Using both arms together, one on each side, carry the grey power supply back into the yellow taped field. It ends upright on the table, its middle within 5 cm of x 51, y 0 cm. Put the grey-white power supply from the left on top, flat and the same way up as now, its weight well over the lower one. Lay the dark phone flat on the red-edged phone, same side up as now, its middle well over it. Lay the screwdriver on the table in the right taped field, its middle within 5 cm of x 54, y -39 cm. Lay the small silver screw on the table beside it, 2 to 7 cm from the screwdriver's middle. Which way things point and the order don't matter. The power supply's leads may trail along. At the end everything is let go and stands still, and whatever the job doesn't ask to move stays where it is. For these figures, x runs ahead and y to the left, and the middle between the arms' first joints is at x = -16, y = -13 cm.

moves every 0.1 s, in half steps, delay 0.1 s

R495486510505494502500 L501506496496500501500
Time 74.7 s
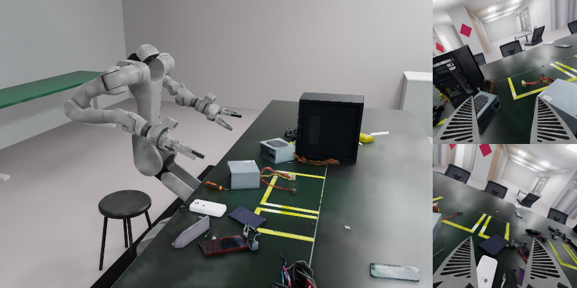C520 R481656628587535466477467408119e337621707 L527655753588537470458530414119e412595849

R493472522510490505500 L500514489495498504500
R488452536517482506500 L501520480492498507490
R486450543521474499500 L503524478490498508490e500544489
R493458528515484499500 L502516489493498505500e493530492
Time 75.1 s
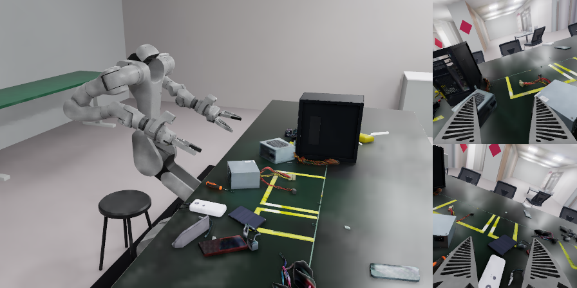C520 R479651634589541480489475404119e336621703 L526658750587539469458524413111e413598849

R500478506505498507500e350366176 L504504499
R529498528512490515500e390424140 L502518487491498505490
R554522567523474522500e479488139 L500536472485496512490
R587556575523470523500e563538171 L507538468483494511484
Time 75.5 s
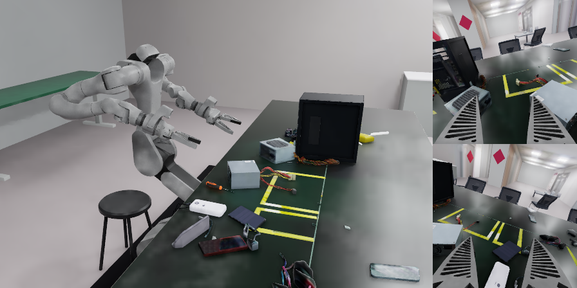C520 R481644635591539486493483402119e329620680 L526662747585540467458517411100e413604847

R613576565518470521500e619562212 L509538465481494511489
R627582550512472515500e647564272 L510538464479492512483
R626574531505478509500e644550345 L512534462479492512489
R613558512505484502500 L512534464479494512483
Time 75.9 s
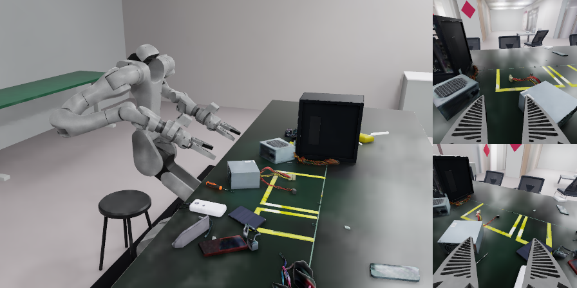C520 R499660647586550508510498401119e344629638 L526671739583544465461500408076e415615843

R608552510507486502500 L510536464479494512489
R609550512509488501500 L509534465481494511486
R612544508508488499500 L510530469483494511492
R606536504508490497500 L508524474486494507490
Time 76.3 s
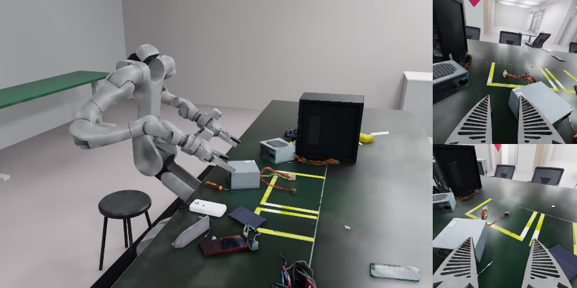C520 R518677653582553521521507402119e366635624 L527679732580547462466484407054e416625838

R600528495506492498500 L505520479488496507495
R577516495504494499500 L505514485491498505495
R559504493503498497500 L504510488492498503500
R531500497e525514510 L501506491
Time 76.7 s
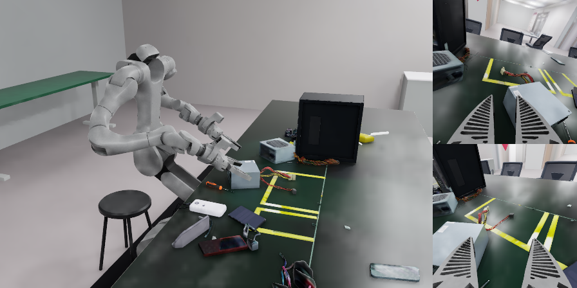C520 R533685655580553529526512404119e382640622 L528683728579548461469476408044e416629835

R514494497
R503496497
R502498495
R502500495
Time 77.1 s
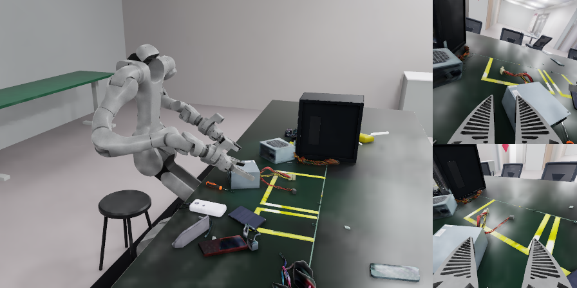C520 R536685655580552529527513404119e384642623 L528684728579547460469475408043e416630834

R501500497
hold
hold
R504522501 L503522497
R508546504 L508546493
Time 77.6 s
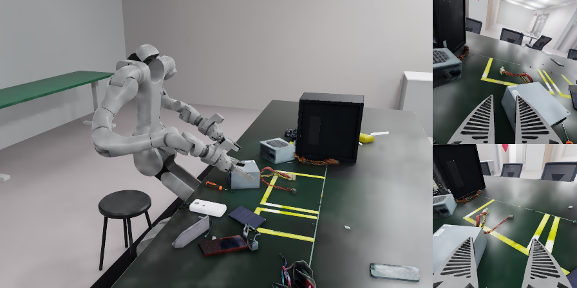C520 R536686655580552529526512404119e385642623 L528685727579547460469474408043e416631833

R512564510 L515564495
R516570509 L519572493
R514562508 L519566493
R514552508 L518554496
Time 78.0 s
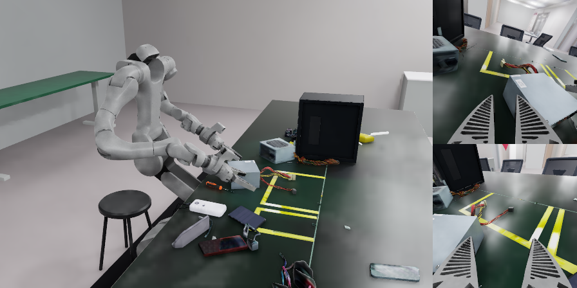C520 R538699656580553529526512404119e386645627 L529698725578548460469474409043e417635830

R508524516 L515524488
R504496524 L512502481
R501486527 L506488481
R496488529502496499500 L501488485502502499500
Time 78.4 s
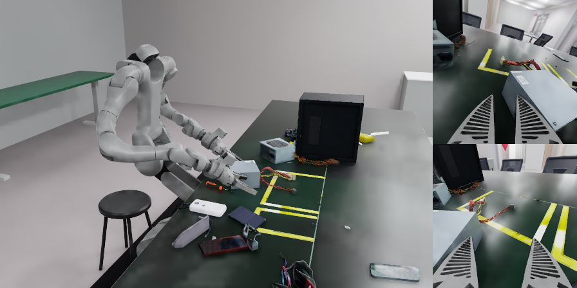C520 R539703658581552528526512404119e387647630 L532702722579547460469474409043e419639826

R494490530 L498482484
R494490530504496501500e496508512 L496480484498502501500
R493488532504496501500e496508512 L495474481
R492482541506496500500 L496468478496504499500
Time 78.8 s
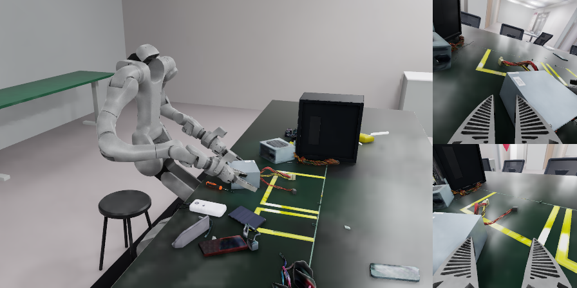C520 R539701661581552529527511404117e387648630 L532700721578548461469475408042e420640826

R492470537506496500500 L496460478495504498500
R491462535506494500500 L497452480495504498500
R490474536509494501500 L496464482
R490490536509494501505 L494480483
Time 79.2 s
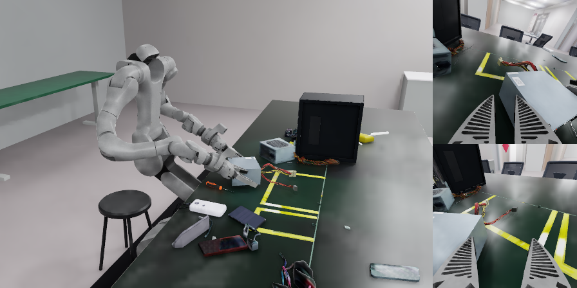C520 R540696661581551528527510404114e387648631 L532695720579547461469475408039e420640826

R490496536507494502505 L491488482
R490498536507494502505 L492488484
R490496536507494502505 L494488483
R490496536506494500505 L494488483
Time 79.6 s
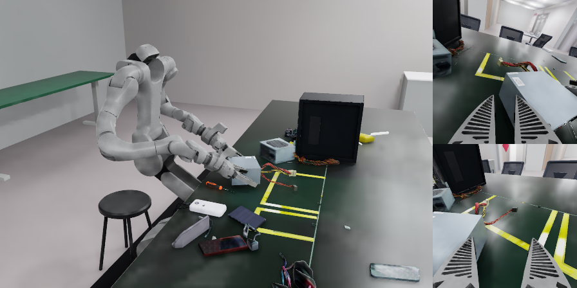C520 R539696661581552528527510404114e387648630 L532695720579547460469475408039e420639826

R490496536508494499505 L494488483
R491496535509494501505 L494486483
R491496535507494502505 L494486483
R491496535507494502505 L494488483
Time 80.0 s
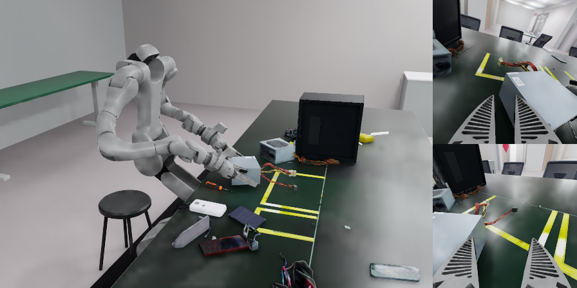C520 R539696661581551528527510404114e387648630 L532695720579547460469475408039e420639826

R490496536507494502505 L494488483
R491496535508494499505 L494488483
R491494535508496499505 L494488483
R491496535507496502505 L494488483
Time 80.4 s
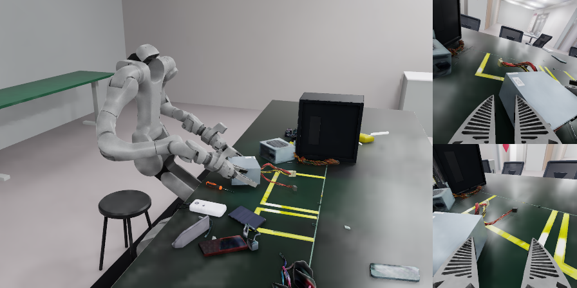C520 R539696661581551528527511404114e387648630 L532695720579547460469475408039e420639826

R490496536507494502505 L494488483
R491494535506494500505 L494488483
R492494537508494499505 L494488483
R492494537508494499505 L494488483
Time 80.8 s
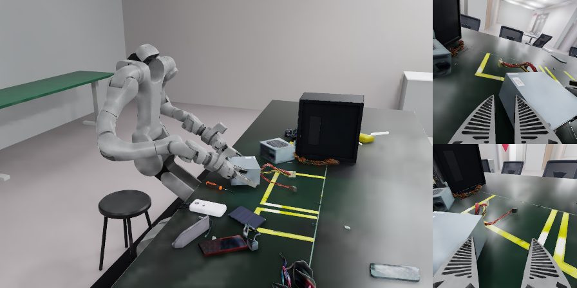C520 R539696661581552528526510404114e387648630 L532695720579547460469475408039e420639826

R491494535507494502505 L494488483
R491496535507494502505 L494488483
R491496535507494502505 L494488483
R492494537508494499505 L494488483
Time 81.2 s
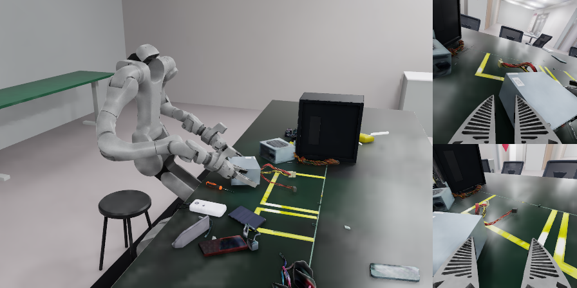C520 R539696661581552528526510404114e387648630 L532695720579547460469475408039e420639826

R492494537508494499505 L494488483
R491494535508494499505 L494488483
R490498536507494502505 L494488483
R490498536507494502505 L494488483
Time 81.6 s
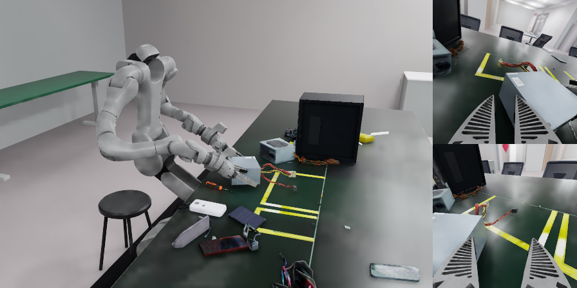C520 R539695661581551528527511404114e387648630 L532695720579547460469475408039e420639826

R491496535507494502505 L494488483
R491496535506494500505 L494486483
R491494535506494500505 L494488483
R491494535508494499505 L494488483
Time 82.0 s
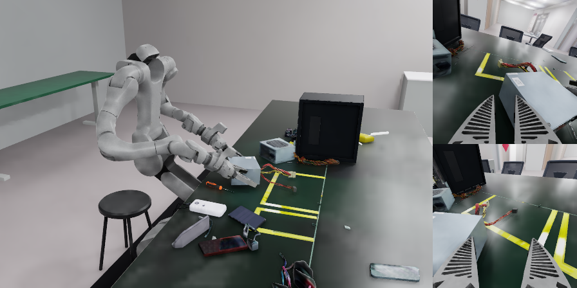C520 R539696661581552528527510404114e387648630 L532695720579547460469475408039e420639826

R491496535506494500505 L494488483
R491496535507494502505 L494488483
R490496536507494502505 L494488483
R490496536507494502505 L494488483
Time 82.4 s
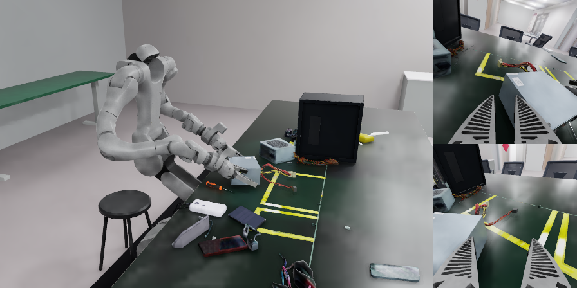C520 R539696661581551528527511404114e387648630 L532695720579547460469475408039e420639826

R491494535506494500505 L494488483
R491494535508494499505 L494488483
R503496537508498499505 L512488485496506501500
R514496539507500502505 L528488488496510501500
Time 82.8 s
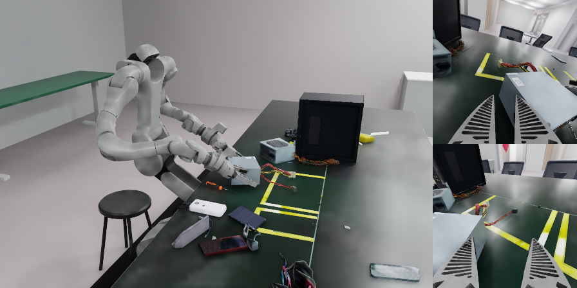C520 R540696661581551528526511404114e388648631 L532695720579547460469475408039e421639826

R532496542507504502505 L551486488496514499500
R545494543506506500505 L565488487495516498500
R555492546506506498505 L577488489495518498500
R559490546506508500505 L581488490496520499500
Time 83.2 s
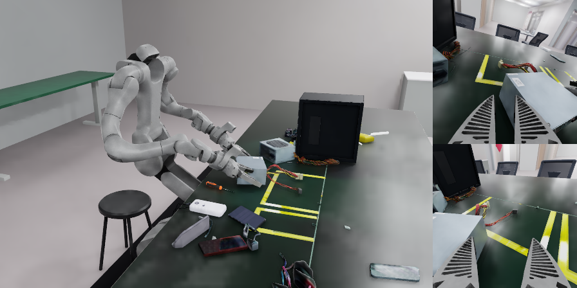C520 R547696663583552522520511403114e394652636 L544695722576547455463475411039e429638828

R562490548508508499505 L583486489497520499500
R563488550508508497505 L585486488497518499500
R563488550506508498505 L585486488496518499500
R563488551506508500505 L585484488496520499500
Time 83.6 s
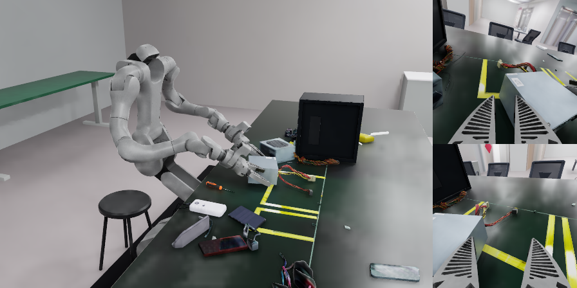C520 R560697665585552514510511401114e405655644 L562696724570548447454475415039e443637829

R557490552508506499505e553508557 L576486487496518499500
R551490552508504497505e543504554 L565488487496514499500
R528504547508500497505 L532500484496510499500
R511512543506496498505 L508508480496508499500
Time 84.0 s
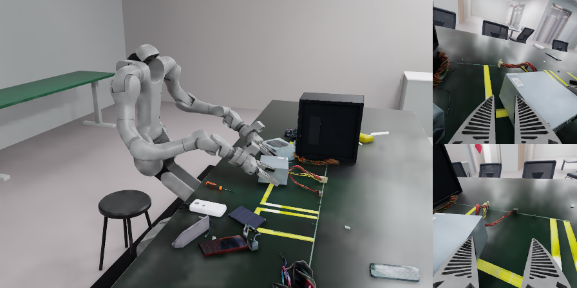C520 R570697667585552507502511401114e414656653 L578697726566548442447475419039e455634827

R504506539506494498505 L494502477494506500500
R504494539508494497505 L492490477494504500500
R503490537508494497505 L492484477496504499500
R501490538506494498505 L492486477496504499500
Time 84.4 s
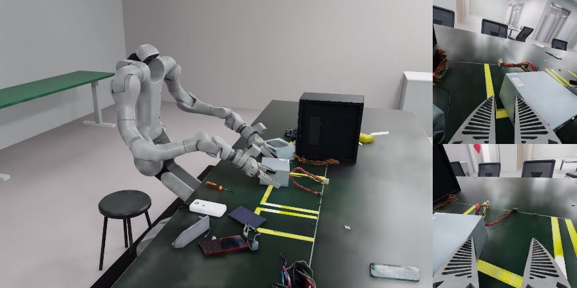C520 R571700667585552506501511401114e415656654 L579699726565548441446475420039e457635827

R501490538506494498505 L490486478496504499500
R501490538506494498505 L489486476496504499500
R501490538506494498505 L489486476496504499500
R501490538506494498505 L489486476494506500500
R501490538506494498505 L489486476494506500500
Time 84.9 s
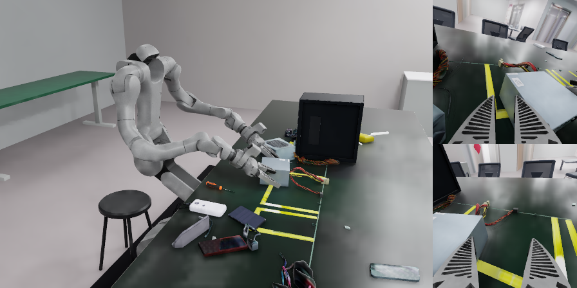C520 R571700667585552506501511401114e415656654 L579699726566548442446475419039e457635827

R501490538506494498505 L489486476496504499500
R501490538506494498505 L490486478496504499500
R501490538506494498505 L489486476496504499500
R501490538506494498505 L489486476496506499500
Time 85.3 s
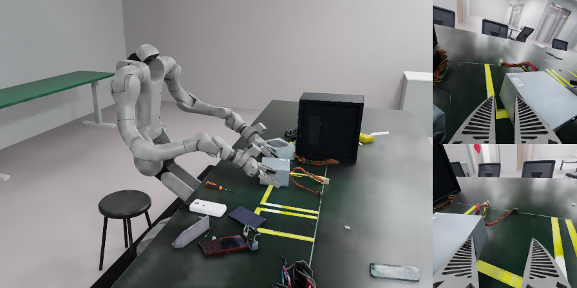C520 R571700667585552506501511401114e415656655 L579699726566548442446475419039e457635827

R501490538506494498505 L489486476496506499500
R500496530506496500505 L491490482496504499500
R500500523506496500505 L493496488
R499502515504496499505 L496498495496502499500
R498500507504498499505 L498498501498500501500
R497502497502500499500 L501498508
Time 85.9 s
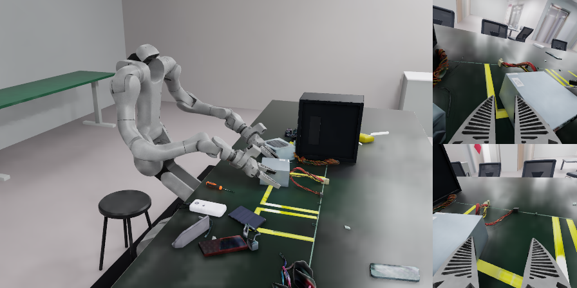C520 R571701667585552507501511401115e415656654 L579700726565548441446475420040e457635827

R498502490500502500500 L504502516500500500500
R496500478 L503504526
R494500466 L504502535
R485470476 L495470534
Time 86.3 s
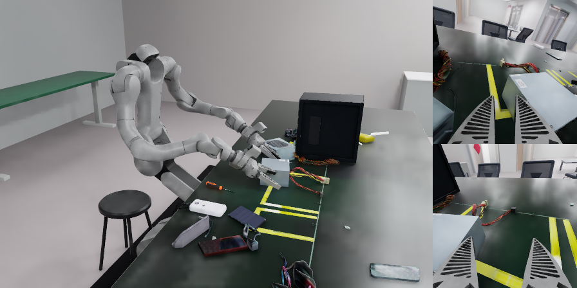C520 R571700664586551506501511401118e414656653 L580699729565547441446475420042e456633828

R476438487 L485438529
R480428520499494503494 L480438545504500501500
R485434546498488505494 L485448565507500502500
R507456583496482506480 L501480591510498503505
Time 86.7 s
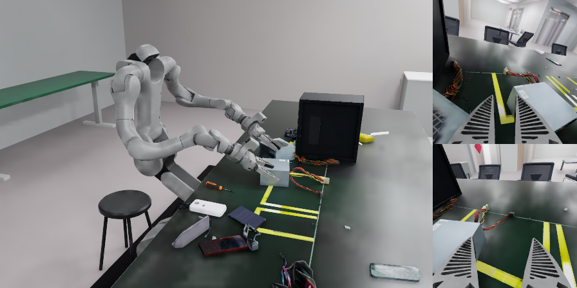C520 R567689664585553508503510401114e415655651 L581685739567546442446476419042e453627834

R524480608494478506484e562488531 L513506606511498500505
R529492621495476508479e569484537 L522520618513496500506
R532492622495476508486 L528516624513496500500
R533492620494476506479 L530512623513496500505
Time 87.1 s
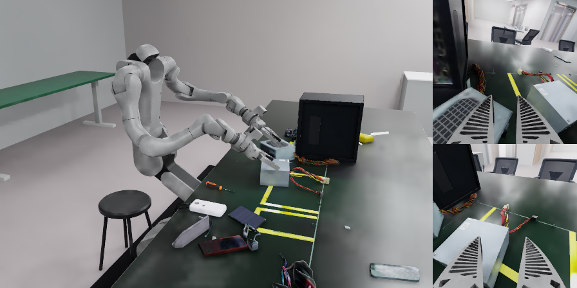C520 R570686685579558518518507402084e426652655 L585683760569549446448482417047e450619840

R534490617493478505486 L533510624512494498500
R534490615494478506479 L532508622512494498506
R534488617494476506486 L533508624512496498505
R536488617492476507479 L533506624512496498505
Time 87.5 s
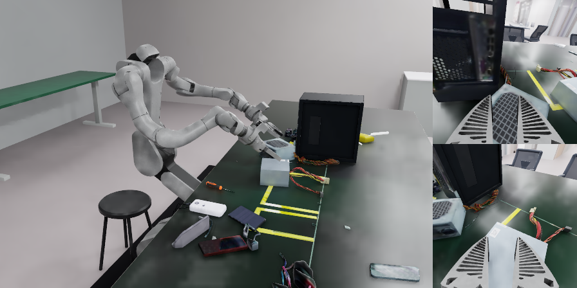C520 R576687710572564528534504406054e441645662 L592684785571552453451489414053e451613842

R534488617492476507486 L535504626511494496500
R533486609493478505482 L535500615511496496505
R532484599495482504489 L534496605509496497500
R525486574496486501490 L526494578508496497500
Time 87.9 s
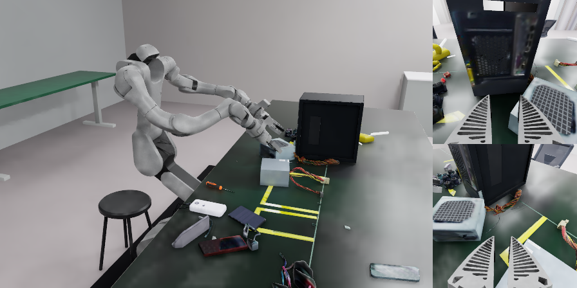C520 R581687732562570536548502412027e455634670 L598686809573554459453496412058e454609843

R519486553496490501495 L520494554506498498500
R511492524 L511496526
R506490511 L508494510
R501498504 L503496501
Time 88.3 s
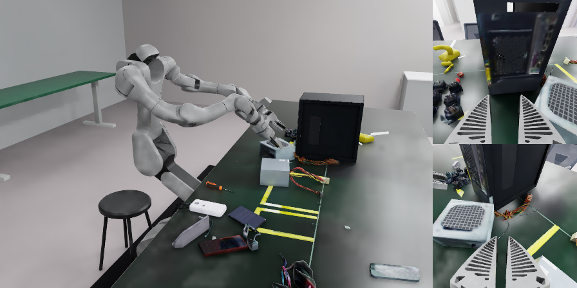C520 R584686741559571538553501415020e460626676 L601685818574554461454499411058e457608842

hold
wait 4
R504524505 L501524497
R505548509 L502548495
R507568512 L509560495
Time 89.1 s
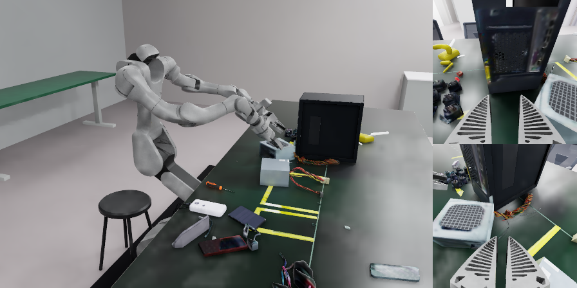C520 R585688741559571538553500415020e460626677 L601689818574555461454500411058e459609841

R505578515 L512564493
R503572514502498499500 L514554493
R501562515 L514542493497496497500
R504534518 L509516488
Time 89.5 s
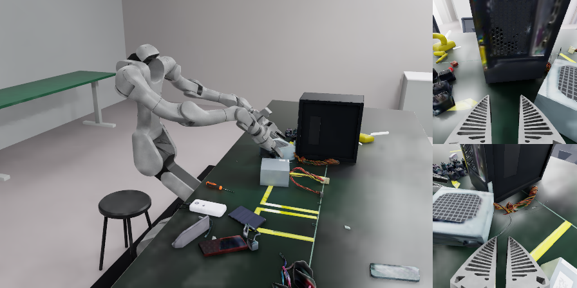C520 R587702743560570538554500416020e459626683 L602703817574555461454500411058e462615837

R504508524 L503498484
R507486525 L499492481
R504482522 L493496481498502501500
R503478520502498499500 L493494481
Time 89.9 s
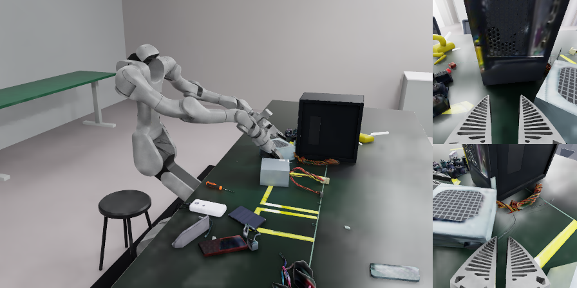C520 R587705747559571538554500416020e460622688 L603703814575554462454500411058e462617836

R503476525504498499500e504498492 L495492481
R501474527506498498500e503500490 L496490478498502501500
R507466530508498497500 L495488470496504499500
R502462535508496497500 L497480469494504500500
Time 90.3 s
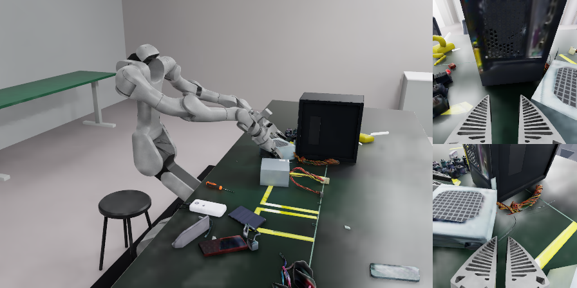C520 R587704748559571538554500416018e460621688 L603701813575554463455502411058e461616837

R498460541508496497500 L496474465494506500500
R499450539508496497500 L496466465494506500500
R497446537508496499500 L492466467494506500500
R497458537511496500500 L492478467494506500505
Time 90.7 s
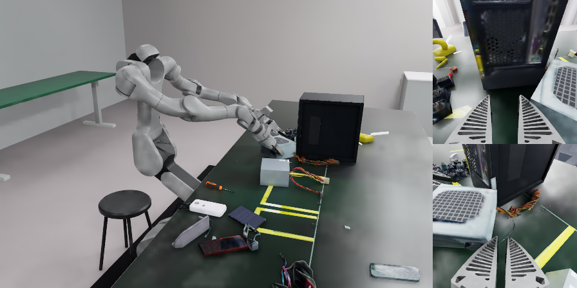C520 R588699748560571537554498416017e461622686 L603697813576554463455502411056e460615838

R497470537510496498500 L492492467494506500505
R495474538510496498500 L492496467492504501505
R495478538509496501500 L492494467492504501500
R493480539509496501500 L492494467494506500500
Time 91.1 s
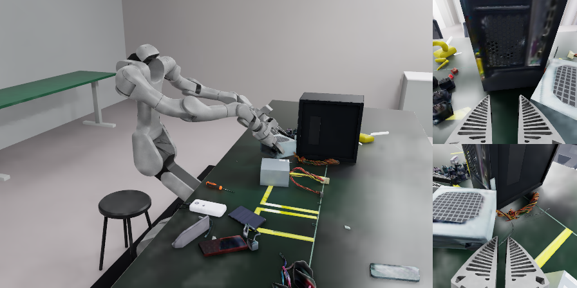C520 R588697748561570537554498416017e461622685 L603696813575554463455502411056e460614839

R494478541510496498500e501498497 L495492470494506500500
R494476541510496498500 L495492470494506500505
R495476538510496498500 L495492468494506500505
R499474539508496499500 L495490468494506500500
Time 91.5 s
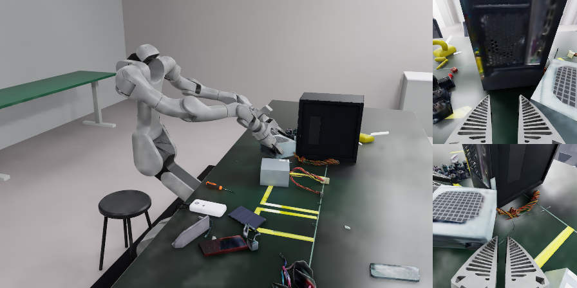C520 R588698748560571537554499416016e461622685 L603696813575554463455502411056e460614839

R497476537508496499500 L495492468494506500500
R495476540508496499500 L495492468494504500505
R495478538508496499500 L495492468494504500505
R493480539509496501500 L495492468493506498505
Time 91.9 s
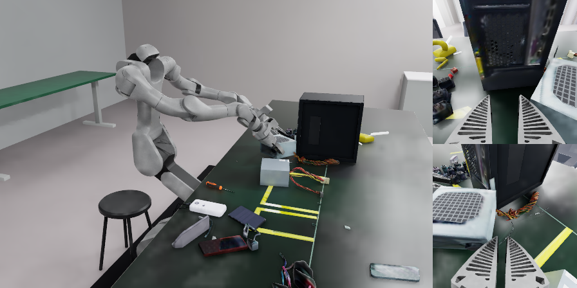C520 R588697748560570537554498416016e461621685 L603696813575554463455502411056e460614839

R493480539511496500500 L495492468491506499505
R494480541510496498500 L495492468494506500505
R494480541508496499500 L497490469494506500500
R494480541508496499500 L497490469494506500500
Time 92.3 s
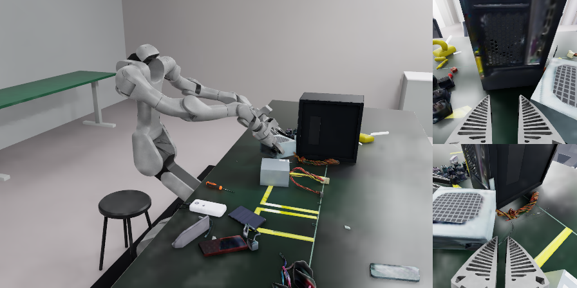C520 R588697747561570537554498416016e462621685 L603696813575554463455502411056e459614839

R494478541509496501500 L497492467494504500500
R493478539511496500500 L495492468494504500500
R494478541510496498500 L495490468493506498505
R494480541508496499500 L495492468493506498500
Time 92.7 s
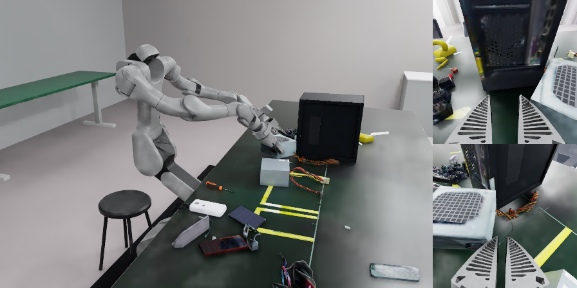C520 R589697747561570537554498416016e462621685 L603696813575554463455502411056e460614839

R491480539509496501500 L495492468494506500500
R492480541509496501500 L495492468494506500500
R494480541511494500500 L495492468494506500505
R494478541510494498500 L493494469494506500500
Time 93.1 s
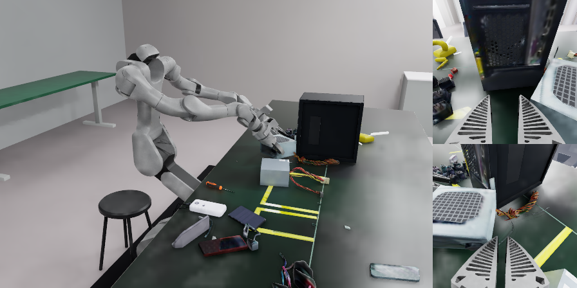C520 R588697747560571537554498416016e461621685 L603696813575554463455502411056e460614839

R495476540510496498500 L493494469494506500505
R495478538508496499500 L495492468494506500500
R493480539508496499500 L495492468494506500505
R494480541508496499500 L493494469494506500505
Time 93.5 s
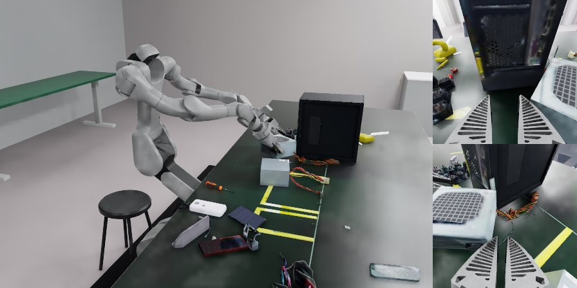C520 R589697747560570537554498416016e462621685 L603696813575554463455502411056e460614839

R493480539508496499500 L493494469494506500505
R493480539509496501500 L495494468494506500505
R488470526509496501500 L490480455492506501500
R483458512509496501500 L488466443492506501505
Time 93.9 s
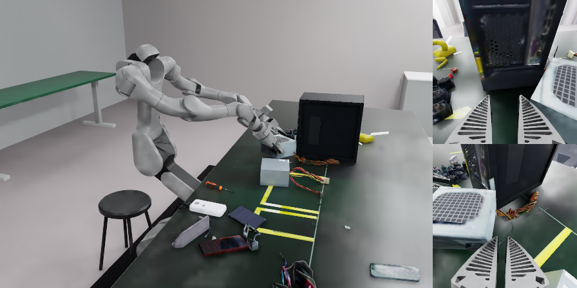C520 R588696747561571537554498416016e462622684 L603696812575554463455502411056e459614839

R480444492511496500500 L482452421494506500505
R475438479509496501500 L475446409494506500500
R477432466506496500500 L469444398494508500500
R476430464506496500500 L469446396492508503505
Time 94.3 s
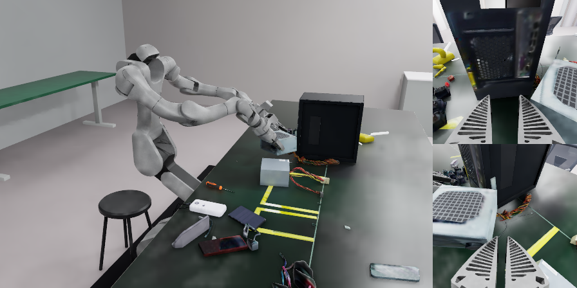C520 R586687739561570537554498416016e461625673 L602686804576553463455502411056e455611842

R475436460509496501500 L467450391492508503500
R473442456509496501500 L468452388494506502500
R471452451507494502500 L466462383492506503500
R471460449507494502500 L464468379492508503500
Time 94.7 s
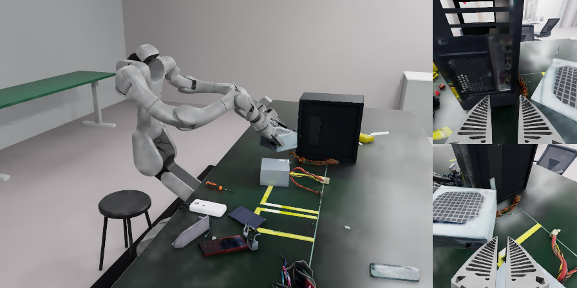C520 R583677724561570537553498415016e460627660 L598676789576553463455502410056e452610843

R471470444506494500500 L464476377492508503500
R473474444508494499500 L467478376492508501505
R471486443509496501500 L467486374492508501505
R471492443507496502500 L467490374492506501500
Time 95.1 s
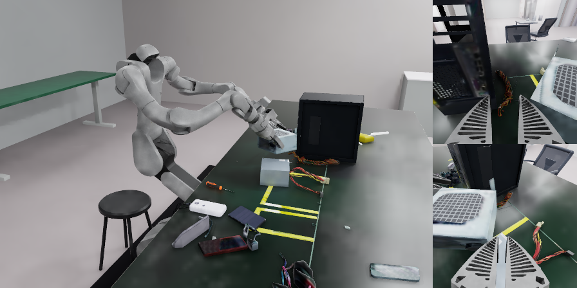C520 R580674706561570537554498416016e457627646 L594674772576554463455502411056e454613841

R471494444506494500500 L467490376492506503500
R474492446508494499500 L470486377492506501505
R476492445508496499500 L472484376492508501500
R475492443508496499500 L469486373490508502500
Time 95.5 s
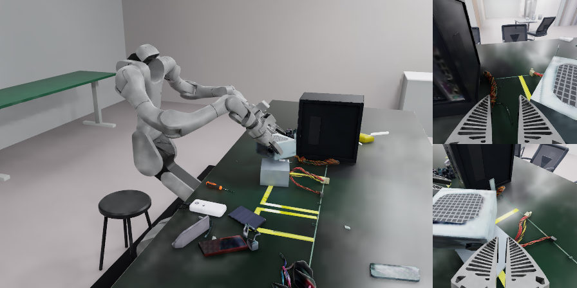C520 R575675688560571537554499416016e450627634 L590676754576555464455503411056e458619837

R479494454508494499500 L471488385490506502500
R483498464506494498500 L472492395490506502505
R487508494506494498500 L477504425492508501500
R490518521506494500500 L482512449492508501500
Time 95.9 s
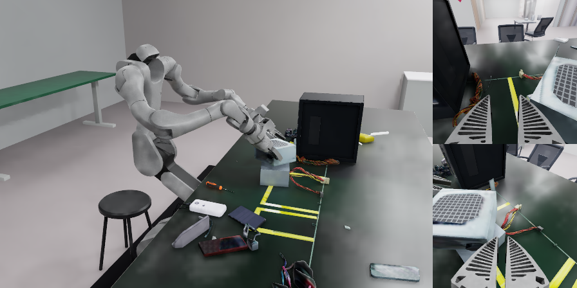C520 R573677674560570537554499416016e444626625 L587677739576554463455502411056e463625832

R491510535507494502500 L486506462492506501505
R492496537508494499500 L483500466492506503500
R493488539508494499500 L484494468492506503505
R493488539508494499500 L484494468492506503505
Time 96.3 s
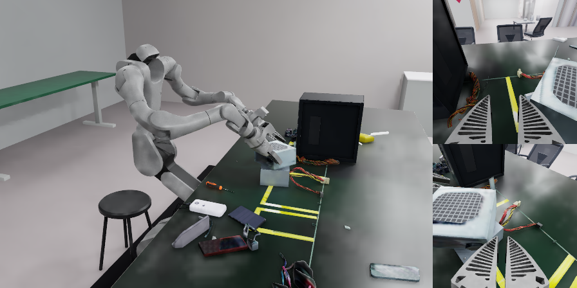C520 R572680672560571537554499416016e443627625 L587679738576554463455502411056e463626831

R495486538508494499500 L484494468492506503500
R495486538506494500500 L484496468492506503500
R495486538506494500500 L484496468492506503500
R495486538508494499500 L484494468492506503505
R495484538508494497500 L484494468492506503505
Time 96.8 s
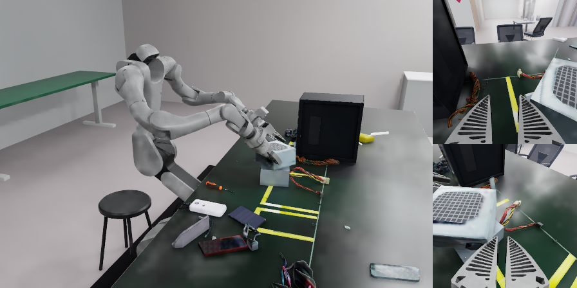C520 R572681672560571537554499416016e443627625 L587679738576554463455502411056e463626831

R495484538508494497500 L484494468492506503500
R497484537508494499500 L484494468492506503505
R497482537508494499500 L484494468492506503500
R497484537508494497500 L484494468492506503505
R497482537506494498500 L484494468492506503505
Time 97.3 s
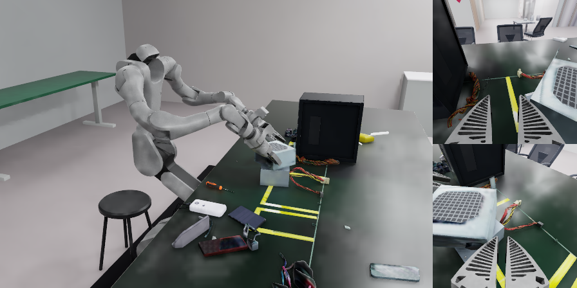C520 R572681672560571537554499416016e443627625 L587679738576554463455502411056e463626831

R497482537506494498500 L484494468492506503500
R497482537508494499500 L484494468492506503500
R497482537508494499500 L484494468492506503500
R498490535506494498500 L485502471492506503500
R498498530506496498500 L487508475492506503500
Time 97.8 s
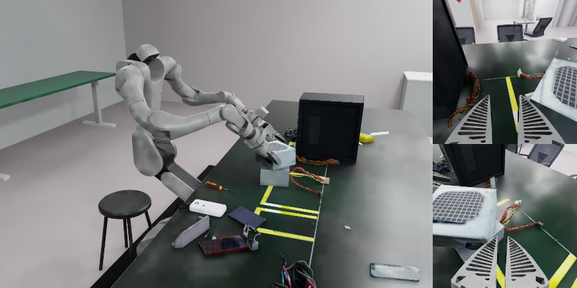C520 R572681672560571537554499416016e443627625 L587679738576554463455502411056e463626831

R497500522506496500500 L491508482494504502505
R496502512504498501500 L492508490
R493502505 L496508499499502503500
R495504498501500502500 L496510508501500502500
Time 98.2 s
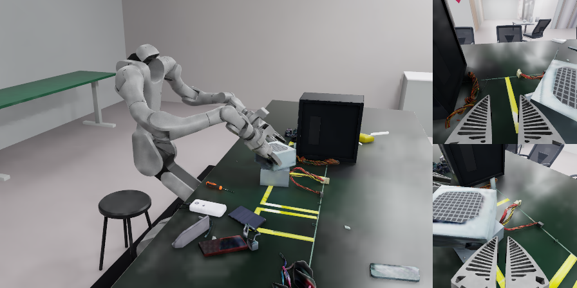C520 R572682672560570538554500416016e442627624 L587680738575553461454500411057e463626831

R492502484 L501504521
R490496472 L503500533
R487458471 L499490526
R485426476 L490482512
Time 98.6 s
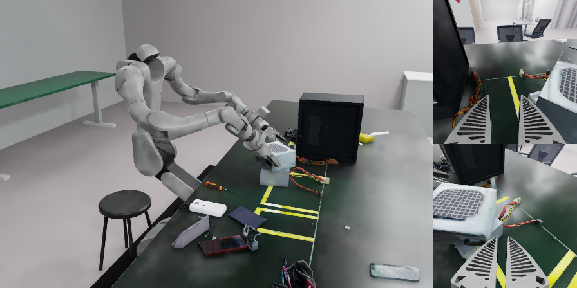C520 R570681669559571538554500416018e441626622 L588679742576553462454501411060e462624833

R478420468502510499506 L486474503
R467430457500520500507 L485474505
R457488452499532503514 L484472508
R456534454501542504511 L484474508
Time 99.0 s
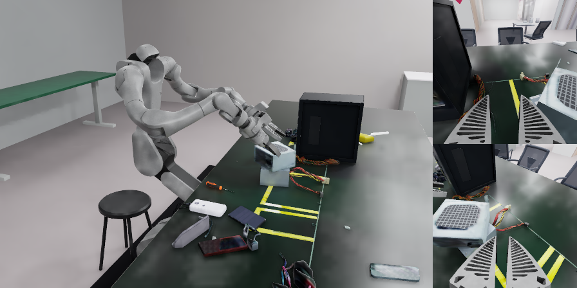C520 R568665660565569531544499410025e439625620 L587672744576553461455500411060e460622835

R448560463502544506515 L481476511
R447562470502542506511 L480474516
R449560476504540505516e461568561 L474480522
R451556477506542504512e460554553 L471484525
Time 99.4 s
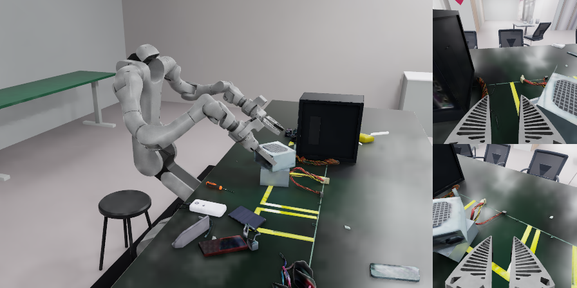C520 R560671648571570507512498401043e432640631 L585665748576552462455500411060e457619837

R461542457503546501516 L466494529
R460542461504544501511 L466498534
R460542466505542502516 L464504536
R461542463505544502512e501542683 L462506537
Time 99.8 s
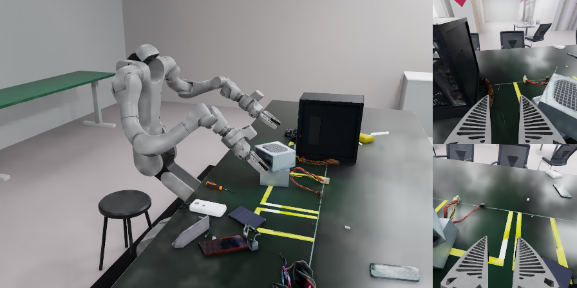C520 R553678636570569483479498402062e426649645 L581659755576552462455501411060e451616841

R455554482508544504516 L463506539
R458550483507544502511 L466506540
R457546464506544500518 L467508538
R457546452506544498514 L470508534
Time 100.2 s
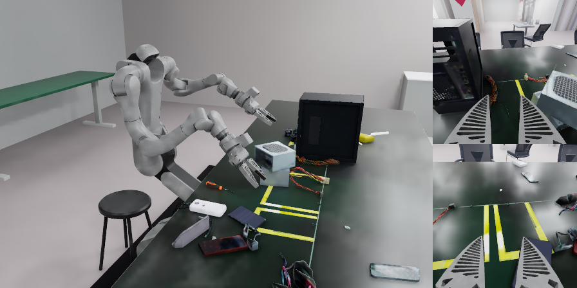C520 R545686627561570462448499415081e425654673 L576657764576552461454500411060e442614844

R447558430504530501525 L472506529
R438568418503516501520 L476504528
R442576421499506503520e449520482 L480506522
R451582437499502503513e450516486 L483508519
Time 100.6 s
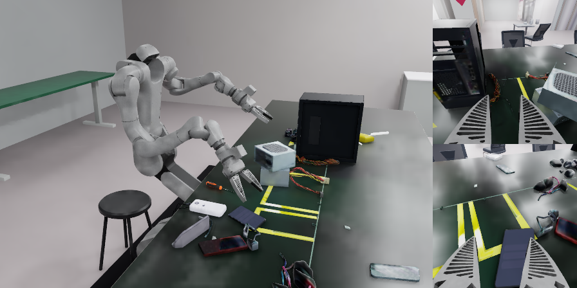C520 R536697612554570453433501426110e419655678 L572656770576553461454500411060e435613845

R471574474503500501507 L486506514
R483558487 L486506509
R489532493 L491506505
R493514498 L494506502
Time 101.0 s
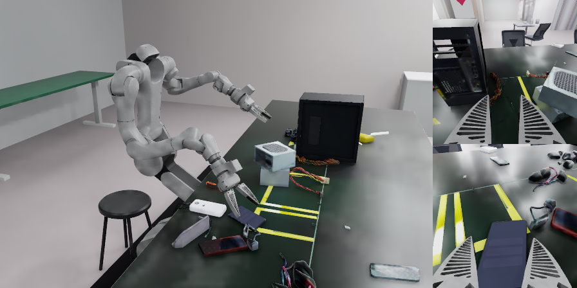C520 R532709607554570453433502426118e413658676 L571656772575553461454500411060e433613846

R496504499e501498508 L496506501
R496504499e501498508 L496506501
R496506501 L496506501
R495504498 L496506501
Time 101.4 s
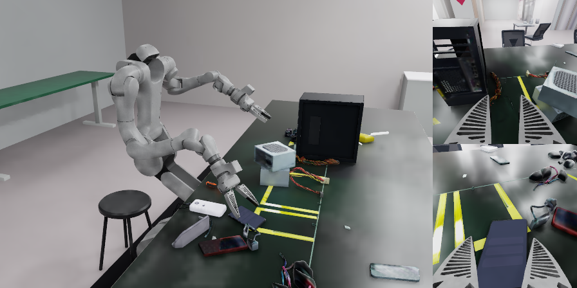C520 R532709607554570453433501426118e413658676 L571656772575553461454500411060e432613846

R496502499 L496504501
hold
hold
hold
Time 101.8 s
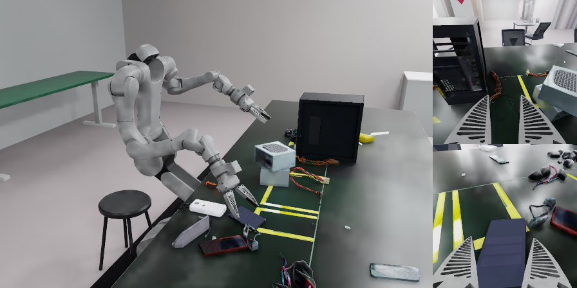C520 R531710607553570453433501426118e413658677 L570657772575554461454500411060e432613846

hold
R501504497500504500495
R501508497500508500495
R502508495498510501500
R506506498
R506504500
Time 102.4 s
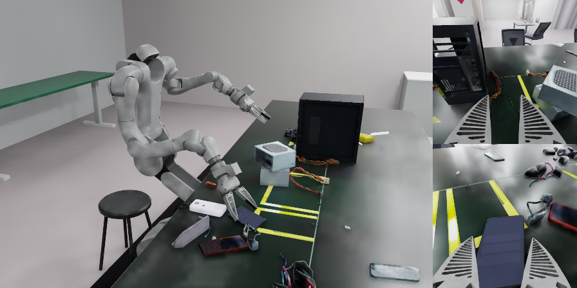C520 R530712606550571451430500429114e414657679 L570657772575554461454500411060e432613846

R506504498
R504504501e503498514
R501504502e501498515
R500506506
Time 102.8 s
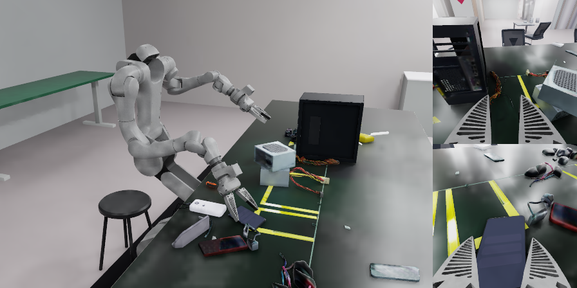C520 R531713606550570450429500429114e414657680 L570657772575554461454500411060e432613846

R496506501
R498504501
R498506501
R498506501
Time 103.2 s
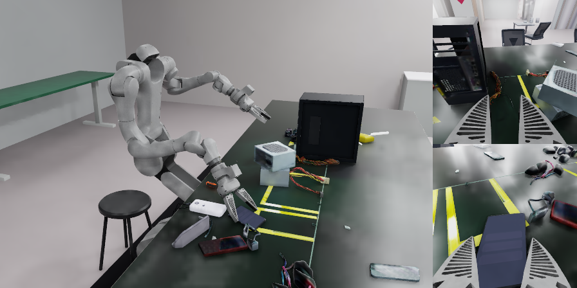C520 R530714607550571450429501429114e413657681 L570657772575554461454500411060e432613846

R499506503
R499506504
R499506503
R497508503
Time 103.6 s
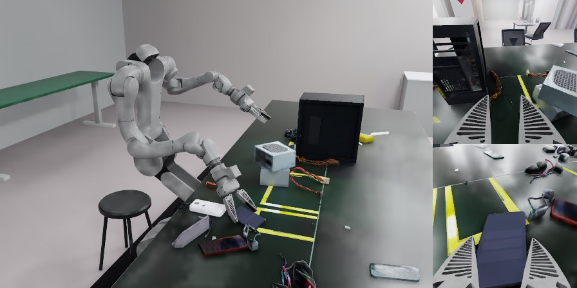C520 R530715607550571450429501430114e413657681 L570657772575554461454500411060e432613846

R500500500
hold
hold
hold
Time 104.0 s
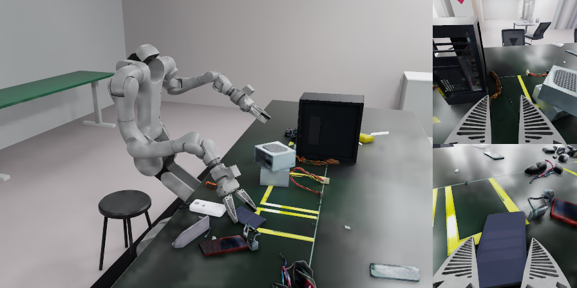C520 R530715607550570450429501430114e412657681 L570657772575554461454500411060e432613846

R500502500500500500472
R500502500500500500472
R501502502500500500487
R501502502500500500488
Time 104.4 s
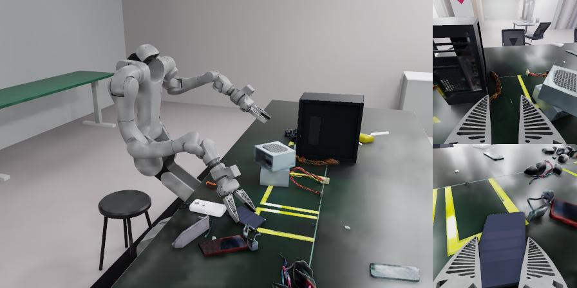C520 R530715607550570450429501430099e412657681 L570657772575554461454500411060e432613846

R501502502500500500488
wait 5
R501476502
R501452502
R502424499
R506406498501498497490
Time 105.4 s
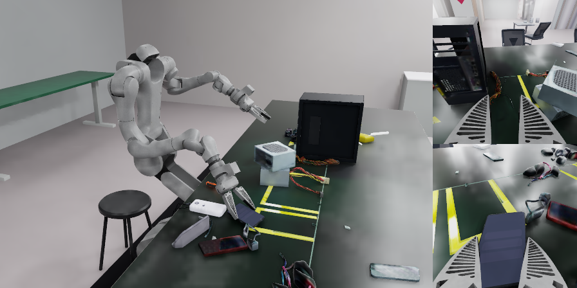C520 R529710607549571450429500430099e413657681 L570657772575554461454500411060e432613846

R497412474501484497490
R485424452499470498490
R469454426496462499490
R464478417496458499490
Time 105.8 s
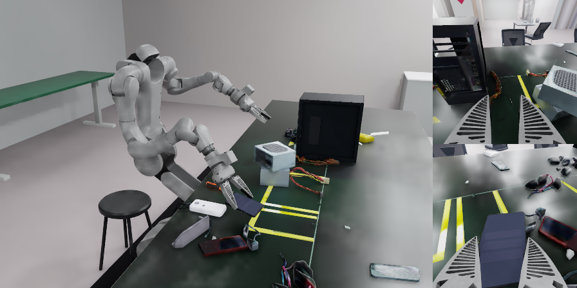C520 R527696602557571460440503420099e413656670 L570657772575554461454500411060e432613846

R449494400492458503490
R449498408494458502490
R449498408494458502490
R450500410494456502490e394388360
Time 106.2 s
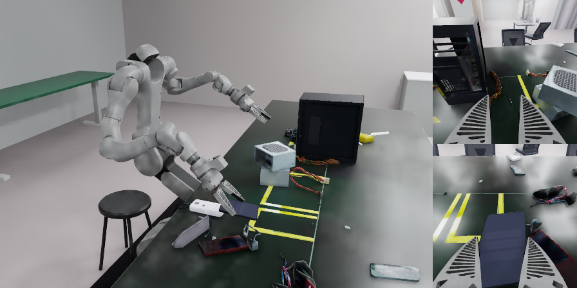C520 R519694587568570480468503405098e393650635 L570657772575554461454500411060e432613846

R448500404492458503490e424386389
R447500402492458503490
R451500407494458502490
R454500410496456501490
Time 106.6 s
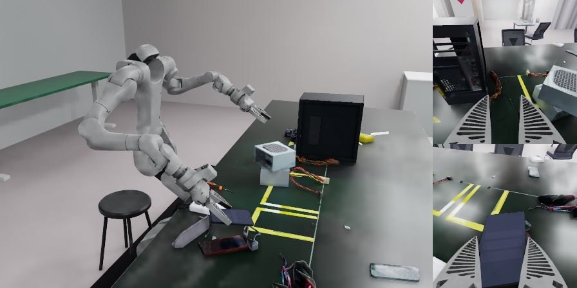C520 R509695572571571502500503400098e381631614 L570657772575554461454500411060e432613846

R463502411496460499490
R479498408494466496490
R501512438495482493490
R524522466496494489490
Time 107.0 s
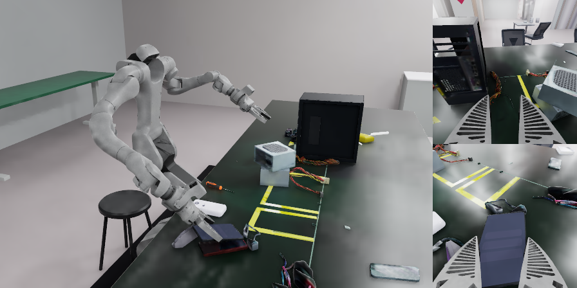C520 R499702557565573520527503404098e392626608 L570657772575554461454500411060e432613846

R517544494500498494490
R513542500
R513522500
R509510501
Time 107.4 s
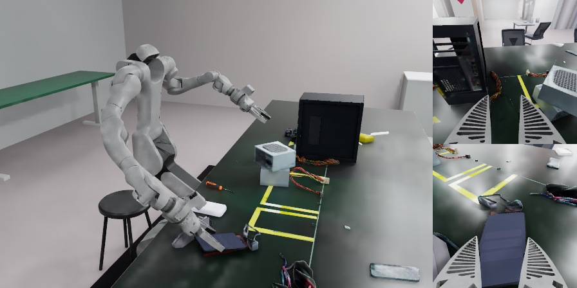C520 R500710555567571521528502404098e403630610 L570657772575554461454500411060e432613846

R507504502
R505504502
R503502501498498501516
R503500501498498501516
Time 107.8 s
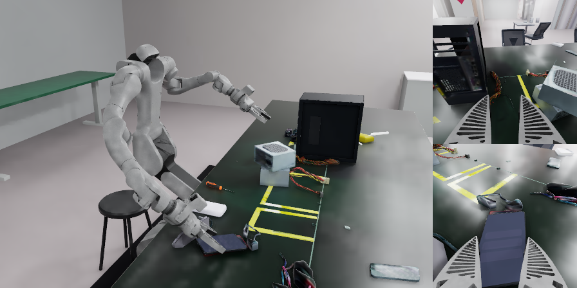C520 R501712555568570521528501404099e405630611 L570657772575554461454500411060e432613846

R503502501498498501513
hold
hold
hold
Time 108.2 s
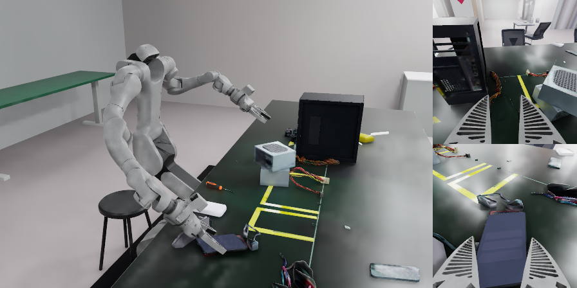C520 R501712555568571521528501404112e405630610 L570657772575554461454500411060e432613846

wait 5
R500470500
R500440500
R494418500
R489412506
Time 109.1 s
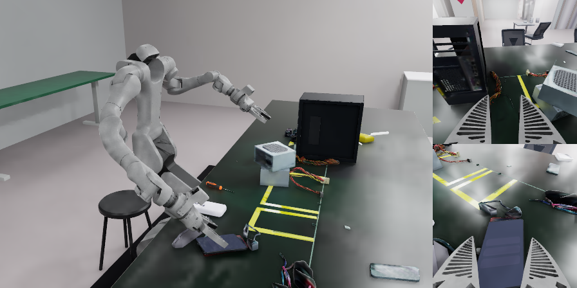C520 R502703555568570521529500404112e399628609 L570657772575554461454500411060e432613846

R487424541501504502500
R486440573501506502500
R469502620502504510492
R465540643504506511492
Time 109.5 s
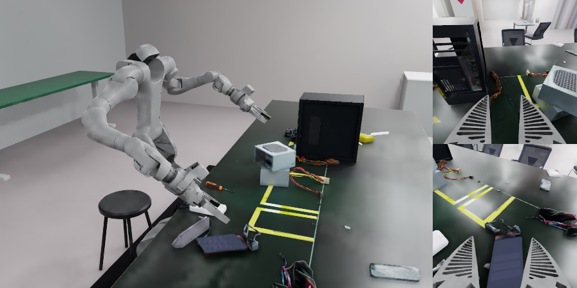C520 R505683562572568516524498403111e382621607 L570657772575554461454500411060e432613846

R463556656506508511489e416536550
R469548654506510506494e431550557
R477532647505510502492
R481524645505508502494
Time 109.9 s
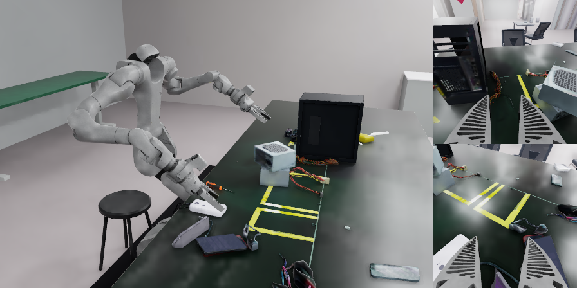C520 R501689590571570512518499402097e367625615 L570657772575554461454500411060e432613846

R484520642503508503492
R487516639503510503494
R488514643504510501492e487560571
R491510639502510499494e494562577
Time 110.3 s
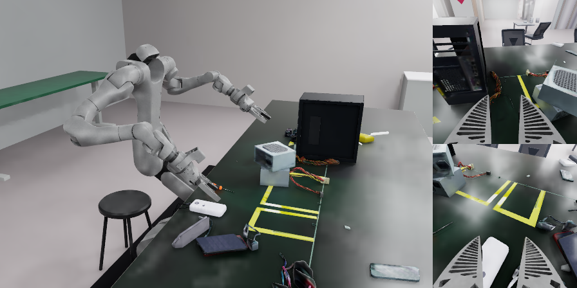C520 R499693617570571507510499401086e360634627 L570657772575554461454500411060e432613846

R496506636502510499492
R496504636504508499494
R497502633504510499492
R495502634502510499494
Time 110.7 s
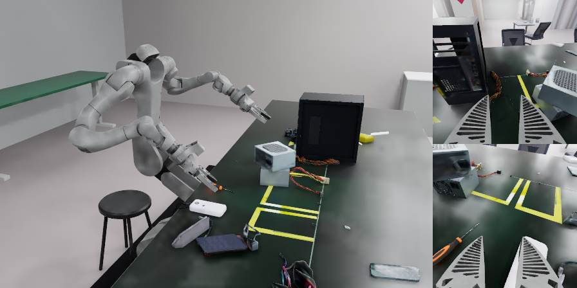C520 R497696644570571502503500400075e360645643 L570657772575554461454500411060e432613846

R499500632502510499492e509532582
R498502624501510497494e507522576
R499518607501508497493
R502534587502508499500
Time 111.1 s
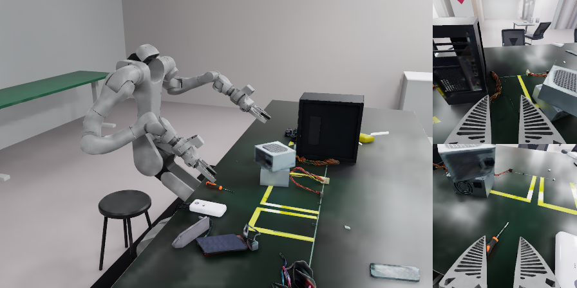C520 R496698672571571497496500400065e360651659 L570657772575554461454500411060e432613846

R501544542
R503542508
R499528498
R496512501
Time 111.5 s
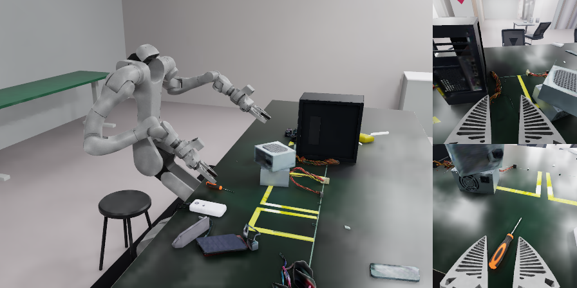C520 R497706679571571496493501400062e359651664 L570657772575554461454500411060e432613846

R496502501
R496502501
R496502501
hold
hold
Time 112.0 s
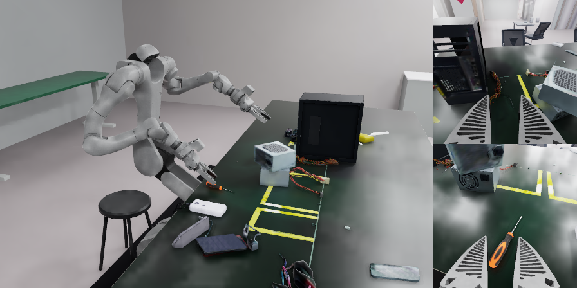C520 R496707680571571496493501400062e359650663 L570657772575554461454500411060e432613846

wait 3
R498510501
R496522501
R492528503
R492526501
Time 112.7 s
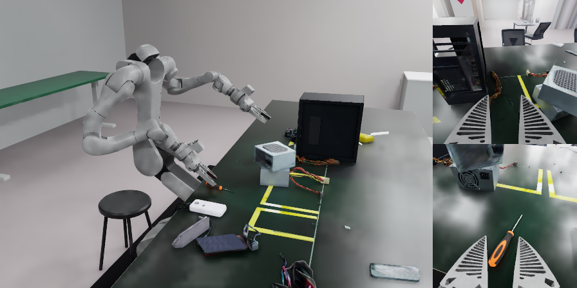C520 R496709680571571496493501400062e358650662 L570657772575554461454500411060e432613846

R496520499
R498516501
R499510503
R499508503
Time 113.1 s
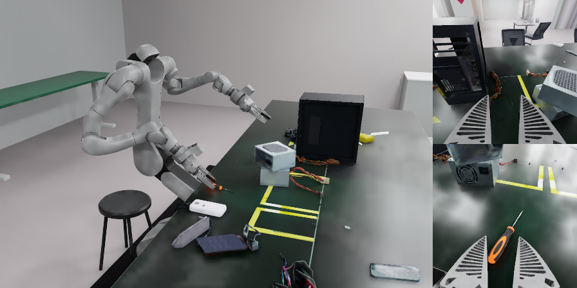C520 R495712680571571496493501400062e357649661 L570657772575554461454500411060e432613846

R500504500499500498460
R500502500500500500460
R497504503500500500466
R497504503500500500487
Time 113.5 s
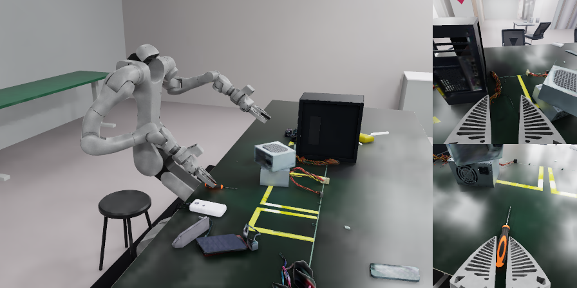C520 R495713680571570496493501400021e356649661 L570657772575554461454500411060e432613846

R498504501501500502488
R498504501499500503488
R498504501
R498504501
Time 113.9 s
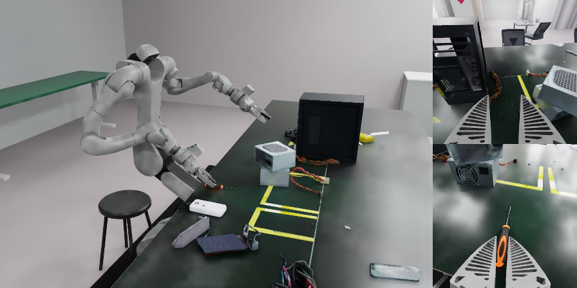C520 R495713680571570495493501400021e356649661 L570657772575554461454500411060e432613846

R496504501
R496504501
R498504501
hold
R496504501
R496504501
R498504501
R498476501
R498450501
R524438472
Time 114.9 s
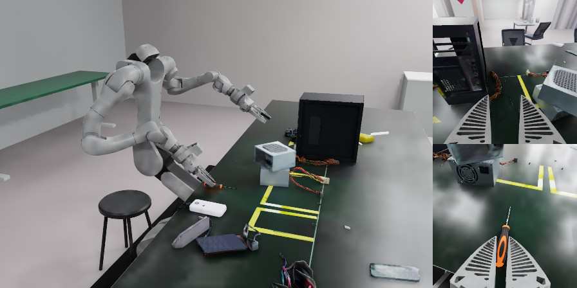C520 R494710680570571495493500400020e358650662 L570657772575554461454500411060e432613846

R546442445501504497490
R567464420
R577484408501504497490
R582492398
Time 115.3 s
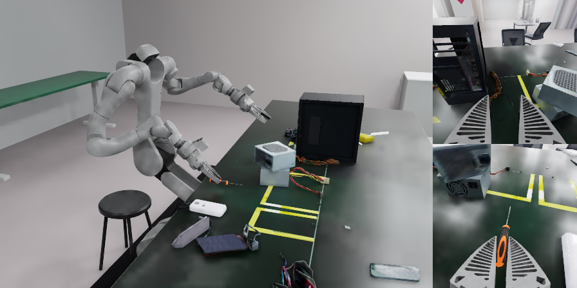C520 R503702667570571494491500400020e367654662 L570657772575554461454500411060e432613846

R583492400499504498490
R584492397499506498490
R584492397e580496428
R583490395499504498490e575486419
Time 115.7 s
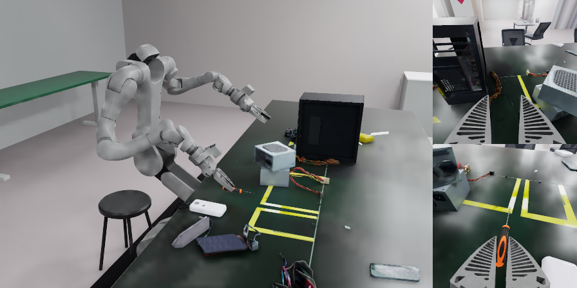C520 R518703647570571493488501401020e383657653 L570657772575554461454500411060e432613846

R585486384497506497490
R585486388499506496490
R586486390499506496490
R586486386497506499490
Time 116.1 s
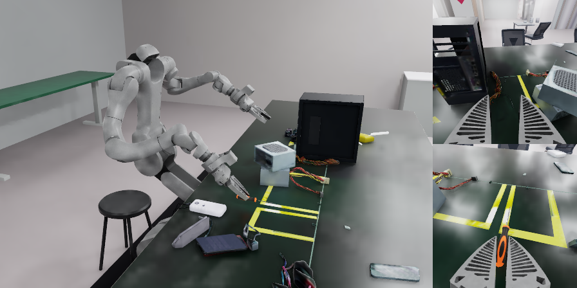C520 R534703627569571491485501401020e398653640 L570657772575554461454500411060e432613846

R587484388
R575498402497504497490e559468457
R562516418496506495490
R533532452
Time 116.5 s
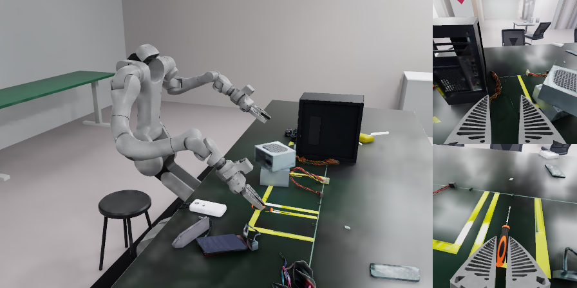C520 R548706608569572489483501401020e410648632 L570657772575554461454500411060e432613846

R516536479
R507528495
R505514496
R504504501
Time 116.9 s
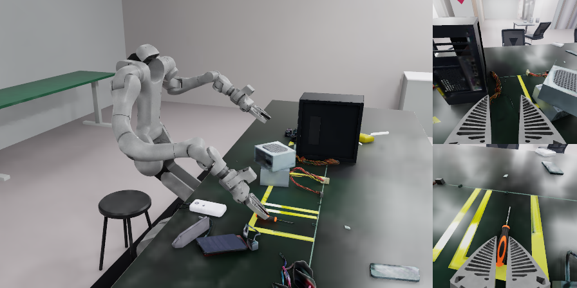C520 R551712603569571487481500402020e412648631 L570657772575554461454500411060e432613846

R504502501
R504500501500500500526
R502500499500500500526
R503500501500500500519
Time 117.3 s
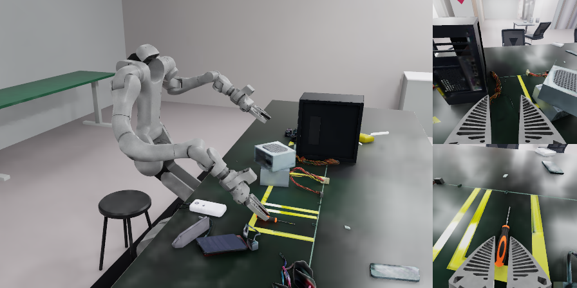C520 R551713603570571487481500402034e412648632 L570657772575554461454500411060e432613846

hold
hold
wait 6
R500472500
R500444500
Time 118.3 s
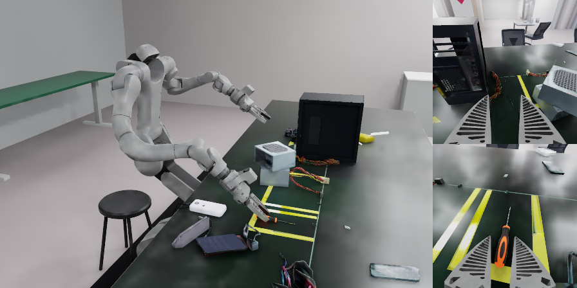C520 R551713604569571487481500402044e413648631 L570657772575554461454500411060e432613846

R497440544500488500500
R490454584497478503500
R483478612496472508500
R482494626496470508500
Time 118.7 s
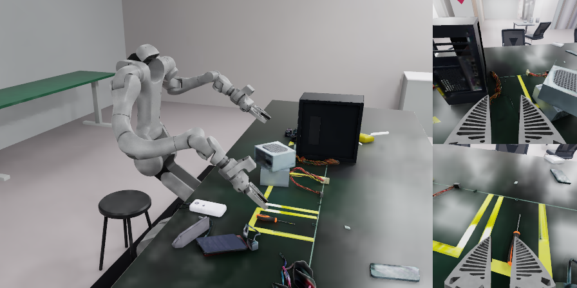C520 R550703614569572492491498400044e413647630 L570657772575554461454500411060e432613846

R485494627498470507500
R483494628498468507500
R485492627496468508496
R486490624496470506500
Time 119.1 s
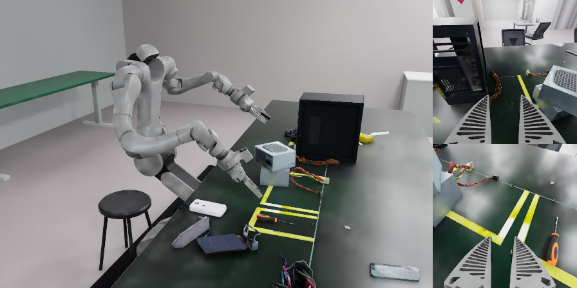C520 R545704640564576505513495401044e414647630 L570657772575554461454500411060e432613846

R488488626498470505495
R487490628498470505500e539486496
R488488626496470506500e548482497
R492484618496470506500
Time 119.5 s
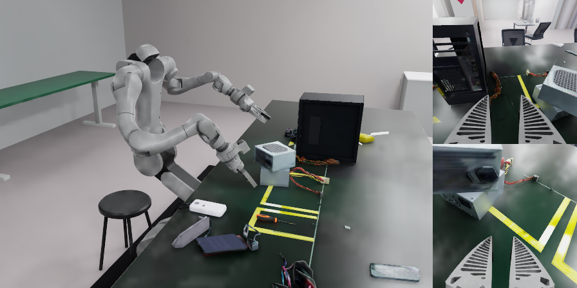C520 R541704667557580517535494407039e421645631 L570657772575554461454500411060e432613846

R493484622496470506500
R491486627498468505500
R490488625498468505495e564476519
R493488620496470506495
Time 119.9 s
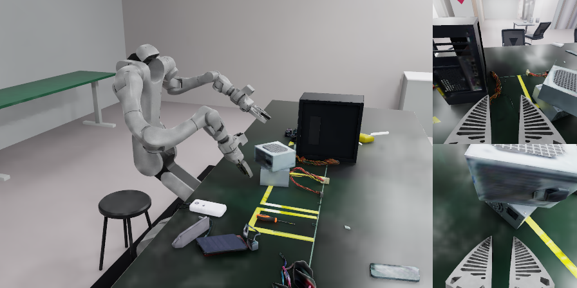C520 R537704693548584526556494417038e432643635 L570657772575554461454500411060e432613846

R494484624496470506500
R492484629498470505500
R493486626498470505500e576454540
R491486627498470505500e578444544
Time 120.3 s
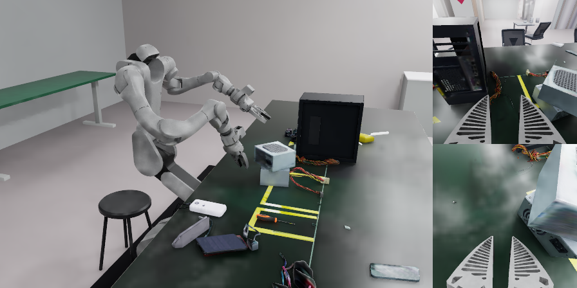C520 R533704718536587533573495432035e446637643 L570657772575554461454500411060e432613846

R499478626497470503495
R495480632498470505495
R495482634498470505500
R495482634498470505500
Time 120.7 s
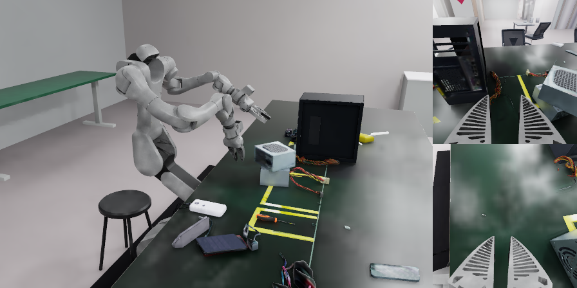C520 R529704743523590536586498449030e459627655 L570657772575554461454500411060e432613846

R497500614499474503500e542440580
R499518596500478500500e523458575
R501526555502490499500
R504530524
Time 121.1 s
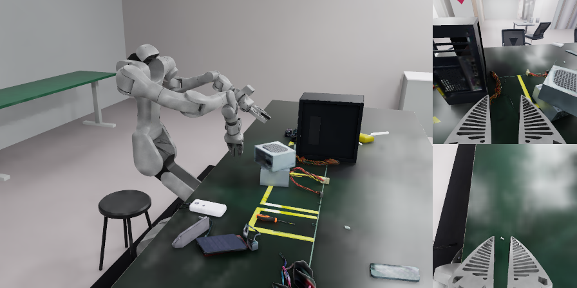C520 R527707762514591538593500464030e466617670 L570657772575554461454500411060e432613846

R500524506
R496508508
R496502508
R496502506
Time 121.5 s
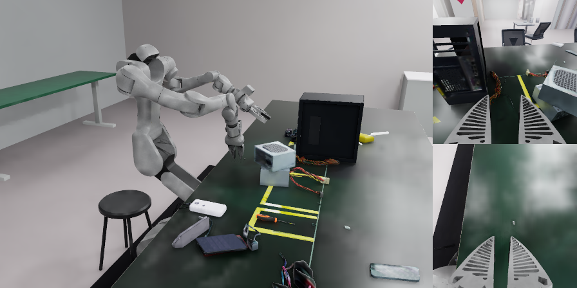C520 R528711763515591538593499464030e466618672 L570657772575554461454500411060e432613846

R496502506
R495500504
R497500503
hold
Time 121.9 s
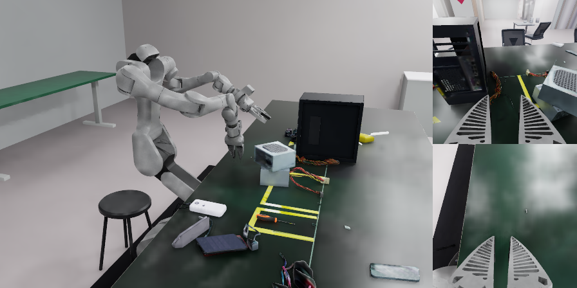C520 R528711764515591538593500465030e466618672 L570657772575554461454500411060e432613846

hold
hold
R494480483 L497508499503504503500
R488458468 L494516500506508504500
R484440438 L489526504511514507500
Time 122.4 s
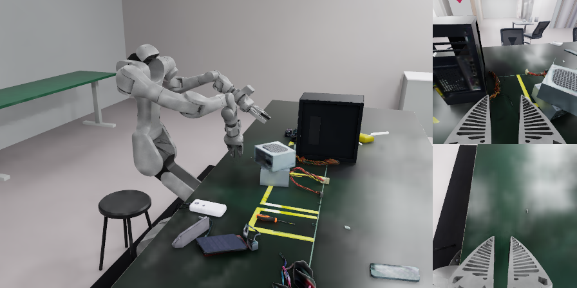C520 R527709763515591539594500465030e466618669 L570658772574555460452500412060e433611846

R483432419500504500500 L488534507514518510500
R490448391501514497500 L486542507517520513494
R494466372502522495500 L483544506519522512494
R486486362504526494500e445526379 L481546507519524512493
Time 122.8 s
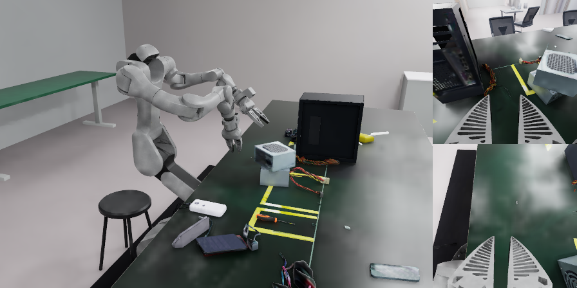C520 R525695747520590540591498459030e464618652 L567664772564564457441505420056e438604848

R480492365505528496500e433520380 L481546507517524513500
R486484362506530494500 L485542505517524513500
R477486366506528494500 L484540504519524512500
R460492368505528496500 L484542502519526512494
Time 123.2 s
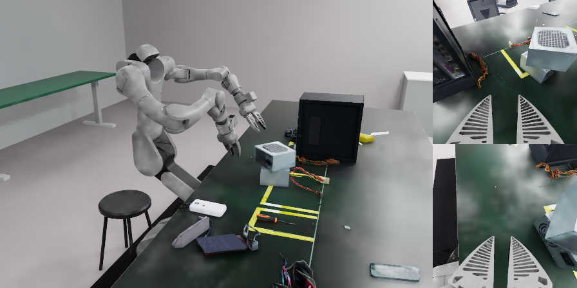C520 R523691720532587539581496442030e450623629 L562673773550575456427508432050e446594848

R457488371505528496500e388486398 L484542502517526511494
R453490372506528494500e376468398 L486540503517526511495
R458482368505530492500 L484542504519524512500
R453484370506530494500 L486540503519524512495e554472474
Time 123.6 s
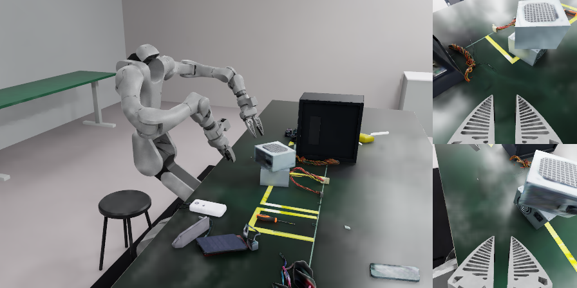C520 R516687695544583535568495427030e426620610 L558682774535584458416508447043e456586845

R451486371507530495500 L486538503519526510500e554474472
R447488372505530496500 L502520499515526507500
R446488371504530494500 L496530499516526509500
R444474388504530499500 L506518500517526506494
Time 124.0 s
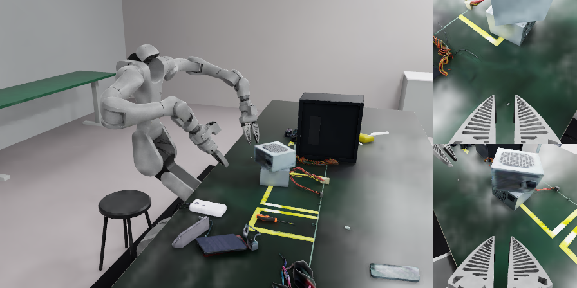C520 R509681671556578529552495414030e399609599 L551695775517592465407503464038e467581840

R431518427505518502500e371518536 L530484489508516497494
R406522413510522503500e336596581 L531482486510518498500e532520488
R385512372511532500500e296618617 L517506494513522502500e536546487
R360510321513546502500e259608645 L517512483511524502500
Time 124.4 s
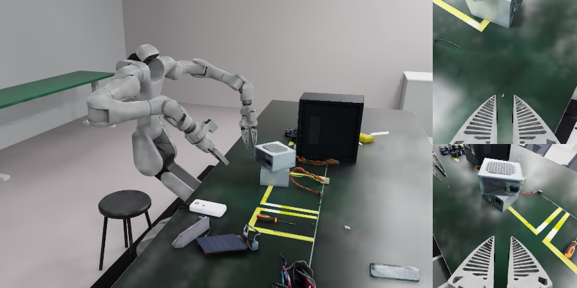C520 R508676665562574528547493412030e385610602 L548702778507596474403500477031e474585837

R338514272512558504500e239578659 L520520478503514501500
R318522239511566507500e233544667 L524528483
R320536251506562511500e268512651 L512530493
R332544289503552514500e314490625 L505524496
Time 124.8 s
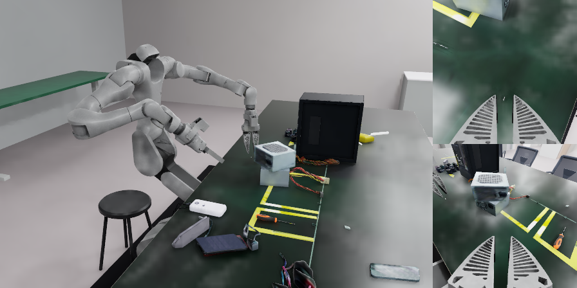C520 R501670649571566524534497406030e365623615 L549709776503597477401499486031e478594834

R375546378504532516500e388482579 L506512500
R442534476506510511500 L504504501
R491508503 L504500501
L504500501
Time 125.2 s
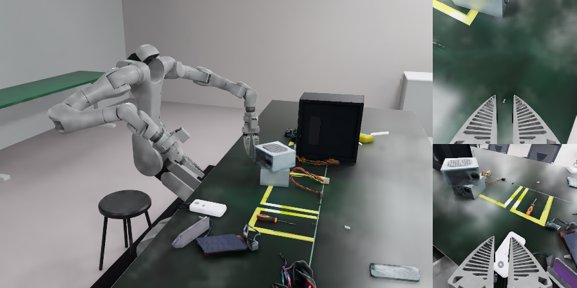C520 R483675629570571512517500401030e345622629 L549711775503597476401499485031e479596834

L504500501
L504500501
L504500501
hold
hold
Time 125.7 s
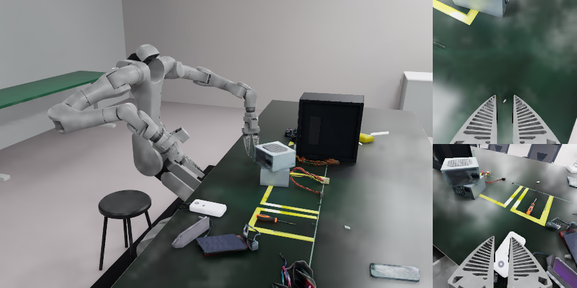C520 R482675629570571512517500401030e345622629 L550711775503597477401500486031e479596834

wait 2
L501506497502500499485
L504514494502500499485
L504510492501500502495
L501508497
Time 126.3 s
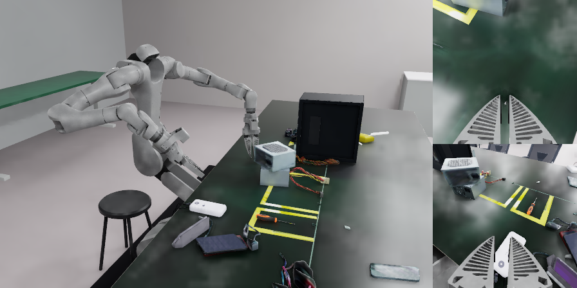C520 R482675629570571513517501401030e345622629 L550713775503597477401500487015e479597833

L502508499
L498506501
L496504501
L494504502
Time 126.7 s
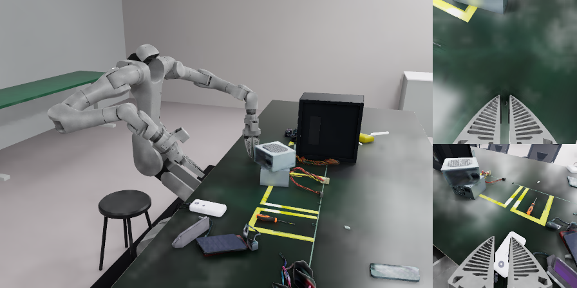C520 R482675629570571513517501401030e345622629 L550714775503597478401500486016e480599833

L490508502
L487508500
L489504498
L490504497
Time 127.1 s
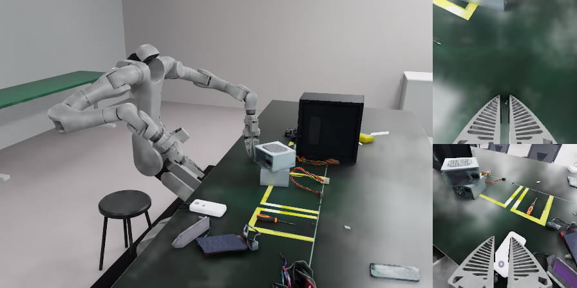C520 R482675629570571513517501401030e345622629 L551715775504597478401501486016e479598833

L490504497
L490502497
L490502497
L490504497
L490504497
L490502497
L494498496
L496494495
L498494494
L502496495
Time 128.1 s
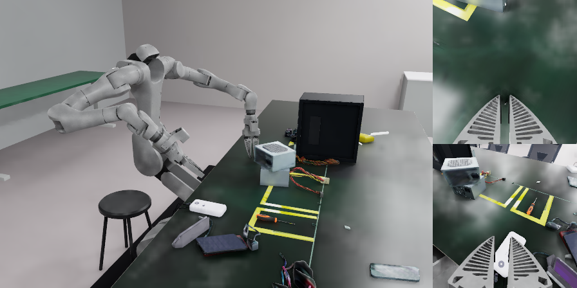C520 R482675629570571513517501401030e345622629 L550714775503597477401500487016e480598833

L500502500
L495504504
L491506505
L489508504
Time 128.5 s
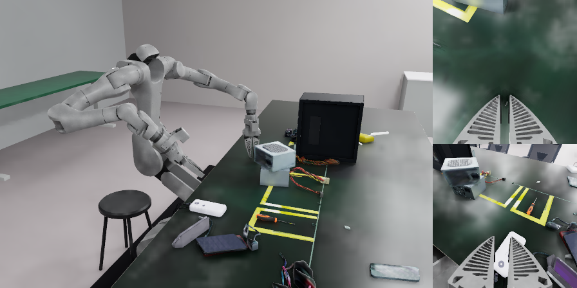C520 R482675629570571513517501401030e345622629 L551715775503597478401500486016e480599833

L489506500
L490504497
L490504497
L490504497
L490504497
L490502497
L490502497
L490504497
L490504497498500501495
L490504497498500501495
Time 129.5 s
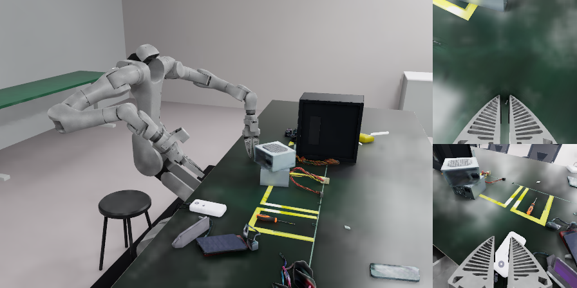C520 R482675629570571513517501401030e345622629 L550715775504597478401501486015e479598833

L490504497499500503495
L495502498501500502495
L496502499501500502495
hold
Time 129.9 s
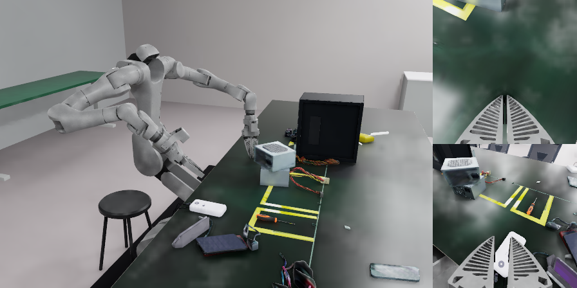C520 R482675629570571513517501401030e345622629 L549715775503597477401500486004e479598833

hold
hold
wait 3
L501496497
L505492496
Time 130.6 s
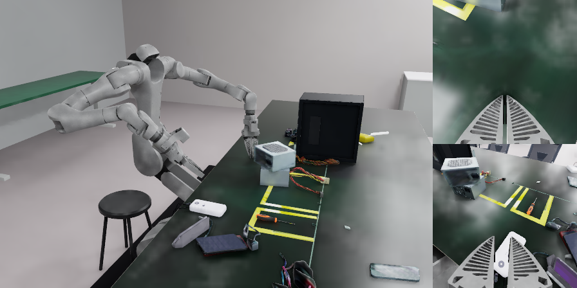C520 R482675629570571513517501401030e345622629 L549715775503597477401500487003e479598833

L504476499
L501462502
L499472503
L494492500
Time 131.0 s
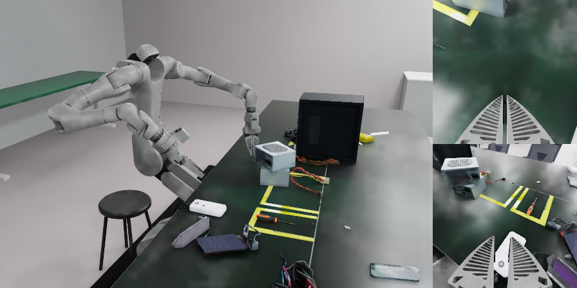C520 R482675629570571513517501401030e345622629 L551711775504597478401501487003e479597833

L493498498
L493498498
L493500498
L495500498
L495500498
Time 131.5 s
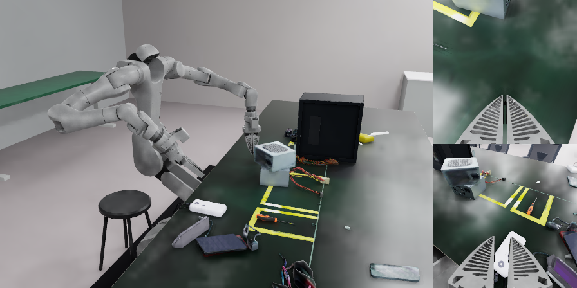C520 R482675629570571513517501401030e345622629 L551710775503597478401500487003e479596834

hold
hold
hold
hold
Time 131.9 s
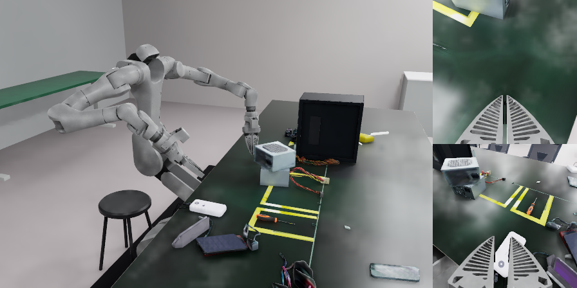C520 R482675629570571513517501401030e345622629 L550710775503597478401500486003e479596834

L491496476493496498500
L482492449488494496500
L464496426483492495500
L454494404479488495500
L442500393476486494500e450570514
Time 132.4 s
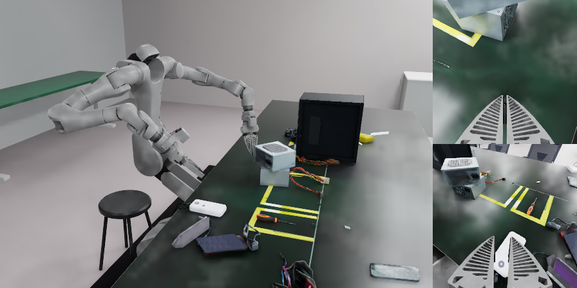C520 R482675629570571513517501401030e345622629 L548705761509594467402503480003e475598835

L438502388476488494500e443592508
L432510382476488498500
L445498378475488496500
L452490375475488494500
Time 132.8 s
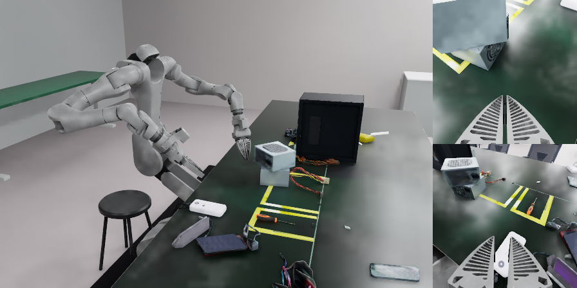C520 R482675629570571513517501401030e345622629 L538704738518586453404504471003e466613836

L456490373476488494500
L456494373478488493500
L463492375478488493500
L471494374481490494500e485568446
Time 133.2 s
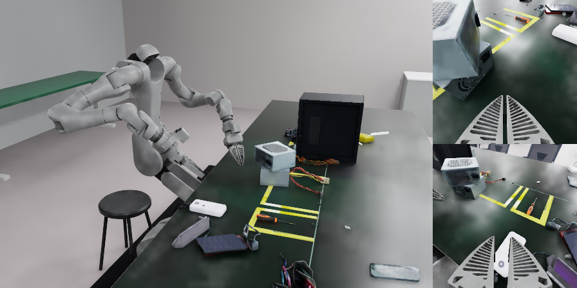C520 R482675629570571513517501401030e345622629 L529702713526577442407503462003e459631829

L476494375481490494500e493562439
L495488374483490494500
L506488370485492493500
L530488372486492492500
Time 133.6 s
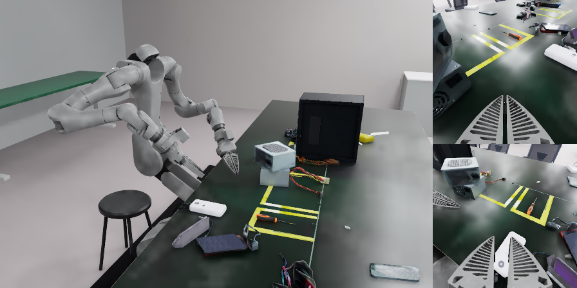C520 R482675629570571513517501401030e345622629 L523704687532569435410501457003e458644815

L543488372487492494500
L557488377489494493500
L567488380492496495500
L579488384494496496500
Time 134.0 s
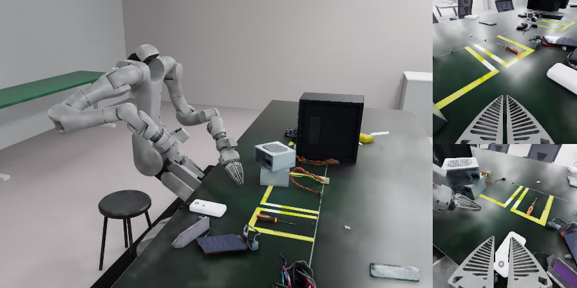C520 R482675629570571513517501401030e345622629 L529704662536564432411500454003e464651795

L581486383494496496500
L582486385494496494500
L580488386494496496500
L580488386496496495500
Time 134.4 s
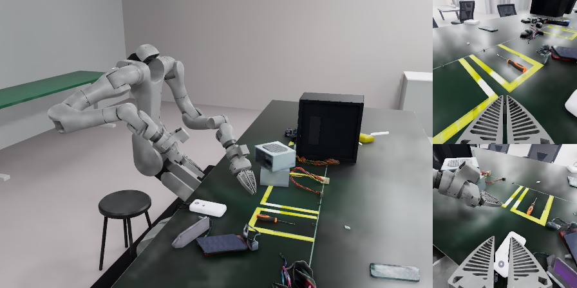C520 R482675629570571513517501401030e345622629 L542705640537562431412499452003e475649775

L578486382496498495500
L572492389494498496500
L567498397494498496500
L539518437
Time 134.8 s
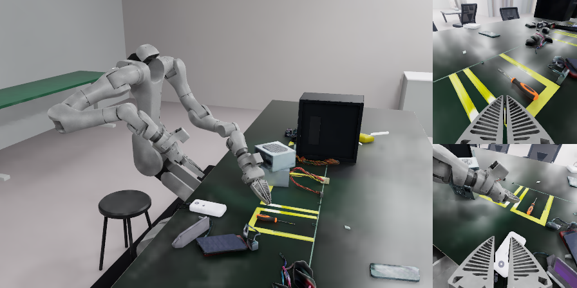C520 R482675629570571513517501401030e345622629 L556707619539560430414498450003e484639754

L518528472
L506526494
L505512496
L505504496
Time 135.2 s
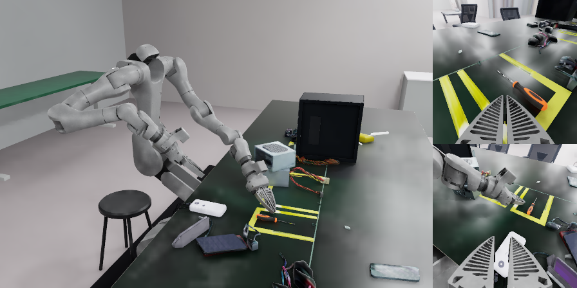C520 R482675629570571513517501401030e345622629 L559712613540559430414498450003e487632745

L504502499
L504498499
L504498499e509492501
L504498499e509492501
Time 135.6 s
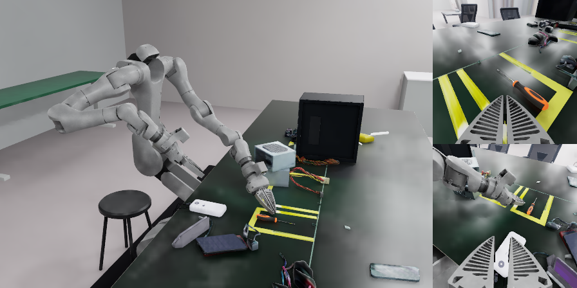C520 R482675629570571513517501401030e345622629 L559713613540559429413498450003e487631744

L512496504
L509496501
hold
hold
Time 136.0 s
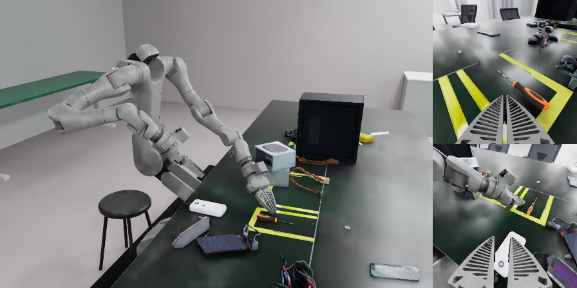C520 R482675629570571513517501401030e345622629 L560713613540558430414499450003e488630744

hold
hold
hold
hold
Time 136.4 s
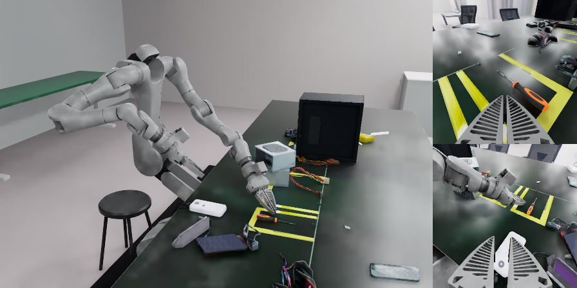C520 R482675629570571513517501401030e345622629 L560713613540558429413500450003e488630744

L502502499
L503506497
L501502496500500500516
L497500497500502500516
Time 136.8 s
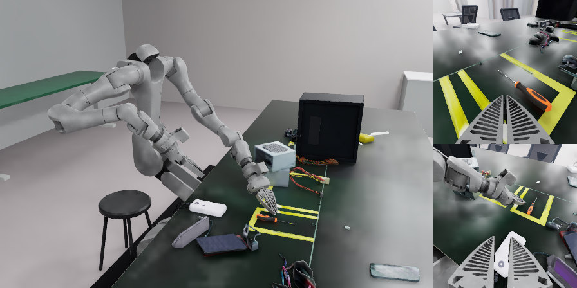C520 R482675629570571513517501401030e345622629 L561713613541558430414500450005e488629743

L495502498500502500511
hold
hold
hold
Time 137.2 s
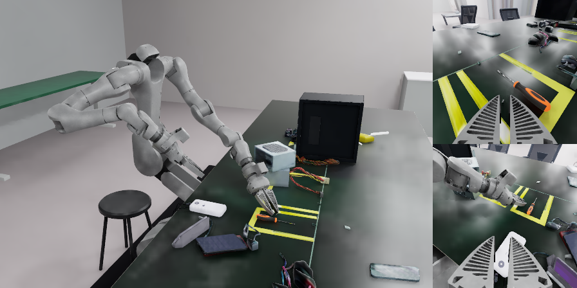C520 R482675629570571513517501401030e345622629 L560713612540558429413500450017e488630744

hold
L497478503
L495454508
L477444542503498501513
L462440571503498501513
L449448589503500501522
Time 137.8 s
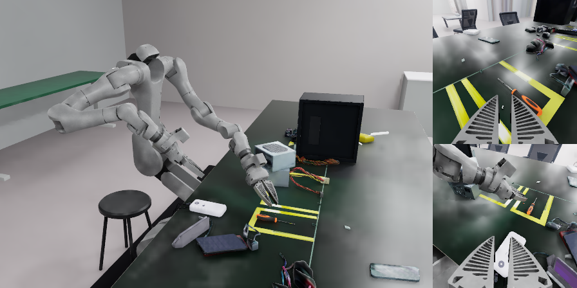C520 R482675629570571513517501401030e345622629 L558701616541557429413500450026e487635752

L447460594503500501516
L458476573503500501514
L470488551501500502508
L484498527501500502505
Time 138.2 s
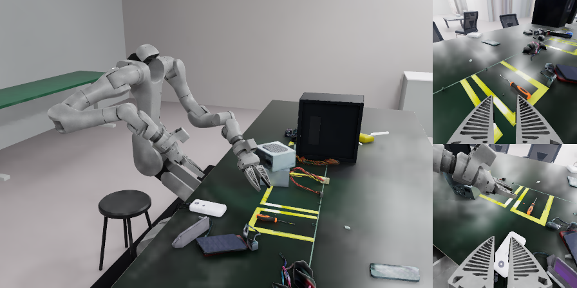C520 R482675629570571513517501401030e345622629 L550691630541557429413500451047e482644767

L494506513
L498506505
L497506503
L497504503
L497504503
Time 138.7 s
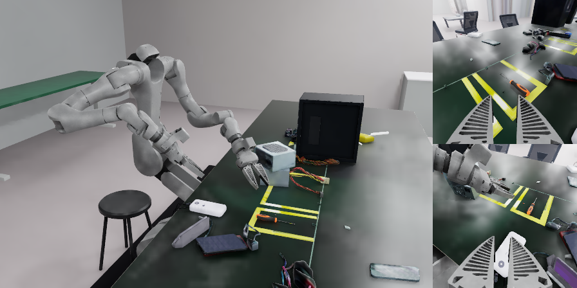C520 R482675629570571513517501401030e345622629 L549691632540558429413500451050e481645770

hold
hold
hold
hold
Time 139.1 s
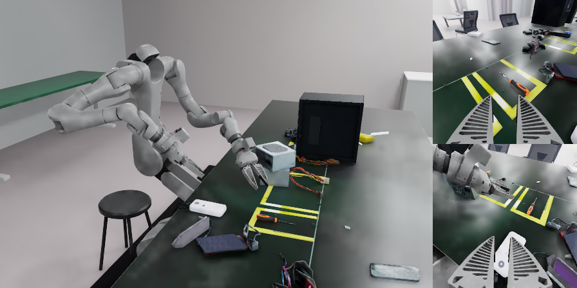C520 R482675629570571513517501401030e345622629 L548692633540558429413500451050e481645770

hold
hold
hold
hold
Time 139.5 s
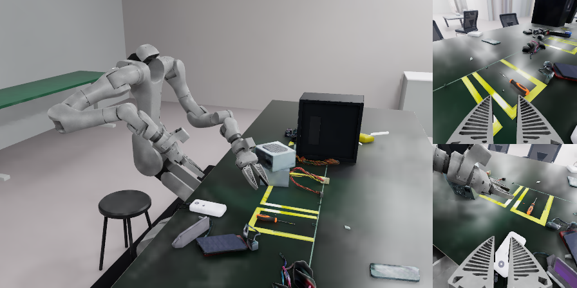C520 R482675629570571513517501401030e345622629 L548692633540558429413500450050e481645770

hold
hold
hold
hold
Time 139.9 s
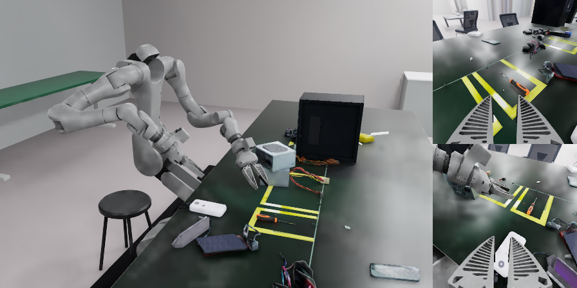C520 R482675629570571513517501401030e345622629 L548692633540558429413500450050e481645770

done
